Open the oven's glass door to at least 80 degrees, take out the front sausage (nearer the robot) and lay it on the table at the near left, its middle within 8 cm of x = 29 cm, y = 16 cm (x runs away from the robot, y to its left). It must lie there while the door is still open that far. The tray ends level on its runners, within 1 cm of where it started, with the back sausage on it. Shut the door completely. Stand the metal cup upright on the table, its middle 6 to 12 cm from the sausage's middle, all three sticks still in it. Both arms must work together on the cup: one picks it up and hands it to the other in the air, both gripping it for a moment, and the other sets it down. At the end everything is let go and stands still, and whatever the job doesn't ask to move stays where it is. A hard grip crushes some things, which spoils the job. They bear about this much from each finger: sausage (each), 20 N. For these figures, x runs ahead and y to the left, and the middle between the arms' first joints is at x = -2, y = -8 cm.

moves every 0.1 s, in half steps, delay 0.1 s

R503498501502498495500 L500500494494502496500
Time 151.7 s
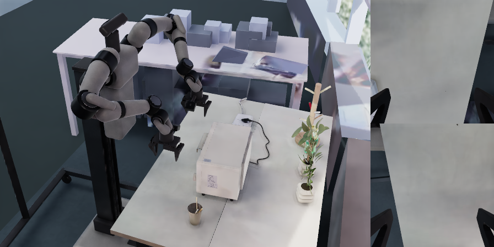C534 R480778600497600503594503467089e414689564 L513778685498600502405498532089e482689752

R507494502504496488500 L503496484490504491500
R512490498508494480500 L498498477484506485500
R515488499510494475500 L500496470478508480500
R510490498509496478500e470462511 L497498475482508485500e486478503
R508492499509494478460e473460514 L501498478482508485464e487474500
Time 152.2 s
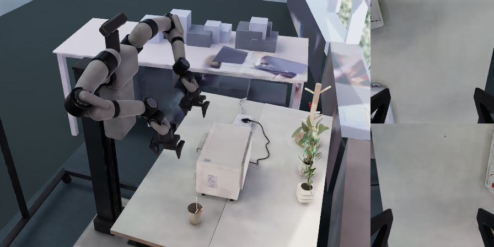C534 R482776601510599509596493471089e408686564 L512778680508599490407511536089e480689754

R519482493507492472460 L509492473479508478464
R526478489505494473467 L508488469480508480477
R513486489506496476488 L501494474481508482500
R515488495507494474500 L499498473478508480500e491488499
R510492492507496478500 L495498474481508483500e495484493
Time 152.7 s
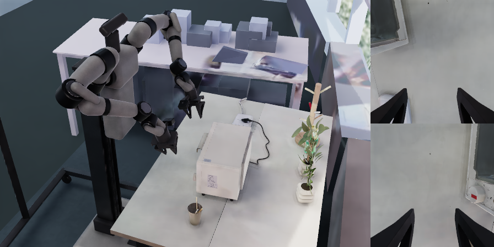C534 R486773602530593520594475477043e402680566 L512777673522594473413531538053e477686755

R510492492507496478500e487482511 L506492475483508483500
R513490495507494474500e489484510 L515482460477510477500
R521482492506494475500 L504492469481508482500
R526476497507492474500 L495500474481508483500
R519484495507492474500 L497498469478510480500e507502491
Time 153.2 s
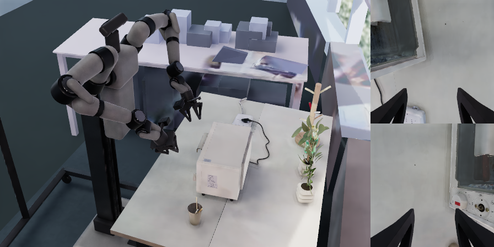C534 R488771602546584530589459479043e398677568 L512776667533584457421550536053e476686755

R513490489504496477500 L497498474481508483500e510500488
R511492494507494478500 L502492471481508482500
R514488497510492475500 L506480459475510477500
R512492493508494476500 L502492470481508482500
R511492496507496478500 L497500475484508487500
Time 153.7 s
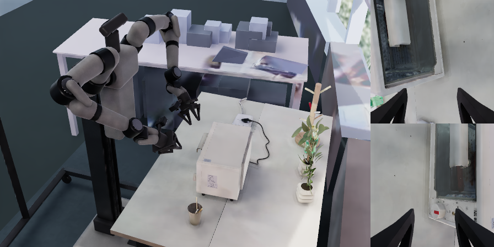C534 R492768601560570539580443481043e398678568 L512775661542569441432567531053e478688754

R512492498506496481500 L494498472482508485500
R515490499506494481500 L493498475483508487500
R511492500506494483500 L492500479486508490500
R508496504503498490500 L497498480488506490500
R505500502 L498498482488506490500
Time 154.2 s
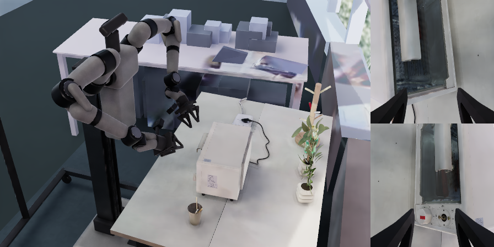C534 R494766600568559545571433480043e399680567 L511774656545557431442577525053e480693753

R505498502 L495498481488506490500
R503498503 L498496484488506490500e498530507
R503498503 L498496484490504491500e495532508
L495498487492504495500
L498500494494502496500
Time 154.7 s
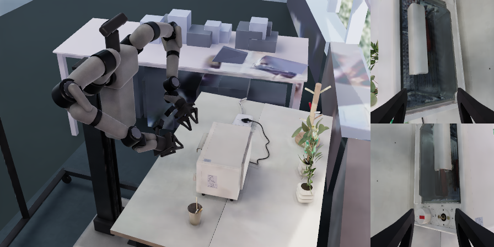C534 R494766600568558544571432480043e399680567 L510774651546547425449583520053e481699753

L499498492494502494500
L500496489491504493500
L500496487491504493500
L496498489491504493500
L497496491491504493500
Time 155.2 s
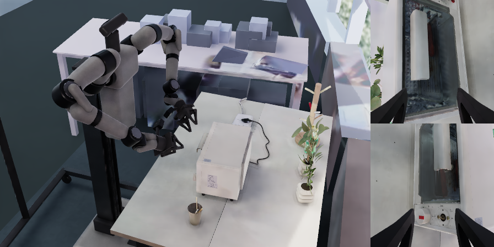C534 R494766600568558544571432480043e399680567 L509774649546541421453587517053e480704753

L498496490491502493500
L497498491491502493500
L497498491492504495500
L497500497495502498500
hold
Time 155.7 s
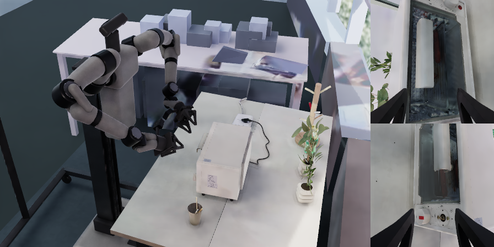C534 R494766600568558544571432480043e399680567 L509774647546534418457590513053e479711755

L502496499
L504494499
L504494499
L502496499
hold
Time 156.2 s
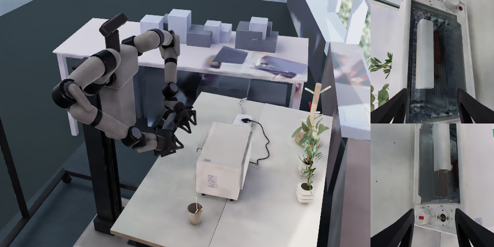C534 R494766600568558544571432480043e399680567 L509774647547533418458590512053e478711755

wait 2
R504502501501500504500 L506502494499500496500
R511506500503500508500 L512504485498500494500
R515512499502500512500 L515506477498500494500
R515514499501502515500 L513508472497500492500
R515516495499502515500 L516510473499498492500e497548491
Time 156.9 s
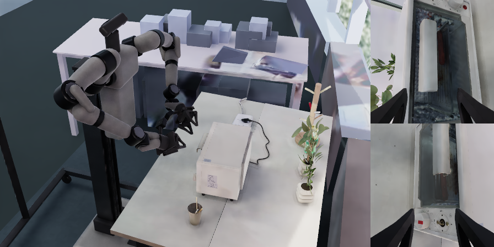C534 R497766602566560546574435479043e401681566 L511774645548530417462592511053e479714754

R516514496500502513500 L516512473500498494500e493552492
R511510496502502510500 L506514483
R511512496502502512500 L504512482499500498500
R517514494501502515500 L511514479499500496500
R523516494500502517500 L514514474e491548488
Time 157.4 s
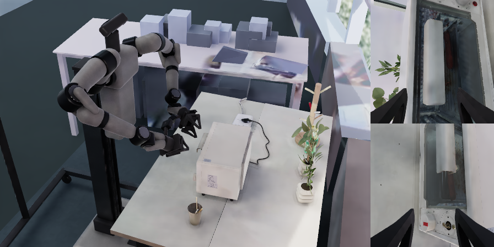C534 R500770602560566545579443478043e404683565 L515775640550525417467594509053e478723752

R520514497502500516500 L515508471499498496500e486550490
R512506498501500508500 L507512474
R505502496 L502518471
R500502494 L510516475
R499500496 L510510475501502502495e490534489
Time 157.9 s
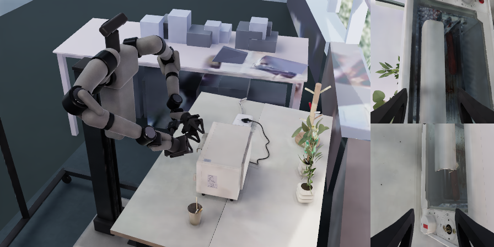C534 R503772602555570546583450477043e408686564 L519777634551523417470595508053e477731749

R499500496 L513502476500502500495e486536490
R499500496 L502506487501500502492
R501500496 L492506490499500504492
R499502496 L496502495501500502492
L496502495501502502492
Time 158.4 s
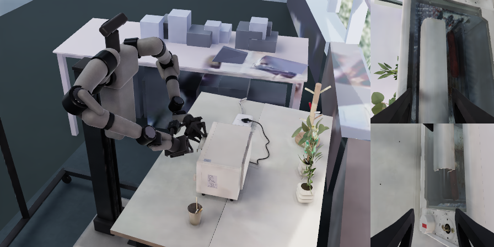C534 R503771601555570545583449477043e408685564 L522778631552523418470595508040e476736747

L496502495501502502492
L496502495501500502492
L499502496501500502492
L499498496500502500492
L499500498500500500495
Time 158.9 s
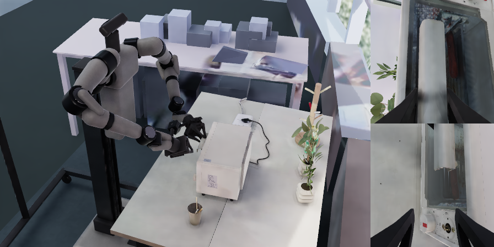C534 R503771601555570545583450477043e408685564 L521778631552524418470595509030e476736747

L500502500500500500495
L496502499500500500506
L496500499
L489504500499500496500
L484506502498502494500e478520504
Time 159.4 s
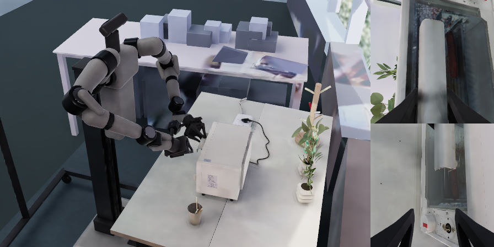C534 R503772601555570545583450477043e408685564 L521778631552524418471595509030e475737747

L474510505497502491500e470526507
L462518505495502493500
L472514506
L470518507498500494500
L467520508499502492500e468524505
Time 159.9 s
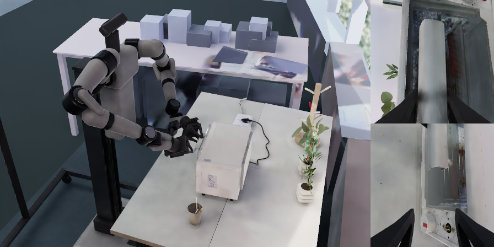C534 R503772601555570545583450477043e408685564 L518779632554517418479598506030e471741747

L464520507497502492500e462528505
R505504502 L462526507497502497500
R508510505 L460526506496502495500
R509510507 L465526504499502496500
R511512513 L474522503e467520503
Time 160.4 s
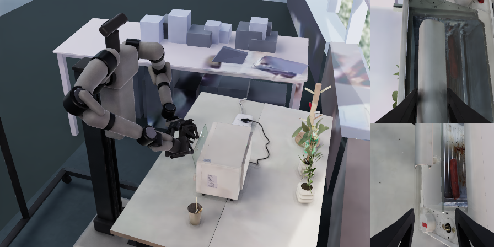C534 R504772601555571545583450477043e409686564 L514780633556508418490599503030e465745748

R514518514 L482518502e465520504
R518522519 L479522501503504508500
R516514513 L483516500502504506500
R509514514500500494495 L483516500502504506500
R503518514498500490495 L484514497502504506500e473514501
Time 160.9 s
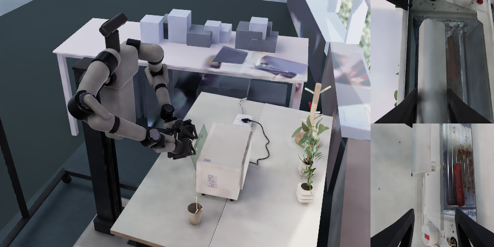C534 R506777604554571546584451477042e412690563 L513781633556507418491600502031e461748748

R501518515499498492492 L484514497502504506500e468518501
R500512511501498497492 L483516500502502506516
R503502503501500497492 L487514498501502504515
R503498503 L496508501503500501511
R501498504 L510496505
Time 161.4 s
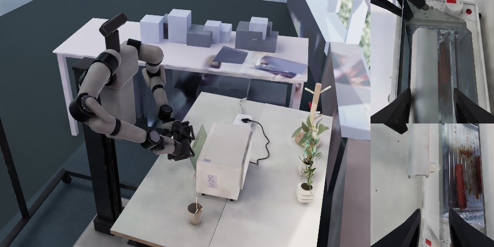C534 R506779605556569545582448477029e413692563 L509784633554510417487599503045e458750748

R501498504 L508496504
R503498503 L507496502
L505496502
L498494511499502504500
L490492521502502512500
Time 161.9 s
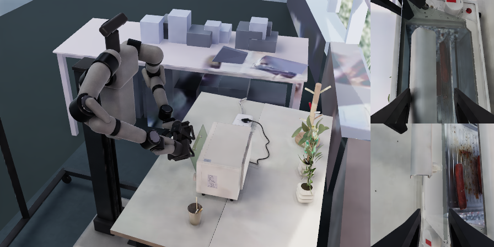C534 R506779605557569545582448477029e413692563 L509783633554510417486599503046e457750749

L492492518503502509500
L492492518503502509500
L490488521503502514500
L490482525502504518500
L491484527504504518500
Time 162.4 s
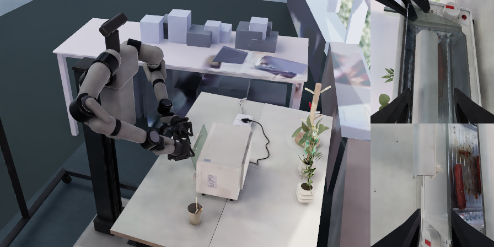C534 R507779605557569545582447477029e413692563 L506781637550518415475597506046e459743754

L494488519504502511500
L500482511504502511500
L503474508504502518500
L506464506502504518500
L506470506503502514500
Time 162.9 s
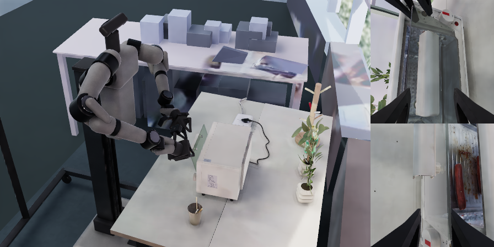C534 R507779605557569545582447477029e413692563 L504777640544528415460591509046e463734759

R491504503499498496500 L506472504505502515500
R482508504499498492500 L505466502505502519500
R476514504501498491500 L516456503504502518500
R477514506501498496500 L515466501502500510500
R476516504499498496500 L511476496503500509495
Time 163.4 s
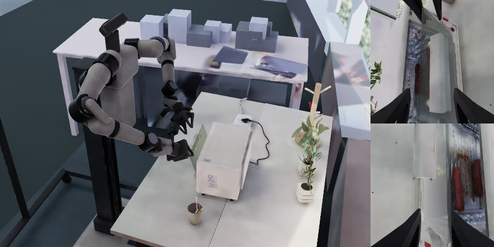C534 R505780607560565546579442479029e412693563 L505771641536538415446583514046e472719759

R474516503499498492500 L507484495505500513495e519468493
R470522505498498490500 L509482495505500513492
R468524505499498492500 L513482495507498512492
R474520503498498494500 L509488495505498513493
R475520503497498492500 L509488490504498511500
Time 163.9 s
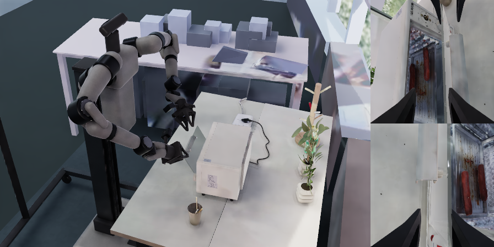C534 R500784609564561547574436482029e411695563 L506768640531546417436574518034e476712758

R477522502497496492500 L509490488507496512500e522478484
R475528501497496492500 L510490486507496512500e525476480
R475528501497498492500 L513486484506496511500
R477524502498498494500 L515490488505496509500
R480524503498496494500 L510492486506498511500
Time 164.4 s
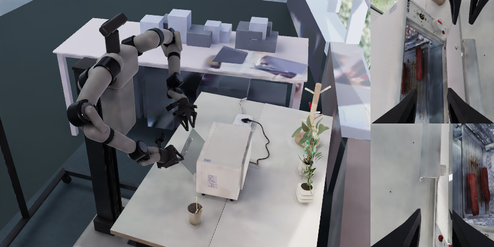C534 R495789609567557547569429486029e410698563 L506768638526555421426564520032e480708755

R484526502497496492500e491526499 L510494486507498512500e524480478
R482530502497496492500e489530498 L513492483507496512500e528474473
R477532502496496495500 L513490484509496512500
R479526501497496497500 L511490483505496509500
R487524498496496495500 L505494490
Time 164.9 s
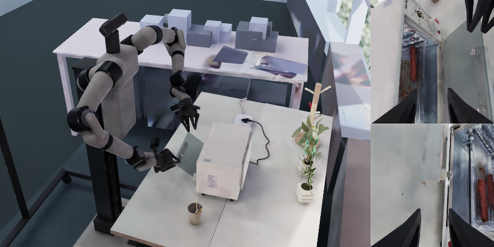C534 R491795611569553549565425491029e409704563 L508768635520563425418553522032e485706751

R489528498495496493500 L505496496e510478488
R491530503495494493500 L504498501e510470488
R490530502494494496500e487534500 L506494498
R493524498496496495500e483528500 L504490494
R485528501497496499500 L503494497
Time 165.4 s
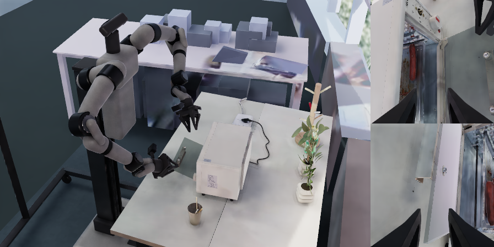C534 R490801611570551550560420497029e409710563 L509768635521564426417552522032e486703749

R482534502496496499500 L500498500e507476491
R490534495492496496500 Le509472488
R497520503497496497500 L504496499
R501518497495496498500e488524502
R502520495492496496500e484528504
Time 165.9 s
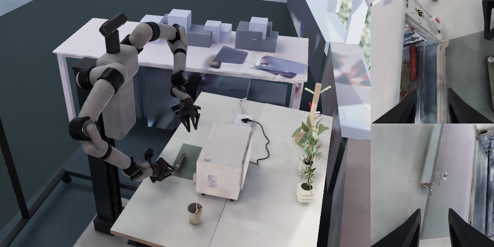C534 R487807612568552551559419503029e409715564 L508767634521564426417552522032e487700748

R488514491496498499509
R475506484499500503509 Le507476489
R484500480500500500506 Le507476489
R487496477
R485494478
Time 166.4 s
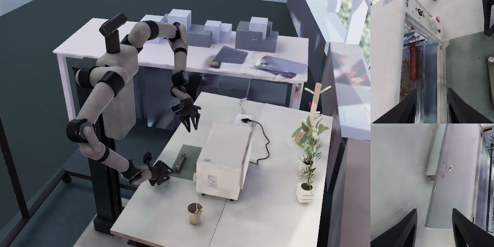C534 R486809610568551552558418505037e406717564 L509767635521564426417552522032e488698746

R482494468e477488496
R482494462e475486494
R478498476
R483492495 Le504482492
R499476498 Le504482492
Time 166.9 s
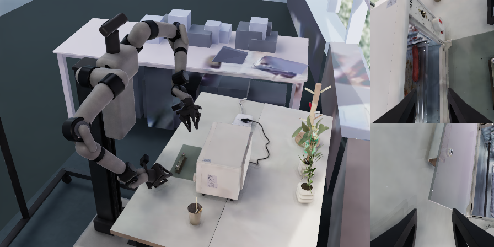C534 R483808604569551551557418505037e403715563 L509767634521563426418553521032e488697746

R504468499498502501500
R506468494
R506470494
R507472491498502501500e488480496
R515480499497508497500e487494498
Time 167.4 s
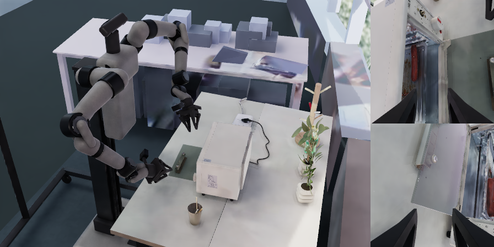C534 R484800605569551551557418505037e402710563 L509767634521564426418553522032e489696745

R515492507497512497500
R509504520499512498500
R519498518499512496500 Le502488495
R523494515498510494500 Le502488493
R520496520499510496495
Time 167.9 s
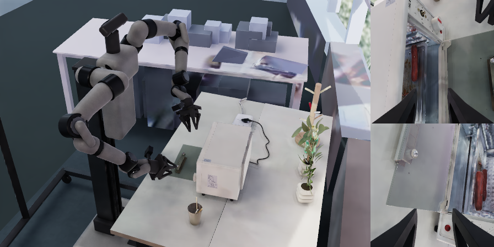C534 R489798606576549543553415503037e401711563 L509767634521564426418552522032e489695745

R521500518498510494495
R523498522498510494500
R523498522498512494500
R523498522498512494500e488538509
R521500522498510494500e487542511
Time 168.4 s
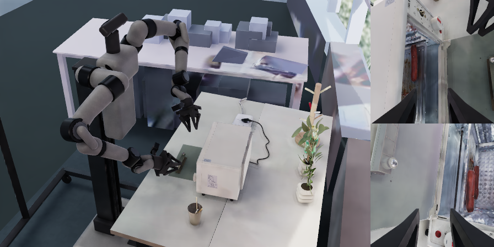C534 R495797610583545534548412500032e401717564 L509767634521564426418553522032e489694744

R518502521499512496500
R518504521499512496500
R525498521498512494500
R523498522500510494500
R521498522500510494500
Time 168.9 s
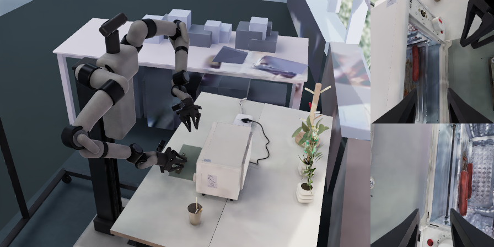C534 R501796614588540525542409498032e400727567 L509767634521563426418553521032e489694744

R522500520498512494500
R522502520499512496500
R523500522499512496500e493550528
R524500519498510494500e492550531
R521502518498512494500
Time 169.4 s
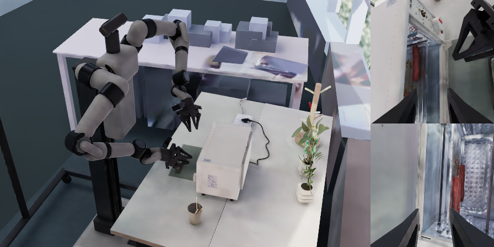C534 R507796619592535516536407496032e400737572 L509767634521563426418553521032e489694744

R523500517498512494500 Le502490495
R522502513499510496500 Le502490495
R516506513499508498500
R515504512497508499500e498534530
R513504512497508499500e496534531
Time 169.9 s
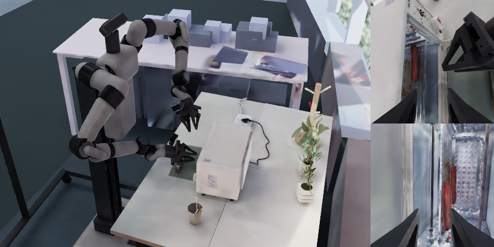C534 R512794623595529507530405495032e401746579 L509767634521564426418552522032e489693743

R509504507499508498500
R510504505499506498500
R510506505499506498500
R511504507499506498500
R507502508
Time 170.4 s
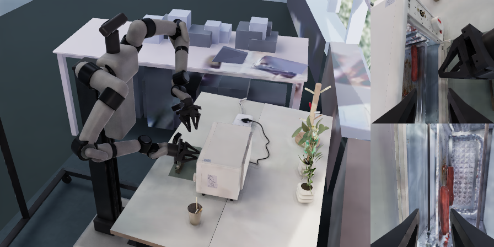C534 R516794625596526502526404494032e401752584 L509767634521564426418553522032e489693743

R506504506498504501500e495518521
R506506504498506501500e492520524
R506506504
R506504506500504500500
R508504504497504499500
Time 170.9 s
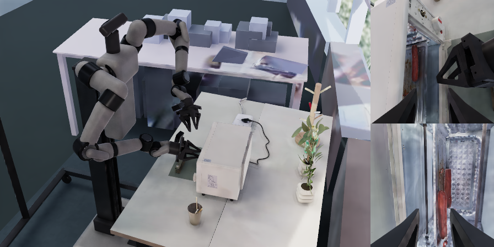C534 R518794627597525499525403494032e401756589 L509767634521564426418553522032e489693743

R508504504497504499500
R506504506499504498500
R506504506499504498500e498516524
R506504506500504500500e496516525
R506506504500506500500
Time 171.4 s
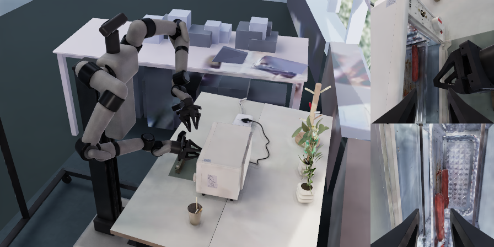C534 R520793628597522495522403494032e402759593 L509767634521564426418553522032e489693743

R503504501
R500504500
R499504498
R499504498
R499504498
R499504498
R499504498
hold
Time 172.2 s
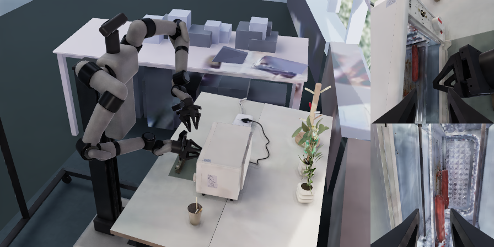C534 R520794629597522493521402494032e402761595 L509767634521564426418553522032e489693743

hold
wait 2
R510502498500500500495
R518504498500500500495
R526506497500500500495
R534500494
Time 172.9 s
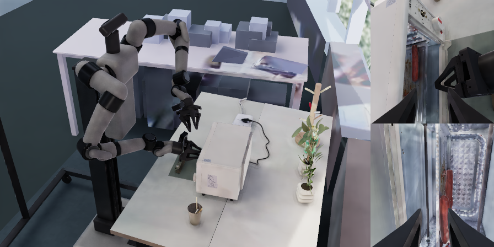C534 R521796628597523493522403494027e403761596 L509767634521564426418553522032e489693743

R535500496
R531500497
R531502497
R533502497
R523500498
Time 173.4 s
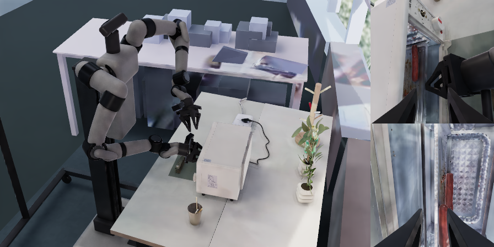C534 R528797627597522492522403495026e408763598 L509767634521564426418553522032e489693743

R523498498
R523502498
R518500498502498499495
R510496498502498499495
R504496499502500499495e496504506
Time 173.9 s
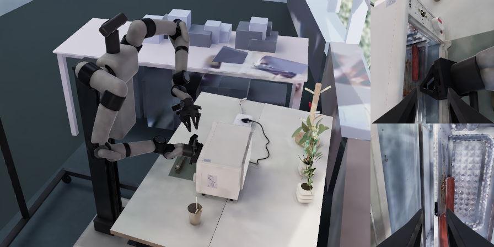C534 R533798627597522493522403495022e411764599 L509767634521564426418553522032e489693743

R502498499500500500495e495504508
R500498500502500499495
R498500507502498499495
R501496502502500499495
R500496500500500500495
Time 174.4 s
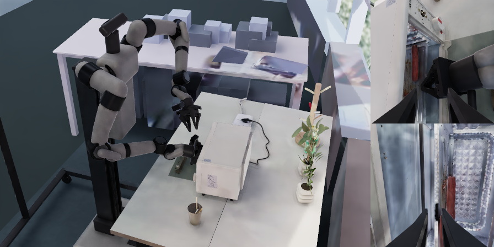C534 R533798626597523493522403495013e411764600 L509767634521564426418553522032e489693743

R501496502500500500495
R500500500500500500495
hold
hold
hold
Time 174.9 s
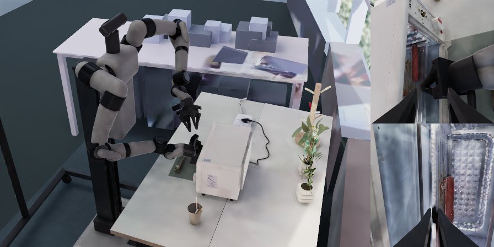C534 R533797626597523493522403494007e410764600 L509767634521564426418553522032e489693743

R494502502
R491502503
R481500505
R472500506
R473500508
R472500506 L499502496503500503500
R470500507 L498506494508498504500
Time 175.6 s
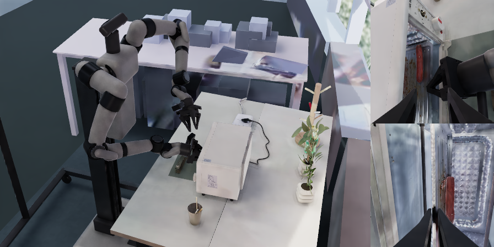C534 R529797628597523493523403493007e407764600 L509767634521564426418552521032e489693743

R467500508 L495508491510498505500
R472500506 L495508493510498503500
R473500508 L495508487513498506500
R470500507 L496512482518496508500
R467500508 L492512477521496510500
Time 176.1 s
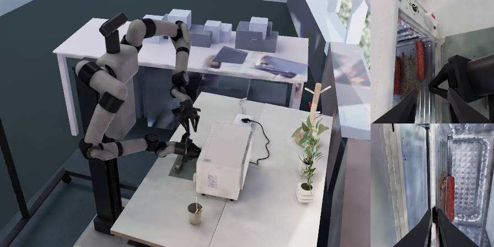C534 R523797630597523493523403494007e403763599 L508769632520571432414546523032e492694739

R472500506e474500505 L493512481517496506500
R472498506e475500507 L494512483517496506500
R470498507 L494514483520494508500
R470498507 L494514479521494510500
R474498505 L491510480516496509500
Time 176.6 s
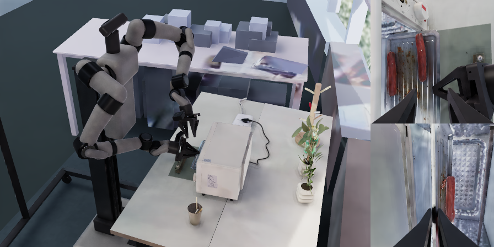C534 R516797632597523493523403493007e397762600 L507773628518582446410536526032e498697730

R475498507 L494514483513498506500
R476498504 L495520487513498506500
R477498506 L497520486510498505500
R479496506 L495516487508498505500
R479496506e479498508 L494518489508498505500
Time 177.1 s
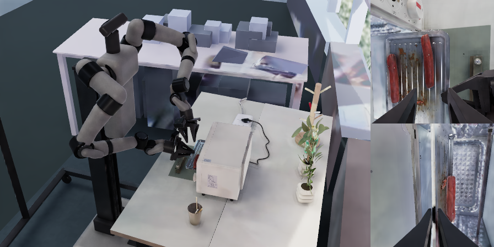C534 R510798633597523493523403494007e393761599 L506776624516588455408530527032e501701721

R486496503e482500509 L497512492506498504500
R493496498 L496512495
R499496498 L497514499
R501496496 L499516498
R501496497 L499516496
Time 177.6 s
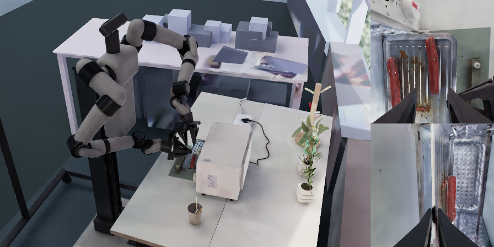C534 R508798634597524493523403493007e391761600 L506779622514589457407527526032e502703718

R501496497 L499514496
R501496497 L499512498
R501496497 L499512498
R501496497e493504509 L501512497
R502496499e491504512 L501512496
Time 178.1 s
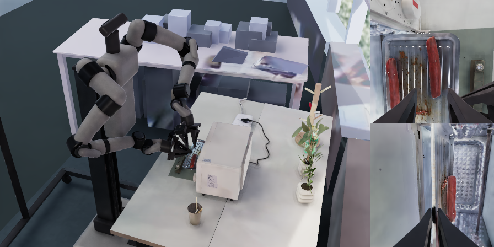C534 R508798634597523493523403494007e390761600 L507781621515589458407528526032e502705717

L499512496
L496512495
L498512494
L498512494
L497512497
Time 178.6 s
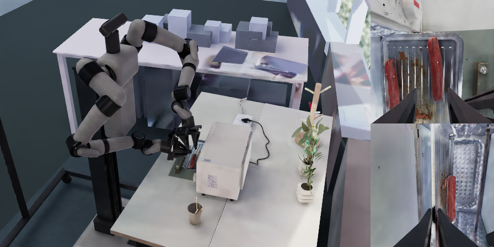C534 R508797634597523493522403494007e389761601 L508783620515589458407528525032e502706715

L495508498
L494506500
L494506502
L496506501
L496506501
L496504501
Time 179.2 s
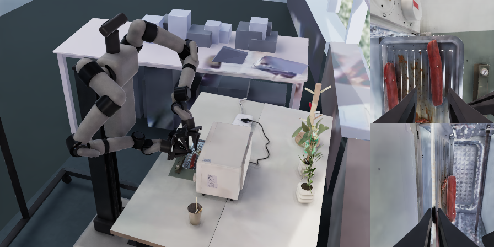C534 R508797634597523493523403494007e389762601 L508784619515589458407528526032e502707715

hold
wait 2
L499508496
L502518493
L503534486
L504544482503498501500
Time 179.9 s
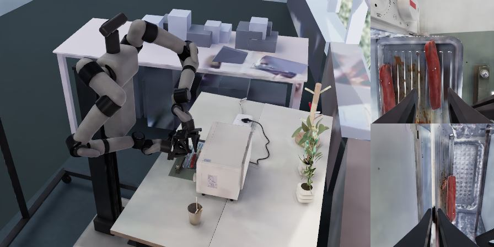C534 R508797634597523493522403494007e389762601 L508786619515589458407528526032e502709714

L500542483501498502495
L498532484500500500495
L502526489500500500495
L505520490
L502510493
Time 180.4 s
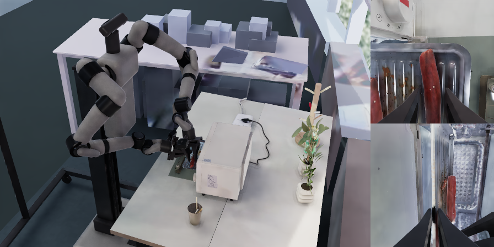C534 R508797634597523493522403494007e389762601 L509795615515590459407527525026e502714709

L501504497
L502500499500500500495
L502500499500500500495
L502500499500500500495
L502500499500500500495
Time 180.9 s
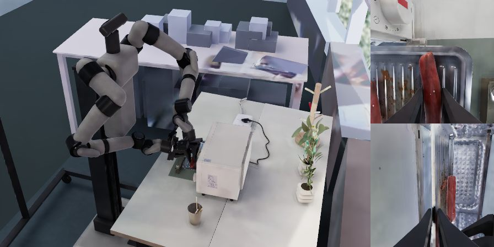C534 R508798634597523493523403494007e389762601 L509796615514590458407527525020e502715708

L500500500500500500495
L500500500500500500495
L500500500500500500495
hold
hold
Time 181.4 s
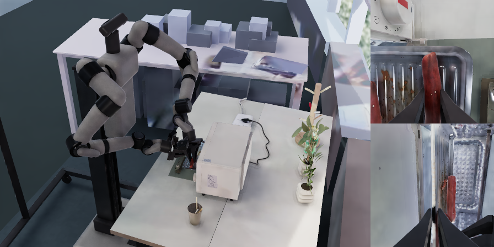C534 R508798634597523493523403494007e389762601 L509796615514590458407527525015e502715708

L500494500500500500508
L498486501
L498470505
L496454506
L501438521e504474528
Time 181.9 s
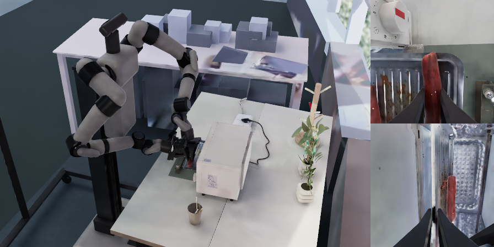C534 R508798634597523493523403494007e389762601 L506793613512590457407526527015e502714709

L510428535e502466540
L511452526
L510484516
L507500508
L504500505
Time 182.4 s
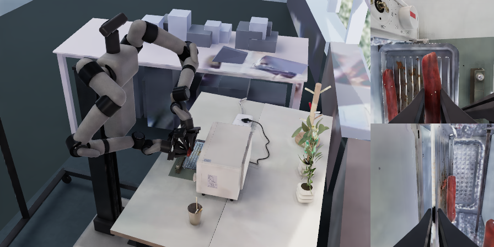C534 R508798634597523493523403494007e389762601 L506783617513589457408527527015e502709714

L503500503
L503500503
L503500503
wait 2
L504498511498500501500
L508498523496500499500
L511500530494500500500
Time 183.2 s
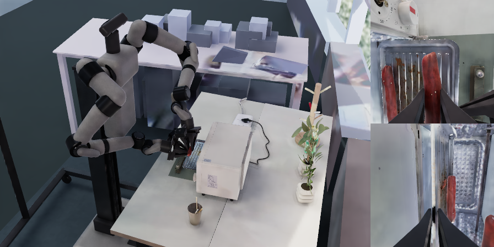C534 R508798634597523493523403494007e389762601 L507783619513590458407526526015e502708715

L510498528492502501500
L510496528492504501500
L509498531494504500500
L510498526494502500500
L507498525494502500500
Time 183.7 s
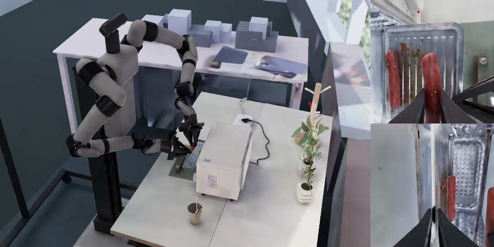C534 R508798634597523493523403494007e389762601 L510782626512587452407526525015e500705725

L506500528494504500500
Re493502509 L505500530494504502500
Re493504511 L509498531494502500500
L507498525494502500500
R502504499 L503500526
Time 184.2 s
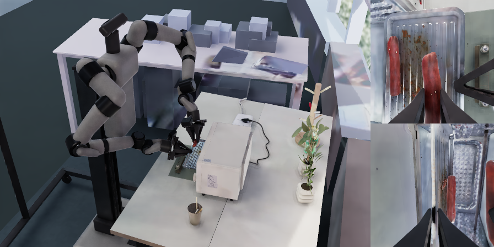C534 R508797634597522493522403494007e389762602 L513782632510585448407527525015e497701732

R508502497 L504500528496502501500
R509504497 L502500529
R511504494 L505502532496502499500
R511502494 L503500525
R517504494 L503502526
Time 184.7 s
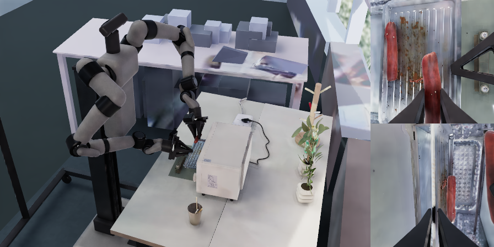C534 R509796634597522493522403494007e389762603 L514782639509583445407527525015e494698738

R523504492 L499502526498504501500
R526502490 L500502530
R528500490 L503502531
R524504491 L503502526
R524504491 L499504526
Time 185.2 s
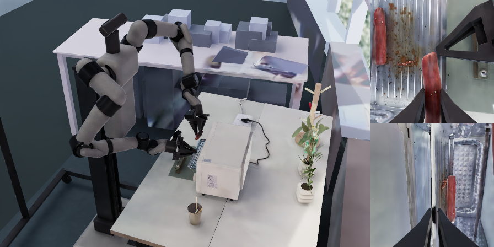C534 R514797632597522493522403494007e393764603 L516783646508583444407526525015e491695743

R526504490 L501504527
R528502490 L501504532
R528502490 L503504531
R524502491 L501504527
R526502490 L501506527
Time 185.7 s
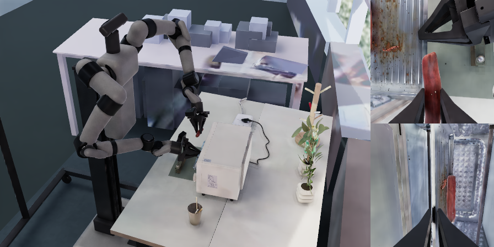C534 R520797631597522493522403494007e397765604 L516784652508582444407526525015e487693746

R526502490 L502508529
R530502489 L501510532
R528502490 L501510532
R524502491 L500508528
R523502492 L501512527502500499500
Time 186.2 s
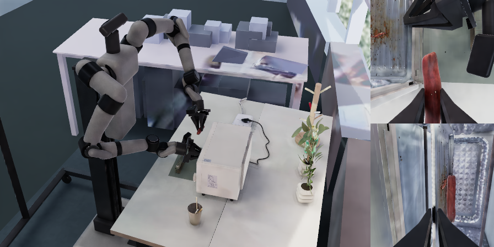C534 R526797629597522493522403494007e401766604 L518785659509582444407527526015e485691749

R523502492 L500516528
R523502492 L500518528502500499500
R523502492 L500520528
R519502493 L498516524503500501500
R515502495 L497516522503500501500
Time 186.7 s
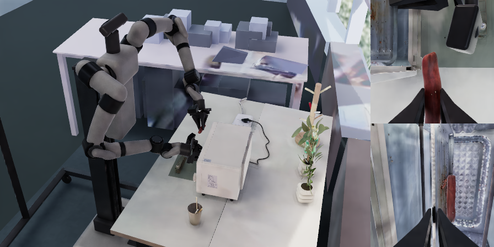C534 R530797628597522493522403494007e405766605 L520788665510583445407528525015e483690750

R513502495 L498518524504500499500
R513504495 L499522526
R513502495 L499524526504500501500
R511502496 L502520523
R507502495 L501518521504500499500
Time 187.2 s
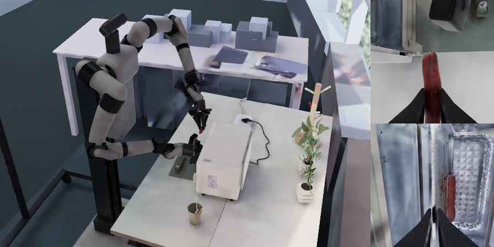C534 R533797627597522493522403495007e407767605 L521792671511585448407527525015e482691751

R503502497 L499520522
R503502497 L499522526504498499500
R501504497 L500522528504498499500
R501502497 L500520523504500499500
R501502497500500500519 L502520523504500499500
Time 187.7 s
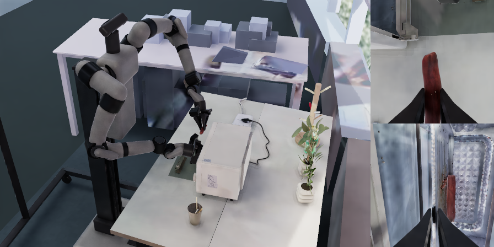C534 R533797627597522493522403494007e407767605 L522796676512587452407527525015e482692751

R502502499500500500519 L502520523504500499500
R502502499500500500514 L500520523504500499500
R498504501 L500522523
L499520520502500499500
L499522520504500499500
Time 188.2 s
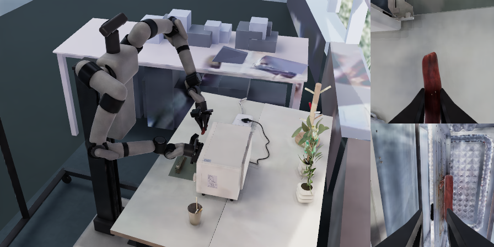C534 R534797627597522493522403494025e407767605 L524801682513588455407527525015e482693752

L500524517
L500528517504500499500
L499528515
L497516503e498516505
R493498498 L496520499
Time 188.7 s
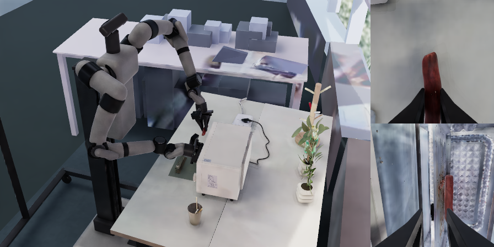C534 R534797627597522493522403494025e407767605 L524807688514590459407526525015e482695752

R487496498 L494524496
R483496500 L496532499
R485496501 L497526499
R479496501 L497514486
R472492500503500501500 L498510488
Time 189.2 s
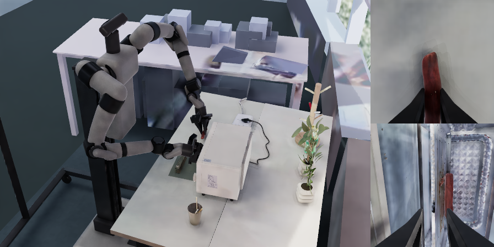C534 R531797627597522494522403495025e405766604 L524813689513590460406525525015e483699751

R468492499 L500510494
R466494500503498503500 L498512494
R472498500 L499508492
R475498494506494504510 L498502490
R474498488510492505510 L499500492
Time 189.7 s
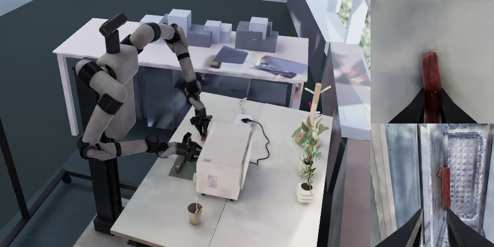C534 R525795626597523496523403492027e399764601 L524815689514590459407525525015e484701751

R473496484510490505507 L497500492
R470496488511490507500 L497500492
R479498495508494504500 L497500492
R482496492508494504500 L498500494499500498514
R478496491513490506500e489470459 L499500496500500500512
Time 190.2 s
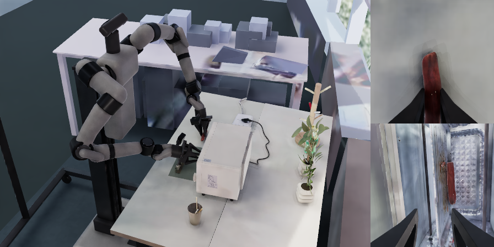C534 R519795623596527504528405486035e394759593 L524815688514590459407526525017e484701751

R475494484513488506500e488460449 L497502499500500500507
R474494482512486504500 L498502501
R486488486506492500500
R486490490507492502500 L496498501
R479492490512490504500 L497494503
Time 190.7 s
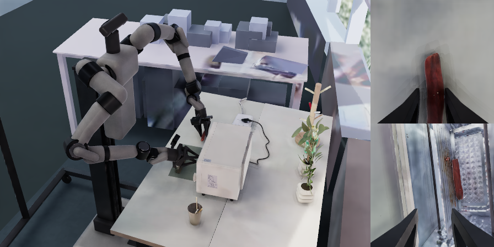C534 R514795619594531515534408479035e392752584 L524815688515590458407527525026e484702751

R477488483512488504500 L498490505
R473494484513488506500 L500486506
R481498494508492504500 L502490506
R482496492507492502500 L502486512
R478494491512490504500 L496480512499500498500
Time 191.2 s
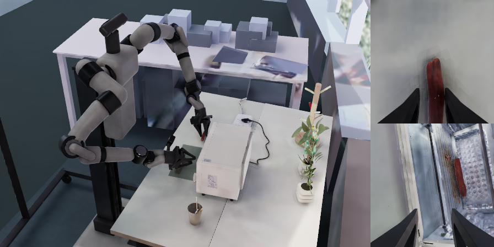C534 R510793616591533526539412473035e391744577 L524813687515589457407527525026e483701751

R474496482513488506500 L497472514499500496500
R476496485513488506500 L499472515498500494500
R484496491508494504500 L503480509
R493500492 L499480504495500493515
L496478499493500492515
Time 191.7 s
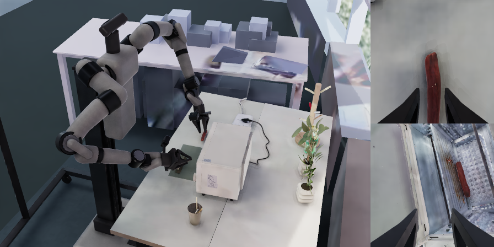C534 R505792613587533536545417467035e390736572 L522808689516588456408530526029e481697753

L494476500492500490510
L497476503494500489500
L497478503495502491500
L499480503495502491500
L501484504495500493500
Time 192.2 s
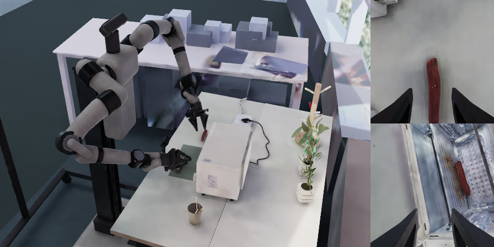C534 R505792613587533536545417467035e391736572 L520804688521584451411537525041e479694755

L498486501496500495500
L499486503496500495500
L498484501495500493500
L499486503497500492500
L498486501498500494500
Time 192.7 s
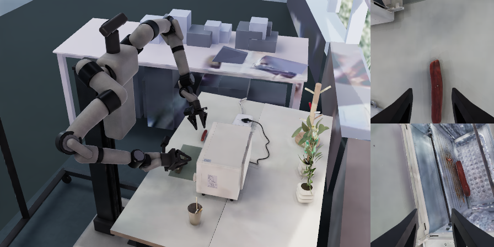C534 R505792613587533536545417467035e390736572 L519802687525582448412542524041e478693755

Re492508507 L501486502496500495500
Re492508507 L501486504495500493500
R496504506 L499486504496500495500
R495504510 L497488503496500495500
R499500504 L498486501496500495500
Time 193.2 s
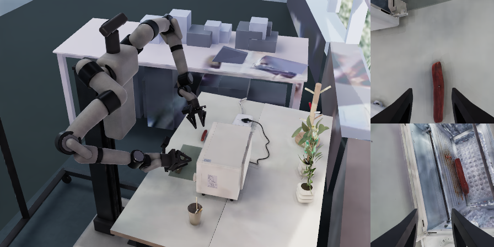C534 R505792612588533535544416468035e390736572 L518799687527579445414546524041e477692756

L498486501498500494500
L498486501496500495500
L503488501
L502494506
L501496504
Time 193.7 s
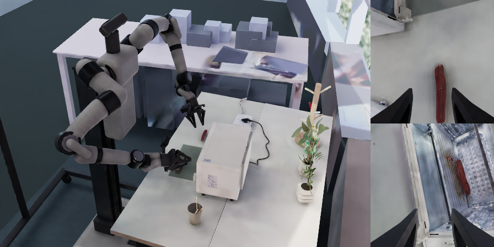C534 R505792612587533535545417467035e390737572 L518798686529577443416549523041e476691757

L501496504
L501496504
L501494504
L503496501
L503496501
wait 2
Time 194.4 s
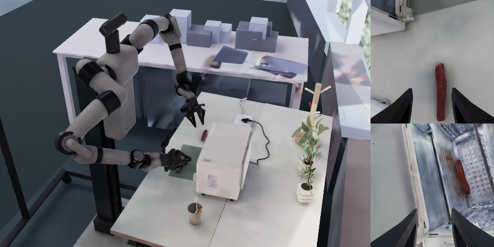C534 R505792612588533535545417467035e390736572 L518797687530577443416549523041e475691757

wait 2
R496500489505500502500 L493504492498504494500
R492500479511500507500 L484508485497508491500
R489502470512502510500 L475514479497510491495
R488504466510502511500 L473518478495510491495
R487504464510502511500 L475518477494510489500
R488502462510504509500 L475518479497510491500
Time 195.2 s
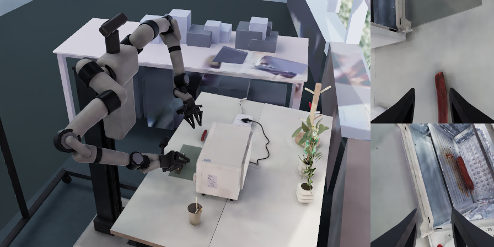C534 R502791609585535539550424458035e390732569 L515797684533572439423558526036e476693756

R491500465509504507500 L477518483497508492500
R491500465509504507500 L479516482497508491500
R493498464509504507500 L477518485497508491500e498532505
R492498460510502509500 L475520484497508491500e496536508
R492498460510502509500 L474520482497508492500
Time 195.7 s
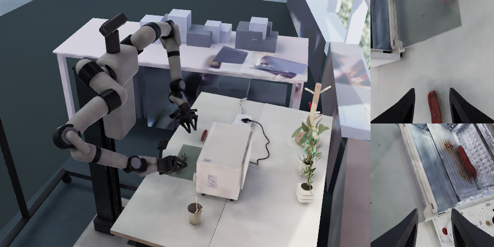C534 R500791603583536542555433449035e392724565 L509801678533566432430565530036e477699756

R493500462508504510500 L480518486498506490500
R491502465510502509500 L481516483497508491500
R490502465510502509500 L480516480497510491500
R488502462510504511500 L476518481497510491500e491536505
R490500465510502511500 L474518482496508489500e488540509
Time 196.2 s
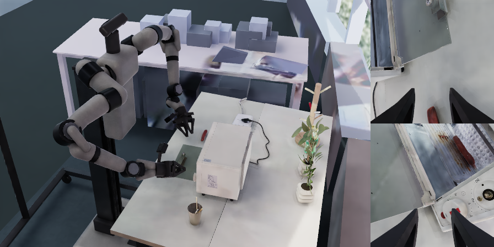C534 R498790596582537544558443441035e394718563 L505803674534560428440573533036e478705756

R488504466510502509500 L472518482495506493500
R490504465510504509500 L480518486498506494500
R490504465510504509500 L487516481499506492500
R491502463510504509500 L487512477497506491500
R488502462510506509500 L485514476495506493500
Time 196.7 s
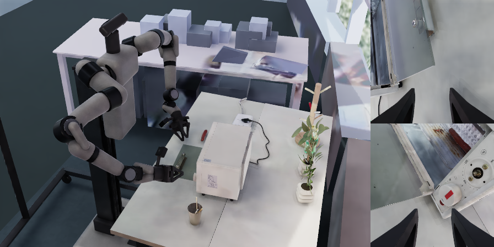C534 R495790590580538547560454435035e396714562 L499806670533556424448578535036e476712756

R490502465507506508500 L488512479497504492500
R490504465506506506500 L494512477
R491504465508508505500 L504508475
R491506463508508505500 L512506470e488532502
R491504463506508506500 L513510472e484536504
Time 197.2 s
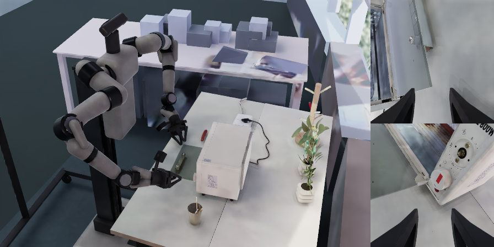C534 R493790583580538546559464428035e396711561 L498808664533553421453581534036e475718756

R493502464506508506500 L500512477
R493502464506508506525 L491510486499500504495
R493502462506510504525 L500500489499498503495
R490504461506510504515 L503498490499498503494
R493504462508510504500 L505496490e488512507
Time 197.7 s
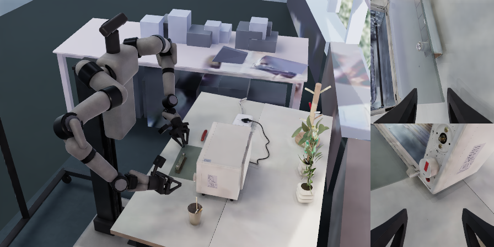C534 R492791576582537544555471421058e397710561 L500808660533552421453581534031e474722756

R493504464506510504500 L504494488499498504500e484514510
R493504464506510504500 L502488493500496506500
R491504465506510504500 L499480498499494509500
R492504460506512504500 L507474502499492509500
R493504462508510504500 L508474499498492507500
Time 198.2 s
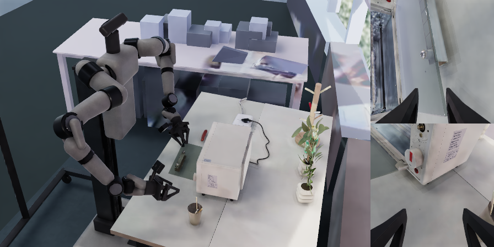C534 R491791569585536539549478415059e397710561 L500804657532552421448580530029e472722757

R493502464505510502500 L513476500500494506500
R494502466505510502500 L515476499500494506500
R495502470505508502500 L517474500501492508500e497484510
R494502466505508502500 L517472500501492508500e499484509
R495500468505508502500 L517474500501492508500
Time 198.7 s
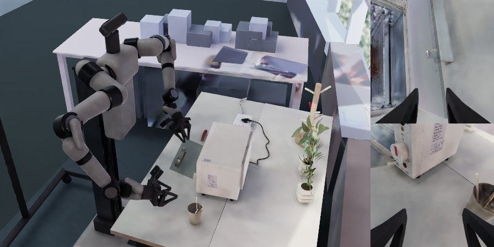C534 R489792562586536536543485411059e397710561 L502797656533553421441576526029e473718759

R495502470506508504500 L515478501503494508500
R495502468505510502500 L519474499503494508500
R496502476501506502500 L515482499501494504500
R496504478501506504529 L517484500502494506500
R499502475503506503529 L521484499503494508500
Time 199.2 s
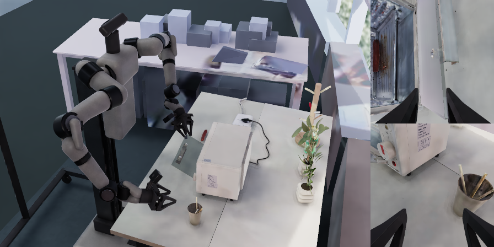C534 R489792557588535532538489408065e397710561 L504792656533555423435572524029e473714760

R499502468505508502518 L526478497505496507500
R499504468505508502500 L528476496505494507500
R502502470503508501500 L527476499505494509500e516472492
R501502468503508501500 L527476499503494509500e516470490
R502500476503506501500 L525484497503496503500
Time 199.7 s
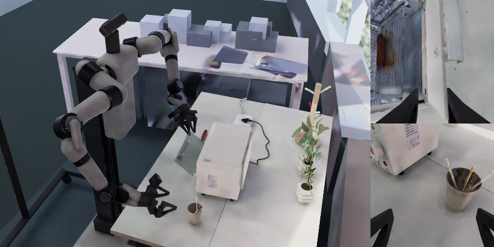C534 R488793552589534530533494406088e396711561 L509786655531559426428566523029e475709759

R503498473503506501500 L520490497505496507500
R505498468503506501500 L524490496506496511500
R507500461503508501500 L530484493506496511500
R508498463504508501500 L531478491505496509500e517478488
R507500466504508501500 L527480492505496509500e518476485
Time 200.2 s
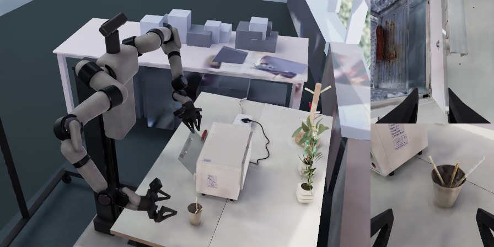C534 R489793546590534527529498404088e396712561 L514783655529564429423559523029e477705758

R504500471503506501500 L523484494504498505500
R502498482 L521490494505498509500
R501498491 L524492496507496512500
R501498491 L531488493506496511500
R501498491 L523490494505498507500
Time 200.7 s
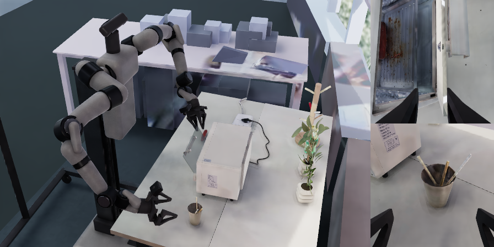C534 R490793543591533525527500404088e396714562 L518779653525569432418552523029e480701756

R499498492 L517488500505498507500e510478488
R500498494 L517482505506498511500e509468488
R499500496 L518482502504498505500
L506482504
L497482514
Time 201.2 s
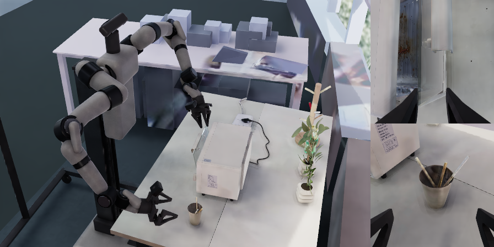C534 R490792542591533525526500404088e396714562 L523776654522572435415547523029e481696755

L492480520
L497478522
L491486512496502501500e490470502
L485490501492506501500e493478498
L485492495484510497500
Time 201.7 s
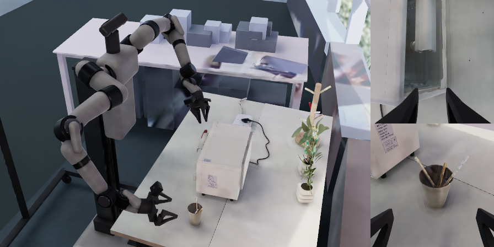C534 R490792542591533525526500404088e396714562 L520771656521571433415547523029e478691756

L484486491478512493500
L482496498483510494500
L481502501484508497500
L476498494480512499500
L479500495483510500500
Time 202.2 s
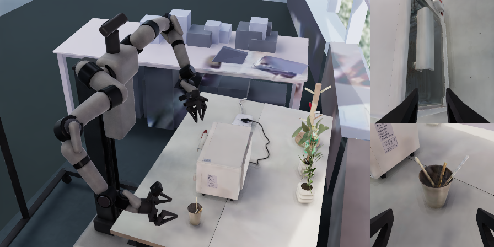C534 R490792542591533525526500404088e396714562 L515767653516557419420556523029e477691757

L480510497485508505500
L476512494484508510500
L483512495490506508500
L486514492492504514540
L484516487491504522540
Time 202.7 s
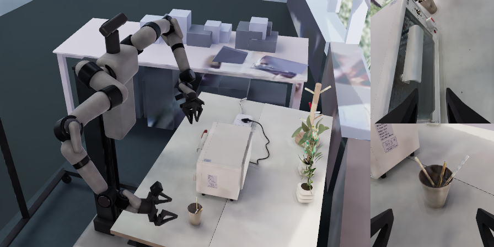C534 R490792542591533525526500404088e396714562 L510769653508548412419554522035e477694757

L483520489495504521534
L483520489496504523514
L485520488496504525505
L487522488496504525500
L485520488496506523500
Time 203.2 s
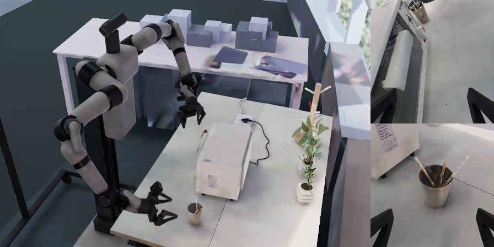C534 R490792542591533525526500404088e396714562 L506773651497544410410539522075e479699756

L487518488497504522500
L486520490497504522500
L488518491498504518500
L491516493497502516500
L490512491497502516500
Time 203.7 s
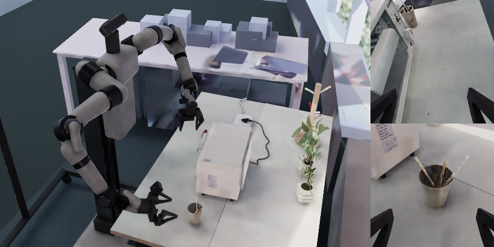C534 R490792542591533525526500404088e396714562 L503777649487541410406524524075e481704755

L490510491497502516500
L493512492498502513500
L494510494498502511500
L494510494498502511500
L494506496497502510500
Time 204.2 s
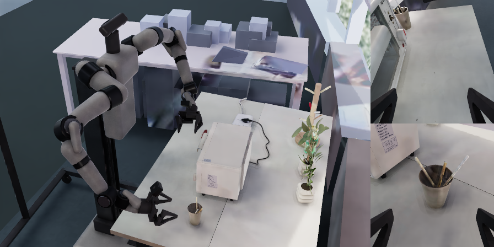C534 R490792542591533525526500404088e396714562 L501780648482538409404514525075e481707754

L496506495499502509500
L495508493499502509500
L495510493498502511500
L494512494498502511500
L494510494498502511500
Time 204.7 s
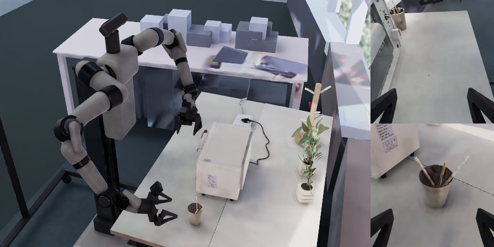C534 R490792542591533525526500404088e396714562 L500781647478535409404507526075e482710753

L494508494498502511500e507508491
L495508493498502511500
L494506494499502509500
L494502494498502505500
L496502495
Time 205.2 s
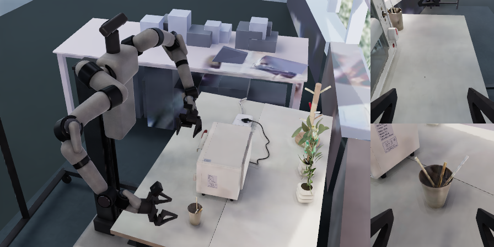C534 R490792542591533525526500404088e396714562 L500783646475532409404501527075e483712752

hold
hold
hold
hold
hold
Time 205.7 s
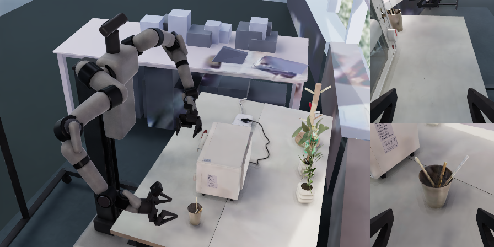C534 R490792542591533525526500404088e396714562 L500783646475531409404501527075e483712751

hold
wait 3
R509504501
R518508504
R527510505500500500494
R531508508499500498494
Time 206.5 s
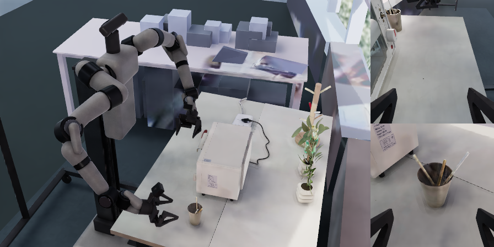C534 R492794543591535524526501403087e396716562 L499783645474531409404500527075e483712751

R531506504499500498491
R531508504
R522504503
R523502504
R525506504
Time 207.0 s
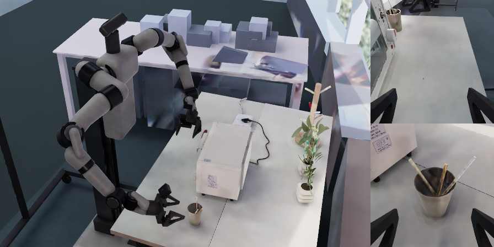C534 R498797544591534524526501403077e397723564 L499783645474531409404500527075e483712751

R529504504
R525504506
R523504504
R517502505
R517500505
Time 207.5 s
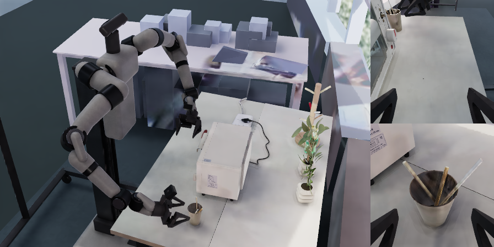C534 R503799545591534524525501403077e398728565 L499783645474531409404500527075e483712751

R516500503
R516502503
R516500503
R513500502
R513500502
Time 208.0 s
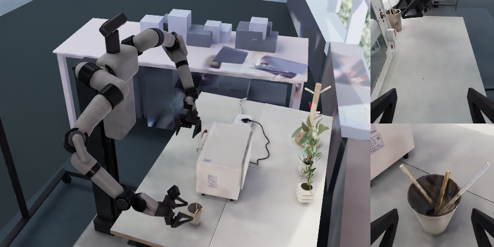C534 R506800546591534524525501403077e399731566 L499783645474531409404500527075e483712751

R513500502
R511500502
R510498503
R510500503
R511502502
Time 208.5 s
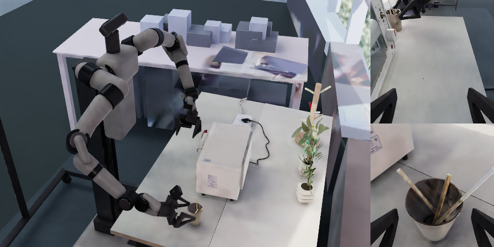C534 R508801546591534524525501403077e401733567 L499783645474531409404500527075e483712751

R511502502
R512500504
R512500504
R511500502
R509502501
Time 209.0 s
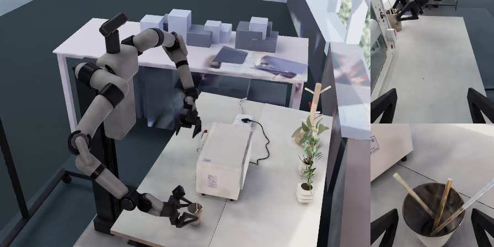C534 R510802547591534524525501403077e402734568 L499783645474531409404500527075e483712751

R505500502499498498494
R503498503499498498494
R501498502498500501488
R500498500498500501488
R500500500497500499488
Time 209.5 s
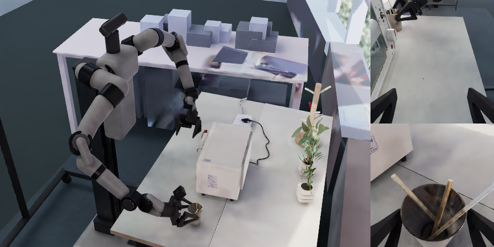C534 R511802547591534524525501403064e403735568 L499783645474531409404500527075e483712751

R501500502499498498488
R502498499500500500488
R502496499500500500488
R499498498500500500494
R500500500500500500494
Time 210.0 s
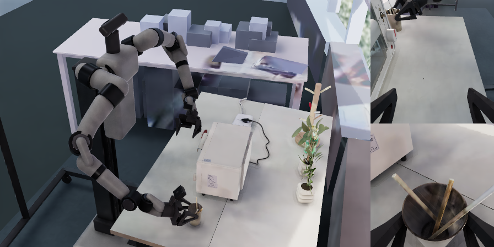C534 R511802547591534524526500403056e402735568 L499783645474531409404500527075e483712751

R500500500500500500494
R500498500500500500504
R500500500
hold
R498490501
R492480503
R489472504
R482476502500498500500
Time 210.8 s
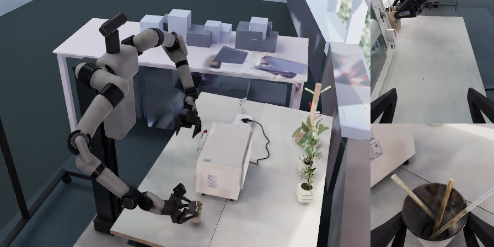C534 R511799548591534525527500404056e402733567 L499783645474531409404500527075e483712751

R479480506
R481480507500496500500
R489486504
R483492506499494503500
R478492516501490502500
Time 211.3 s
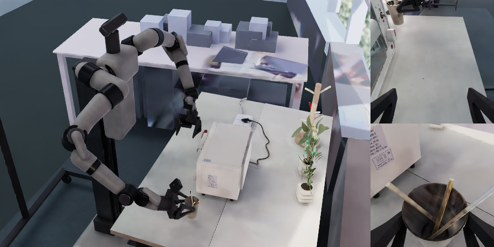C534 R507794549590534527529500404056e399726565 L499783645474531409404500527075e483712751

R473492520500486500500
R473494520500486500500
R473496520501488502500
R473494520501486502500
R472496523503484501500
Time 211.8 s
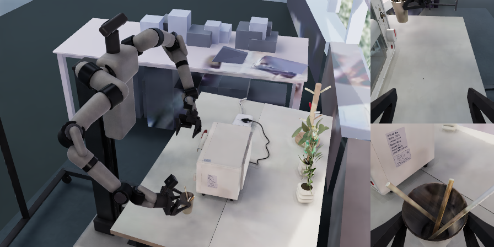C534 R502791552587534536538498408056e397720563 L499783645474531409404500527075e483712751

R472498523503486501500
R473498525501486502500
R475496524501486502500
R477496525501486502500
R481496528503486501500
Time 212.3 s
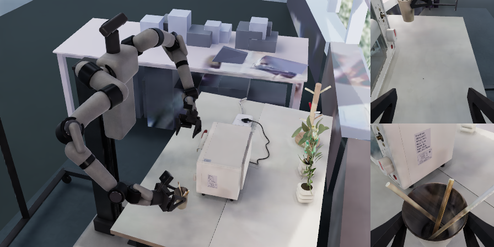C534 R497789557582534546549498413056e397715562 L499783645474531409404500527075e483712751

R480498533503486501500
R479498531501486502500
R483500523501490502500
R487500524501490502500
R490502531503488501500
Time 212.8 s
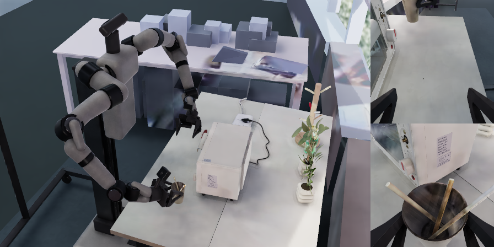C534 R494787562577534553557499418056e397712561 L499783645474531409404500527075e483712751

R490502538503488501500
R490502536500488500500
R489502529500490500500
R493504528501492502500
R495504534501490502500
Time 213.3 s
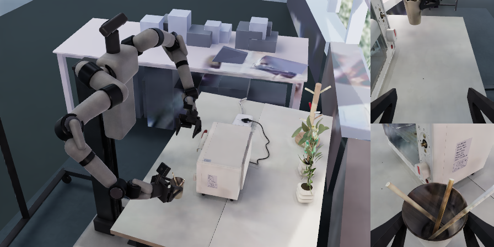C534 R493787569573533560564499423056e397712561 L499783645474531409404500527075e483712751

R497504537501490502500
R497504533501490502500
R497502533503490501500
R499502532502490499500
R500502536500490500500
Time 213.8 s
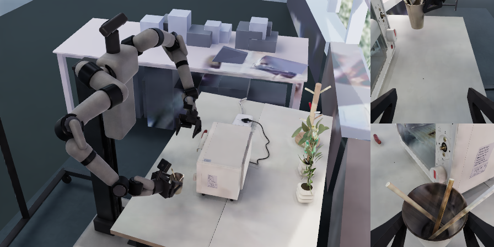C534 R492787576568534565570499428056e397712561 L499783645474531409404500527075e483712751

R501502538500490500500
R500498536500490500500
R503498531502492499500
R503498531502492499500
R503498531500490500500
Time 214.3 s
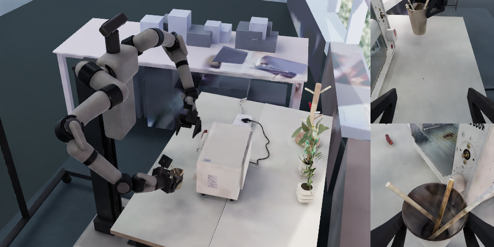C534 R492788584563534570574500433056e397713561 L499783645474531409404500527075e483712751

R502496535500490500500
R503496533500490500500
R505496530500490500500
R503498531500490500500
R503494533501490497500
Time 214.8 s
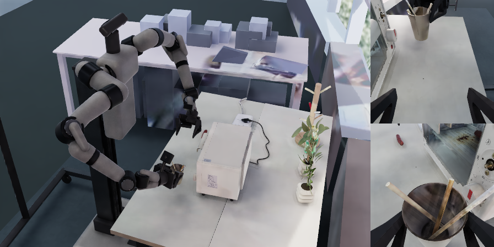C534 R492788591557535575579501439056e397715562 L499783645474531409404500527075e483712751

R504496535501490497500
R503498533500490500500
R503496531500492500500e509502501
R503494531499490498500e509502501
R505496532499490498500
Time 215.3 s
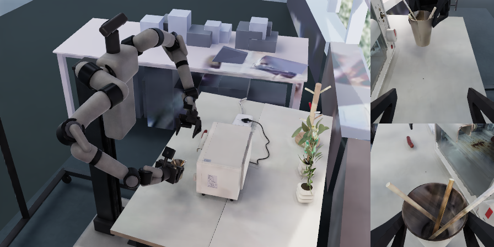C534 R492788599551534579584501445056e397718562 L499783645474531409404500527075e483712751

R507496531501492497500
R502496535502490499500
R502498533502490499500
R502498533500490500500
R500498536500490500500
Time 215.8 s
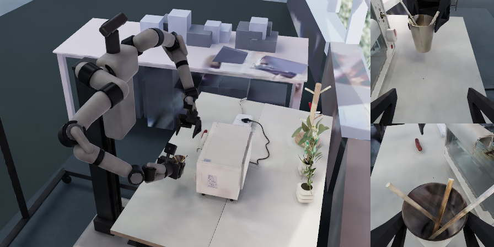C534 R493787606546534582587499451056e398720563 L499783645474531409404500527075e483712751

R500498536502490499500
R500496536502490499500
R500498534503490501500
R500496536500490500500
R503498533500492500500
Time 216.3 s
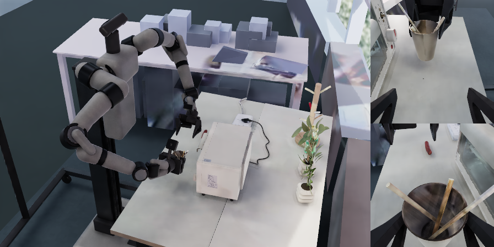C534 R494787613539534585591500458057e399724564 L499783645474531409404500527075e483712751

R502496533502492499500
R500498528502492499500
R499498526502492499500
R501498525500492500500
R499498522500494500500
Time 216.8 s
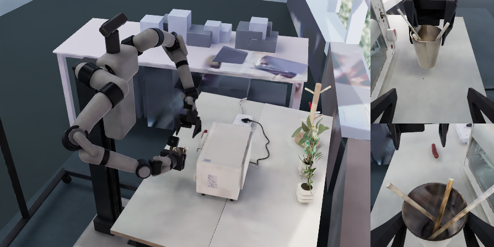C534 R494787619535534587593500463056e400727565 L499783645474531409404500527075e483712751

R499496520502494499500
R498498518
R501500519501494502500
R500500517
R502496516500494500500
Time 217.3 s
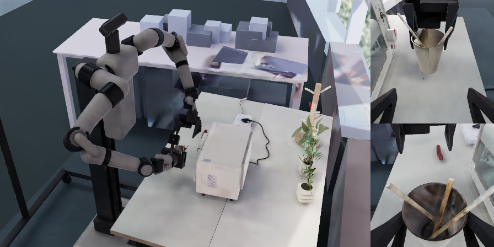C534 R494787622532534589594500466057e400729566 L499783645474531409404500527075e483712751

R499498515
R500498517
R498500518502496499500
R499498515
R499498515502494499500
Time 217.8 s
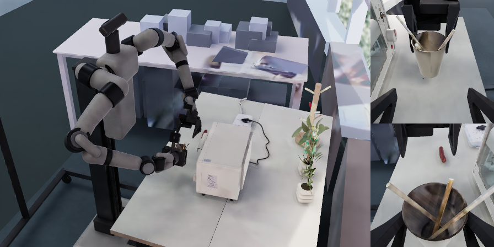C534 R494787625530534589595500469056e401730566 L499783645474531409404500527075e483712751

R499500515
R501500515
R498502513501496502500
R498500511
R499500509
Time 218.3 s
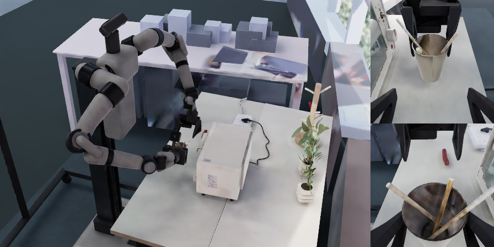C534 R494787628527533590596500471057e402732567 L499783645474531409404500527075e483712751

R498500505
R498500505
R498500505
R498500505
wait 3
L497508491
L493514481
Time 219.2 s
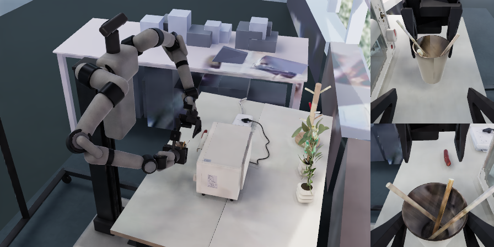C534 R494787628526533591596500472057e402732567 L499783645474531409404500527075e483713751

L488528462
L488542449
L483544442
L487532447
L495518463
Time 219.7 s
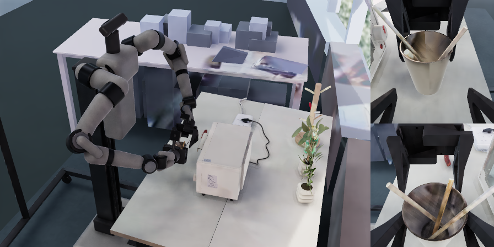C534 R494787628526533591596500472057e402732567 L495791635473531409404499528075e485722746

L498514471
L499512473
L499512475
L499508481
L502508487
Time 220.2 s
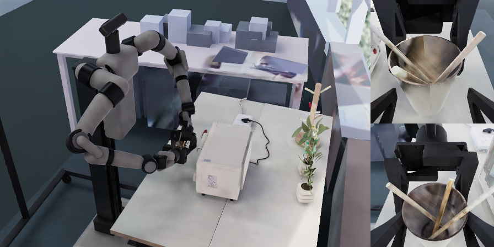C534 R494787628526533591596500472057e402732567 L493794629473530409404499528075e486728741

L502506489
L502506487
L502506489
L500504489
L501504491
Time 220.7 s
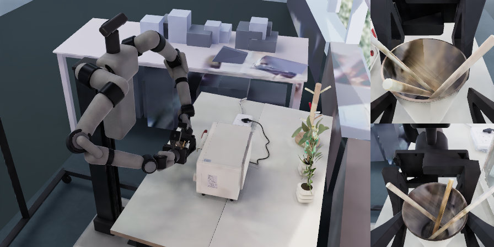C534 R494787628526533591596500472057e402732567 L492795626473530409404499528075e486730739

L501504491
L502504493502500499494
L503504497502500499494
L504504501502498499488
L506502500501498497488
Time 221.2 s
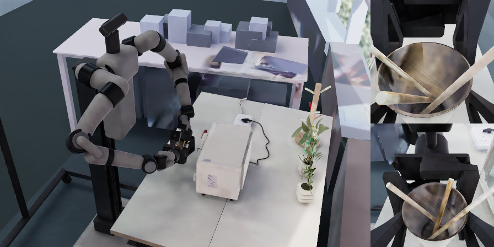C534 R494787628526533591596500472057e402732567 L492795624473530409404499528067e486731739

L504502501501500497488
L504502501500500500488
L503500501500500500488
R503500497 L500500500500500500488
L498500501500500500488
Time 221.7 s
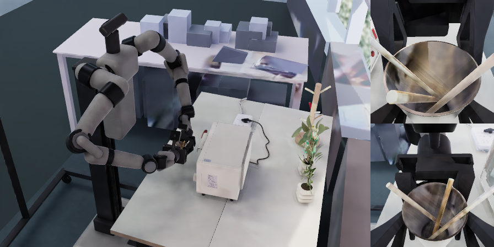C534 R494787629526533591596501473057e402732567 L493795624473531409404499528050e486731738

L500500500500500500494
L500500500500500500494
L500500500500500500494
L500500500500500500504
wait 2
R500498500499500498520
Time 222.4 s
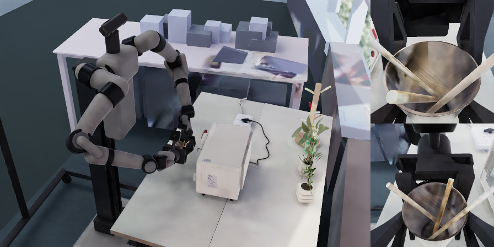C534 R494787629526533591596501473057e402732567 L493795624473531409404499528049e486731738

R500498500499500498520
R499502498498500501514
hold
hold
hold
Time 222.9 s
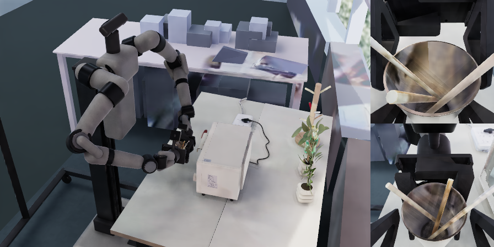C534 R494787629526533591596500473075e402731567 L493795624473531409404499528049e486731738

hold
R497496492
R496490484
R494488477 L502500506
R492486473 L502500512
R490486474 L503500514
R490484474 L503500514
R491488480 L502498512
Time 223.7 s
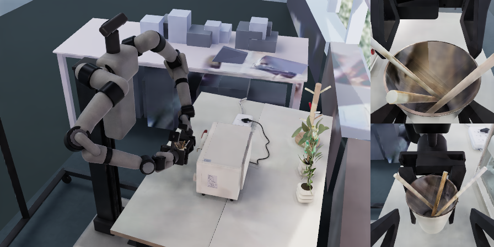C534 R493784623527534590596500472075e401727565 L493796625473532409404499528049e486730739

R491490480 L504498518
R490488478 L507498525
R490486474 L509498531
R490486472 L511496530
R491488476 L510496526
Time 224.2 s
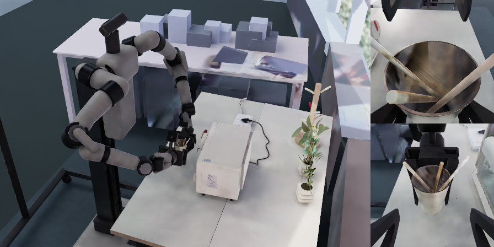C534 R491781618526534590596500472075e400722563 L494796631473532409404499528049e485728741

R495494485 L510496526
R497500492 L510498528
R499502496 L514498531500496500500
L513498529
L511498530
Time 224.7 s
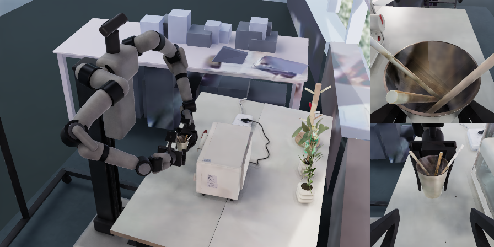C534 R490780616526534590596499473075e400719562 L496796637474532409404499527049e484725745

L508496527498498501500
L507498530498496501500
L509500531
L510500533498496501500
L508498527497496499500
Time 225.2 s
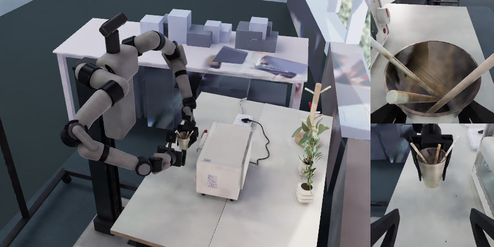C534 R490780616526534590596500473075e400719562 L498796644476531408403499525049e483722748

L508500529500494500500
L509502531
L510500533500494500500
L509500531
L508500529498494501500
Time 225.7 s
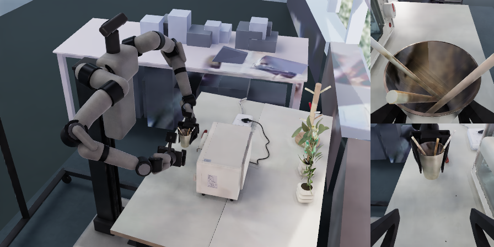C534 R490780615526534590596500473075e400719562 L499796651479532408403499522049e482720750

L508500529498494501500
L509502531
L510502533500494500500
L510500533
L507500530498494501500
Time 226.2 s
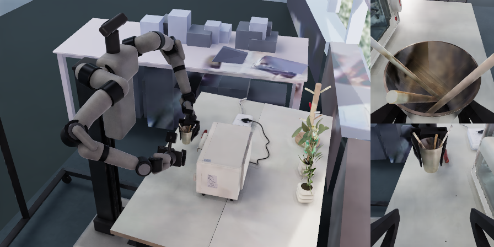C534 R490780615526534590596500473075e400719562 L501797658482531407402499519049e480718752

L508500529
L509500531500494500500
L512500532
L510498533499494498500
L508500529
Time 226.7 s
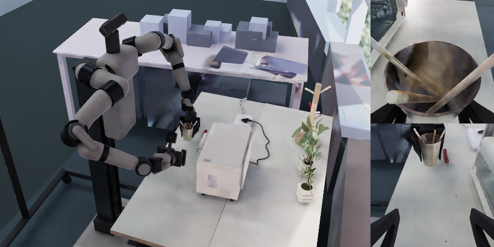C534 R490780615526534590596500473075e400719562 L502797665486531406401499515049e479716754

L508500529498496501500
L511500530498494501500
L510500533
L508500533500496500500
L508500529500496500500
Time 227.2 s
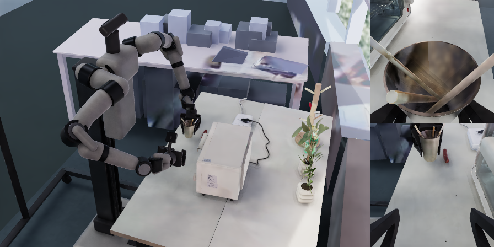C534 R490780615526534590596500473075e400719562 L504798672489531406401499511049e478715756

L508498529500496500500
L507500531500494500500
L508500533
L510500533499494498500
L508500529
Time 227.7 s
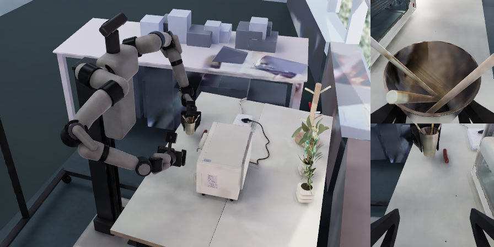C534 R490780615526534590596500473075e400719562 L506798679492532405400499508049e477713757

L508498529498496501500
L509500531498496501500
L510500533500494500500
L507500531
L507498530499496498500
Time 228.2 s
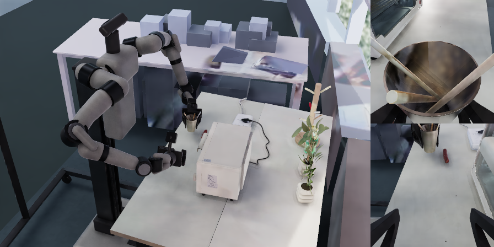C534 R490780615526534590596500473075e400719562 L507799686496531405400499504049e476713758

L507500530
L509500531498494501500
L507500531
L508500533500496500500
L507500530
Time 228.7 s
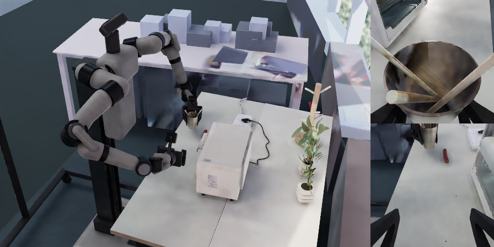C534 R490780615526534590596500473075e400719562 L509799693499531405400498501049e475712759

L508498529499496498500
L508498529499494498500
L508500533
L506500534500496500500
L507500530
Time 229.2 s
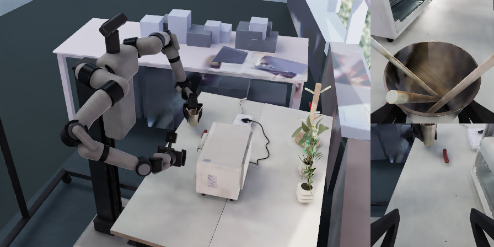C534 R490780615526534590596500473075e400719562 L511800700502531405400499497049e474713759

L507506525499496498500
L506514523
L506520523498496501500
L503514514
L500518500
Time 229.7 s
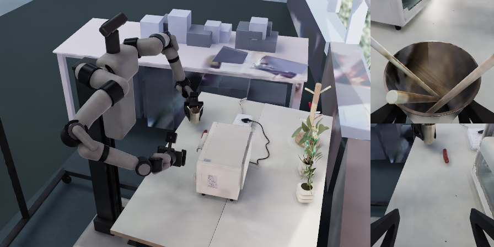C534 R490780615526534590596500473075e400719562 L512803707505533406400499494049e473715759

L499522498
L501528497
L499522496
L498518494
L501516496
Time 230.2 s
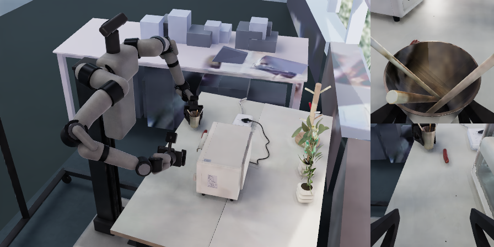C534 R490780615526534590596500473075e400719562 L512808708506532406400498494049e473721758

L501510497499500498525
L499502496499500498525
L499498498499500498517
hold
hold
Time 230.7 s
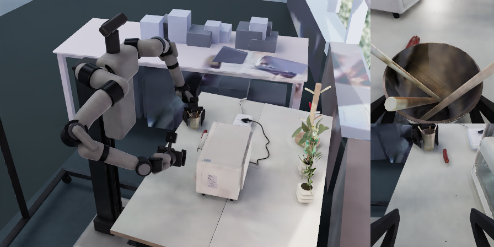C534 R490780615526534590596500473075e400719562 L512810707506532406400499493073e473723757

hold
hold
L499496509
L499494515
L497492522
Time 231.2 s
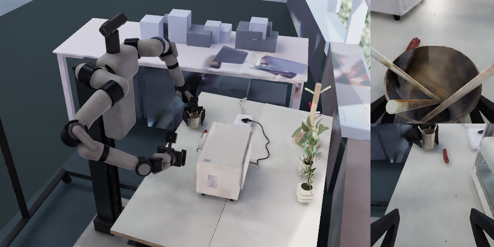C534 R490780615526534590596500473075e400719562 L512810707506531405400499493073e473723758

L496492529
L498490537
L500490534
L498484529
L499480526
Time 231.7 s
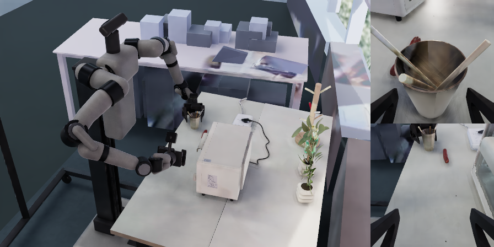C534 R490780615526534590596500473075e400719562 L512807713506531405400499493073e472721759

L499478526
L497478520
L498478518
L495482517
L496484512
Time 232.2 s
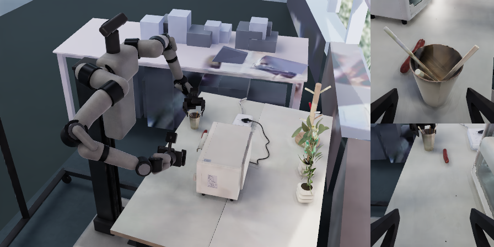C534 R490780615526534590596500473075e400719562 L513802718507531405400500493073e472717760

L497484510
L496484508
L497484510
L498484507
L500484506
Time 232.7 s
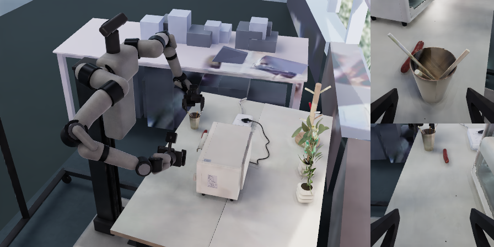C534 R490780615526534590596500473075e400719562 L512799721507531405400500493073e471714761

L500486506
L500488506
L498488505
L499488504
L499488504
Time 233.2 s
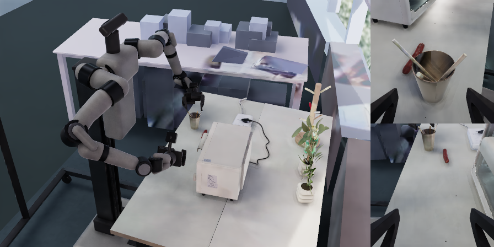C534 R490780615526534590596500473075e400719562 L512796722507531405400500493073e471711762

L499488504
L499488504
L500488506
L500488506
L498488505
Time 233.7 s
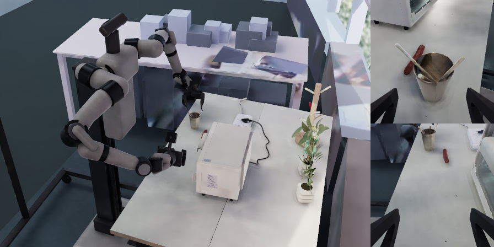C534 R490780615526534590596500473075e400719562 L512794723507531405400500493073e471709762

L499490504
L501492502
L501496502
hold
hold
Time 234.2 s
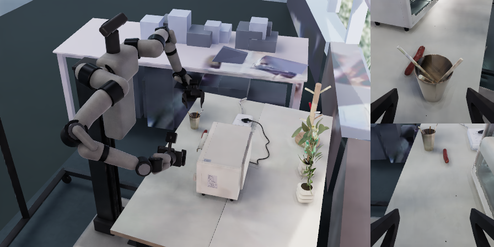C534 R490780615526534590596500473075e400719562 L512793723507531405400500493073e471708762

hold
hold
hold
hold
hold
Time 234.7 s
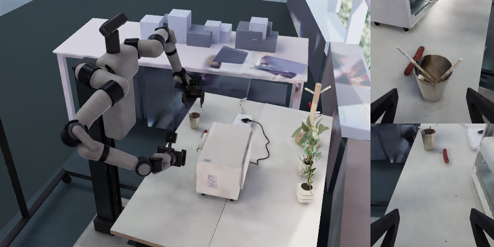C534 R490780615526534590596500473075e400719562 L512793724506531405400500493073e471708762

hold
hold
hold
hold
hold
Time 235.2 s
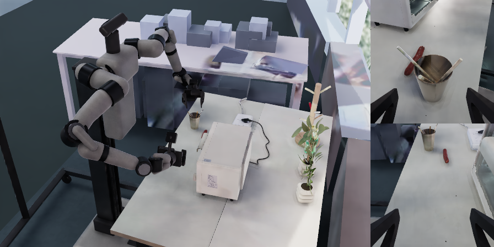C534 R490780615526534590596500473075e400719562 L512793724506531405400500493073e471708762

hold
hold
hold
hold
hold
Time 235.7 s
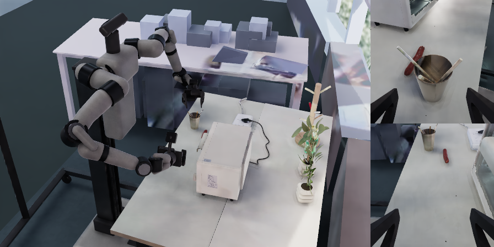C534 R490780615526534590596500473075e400719562 L512793724506531405400500493073e471708762

done
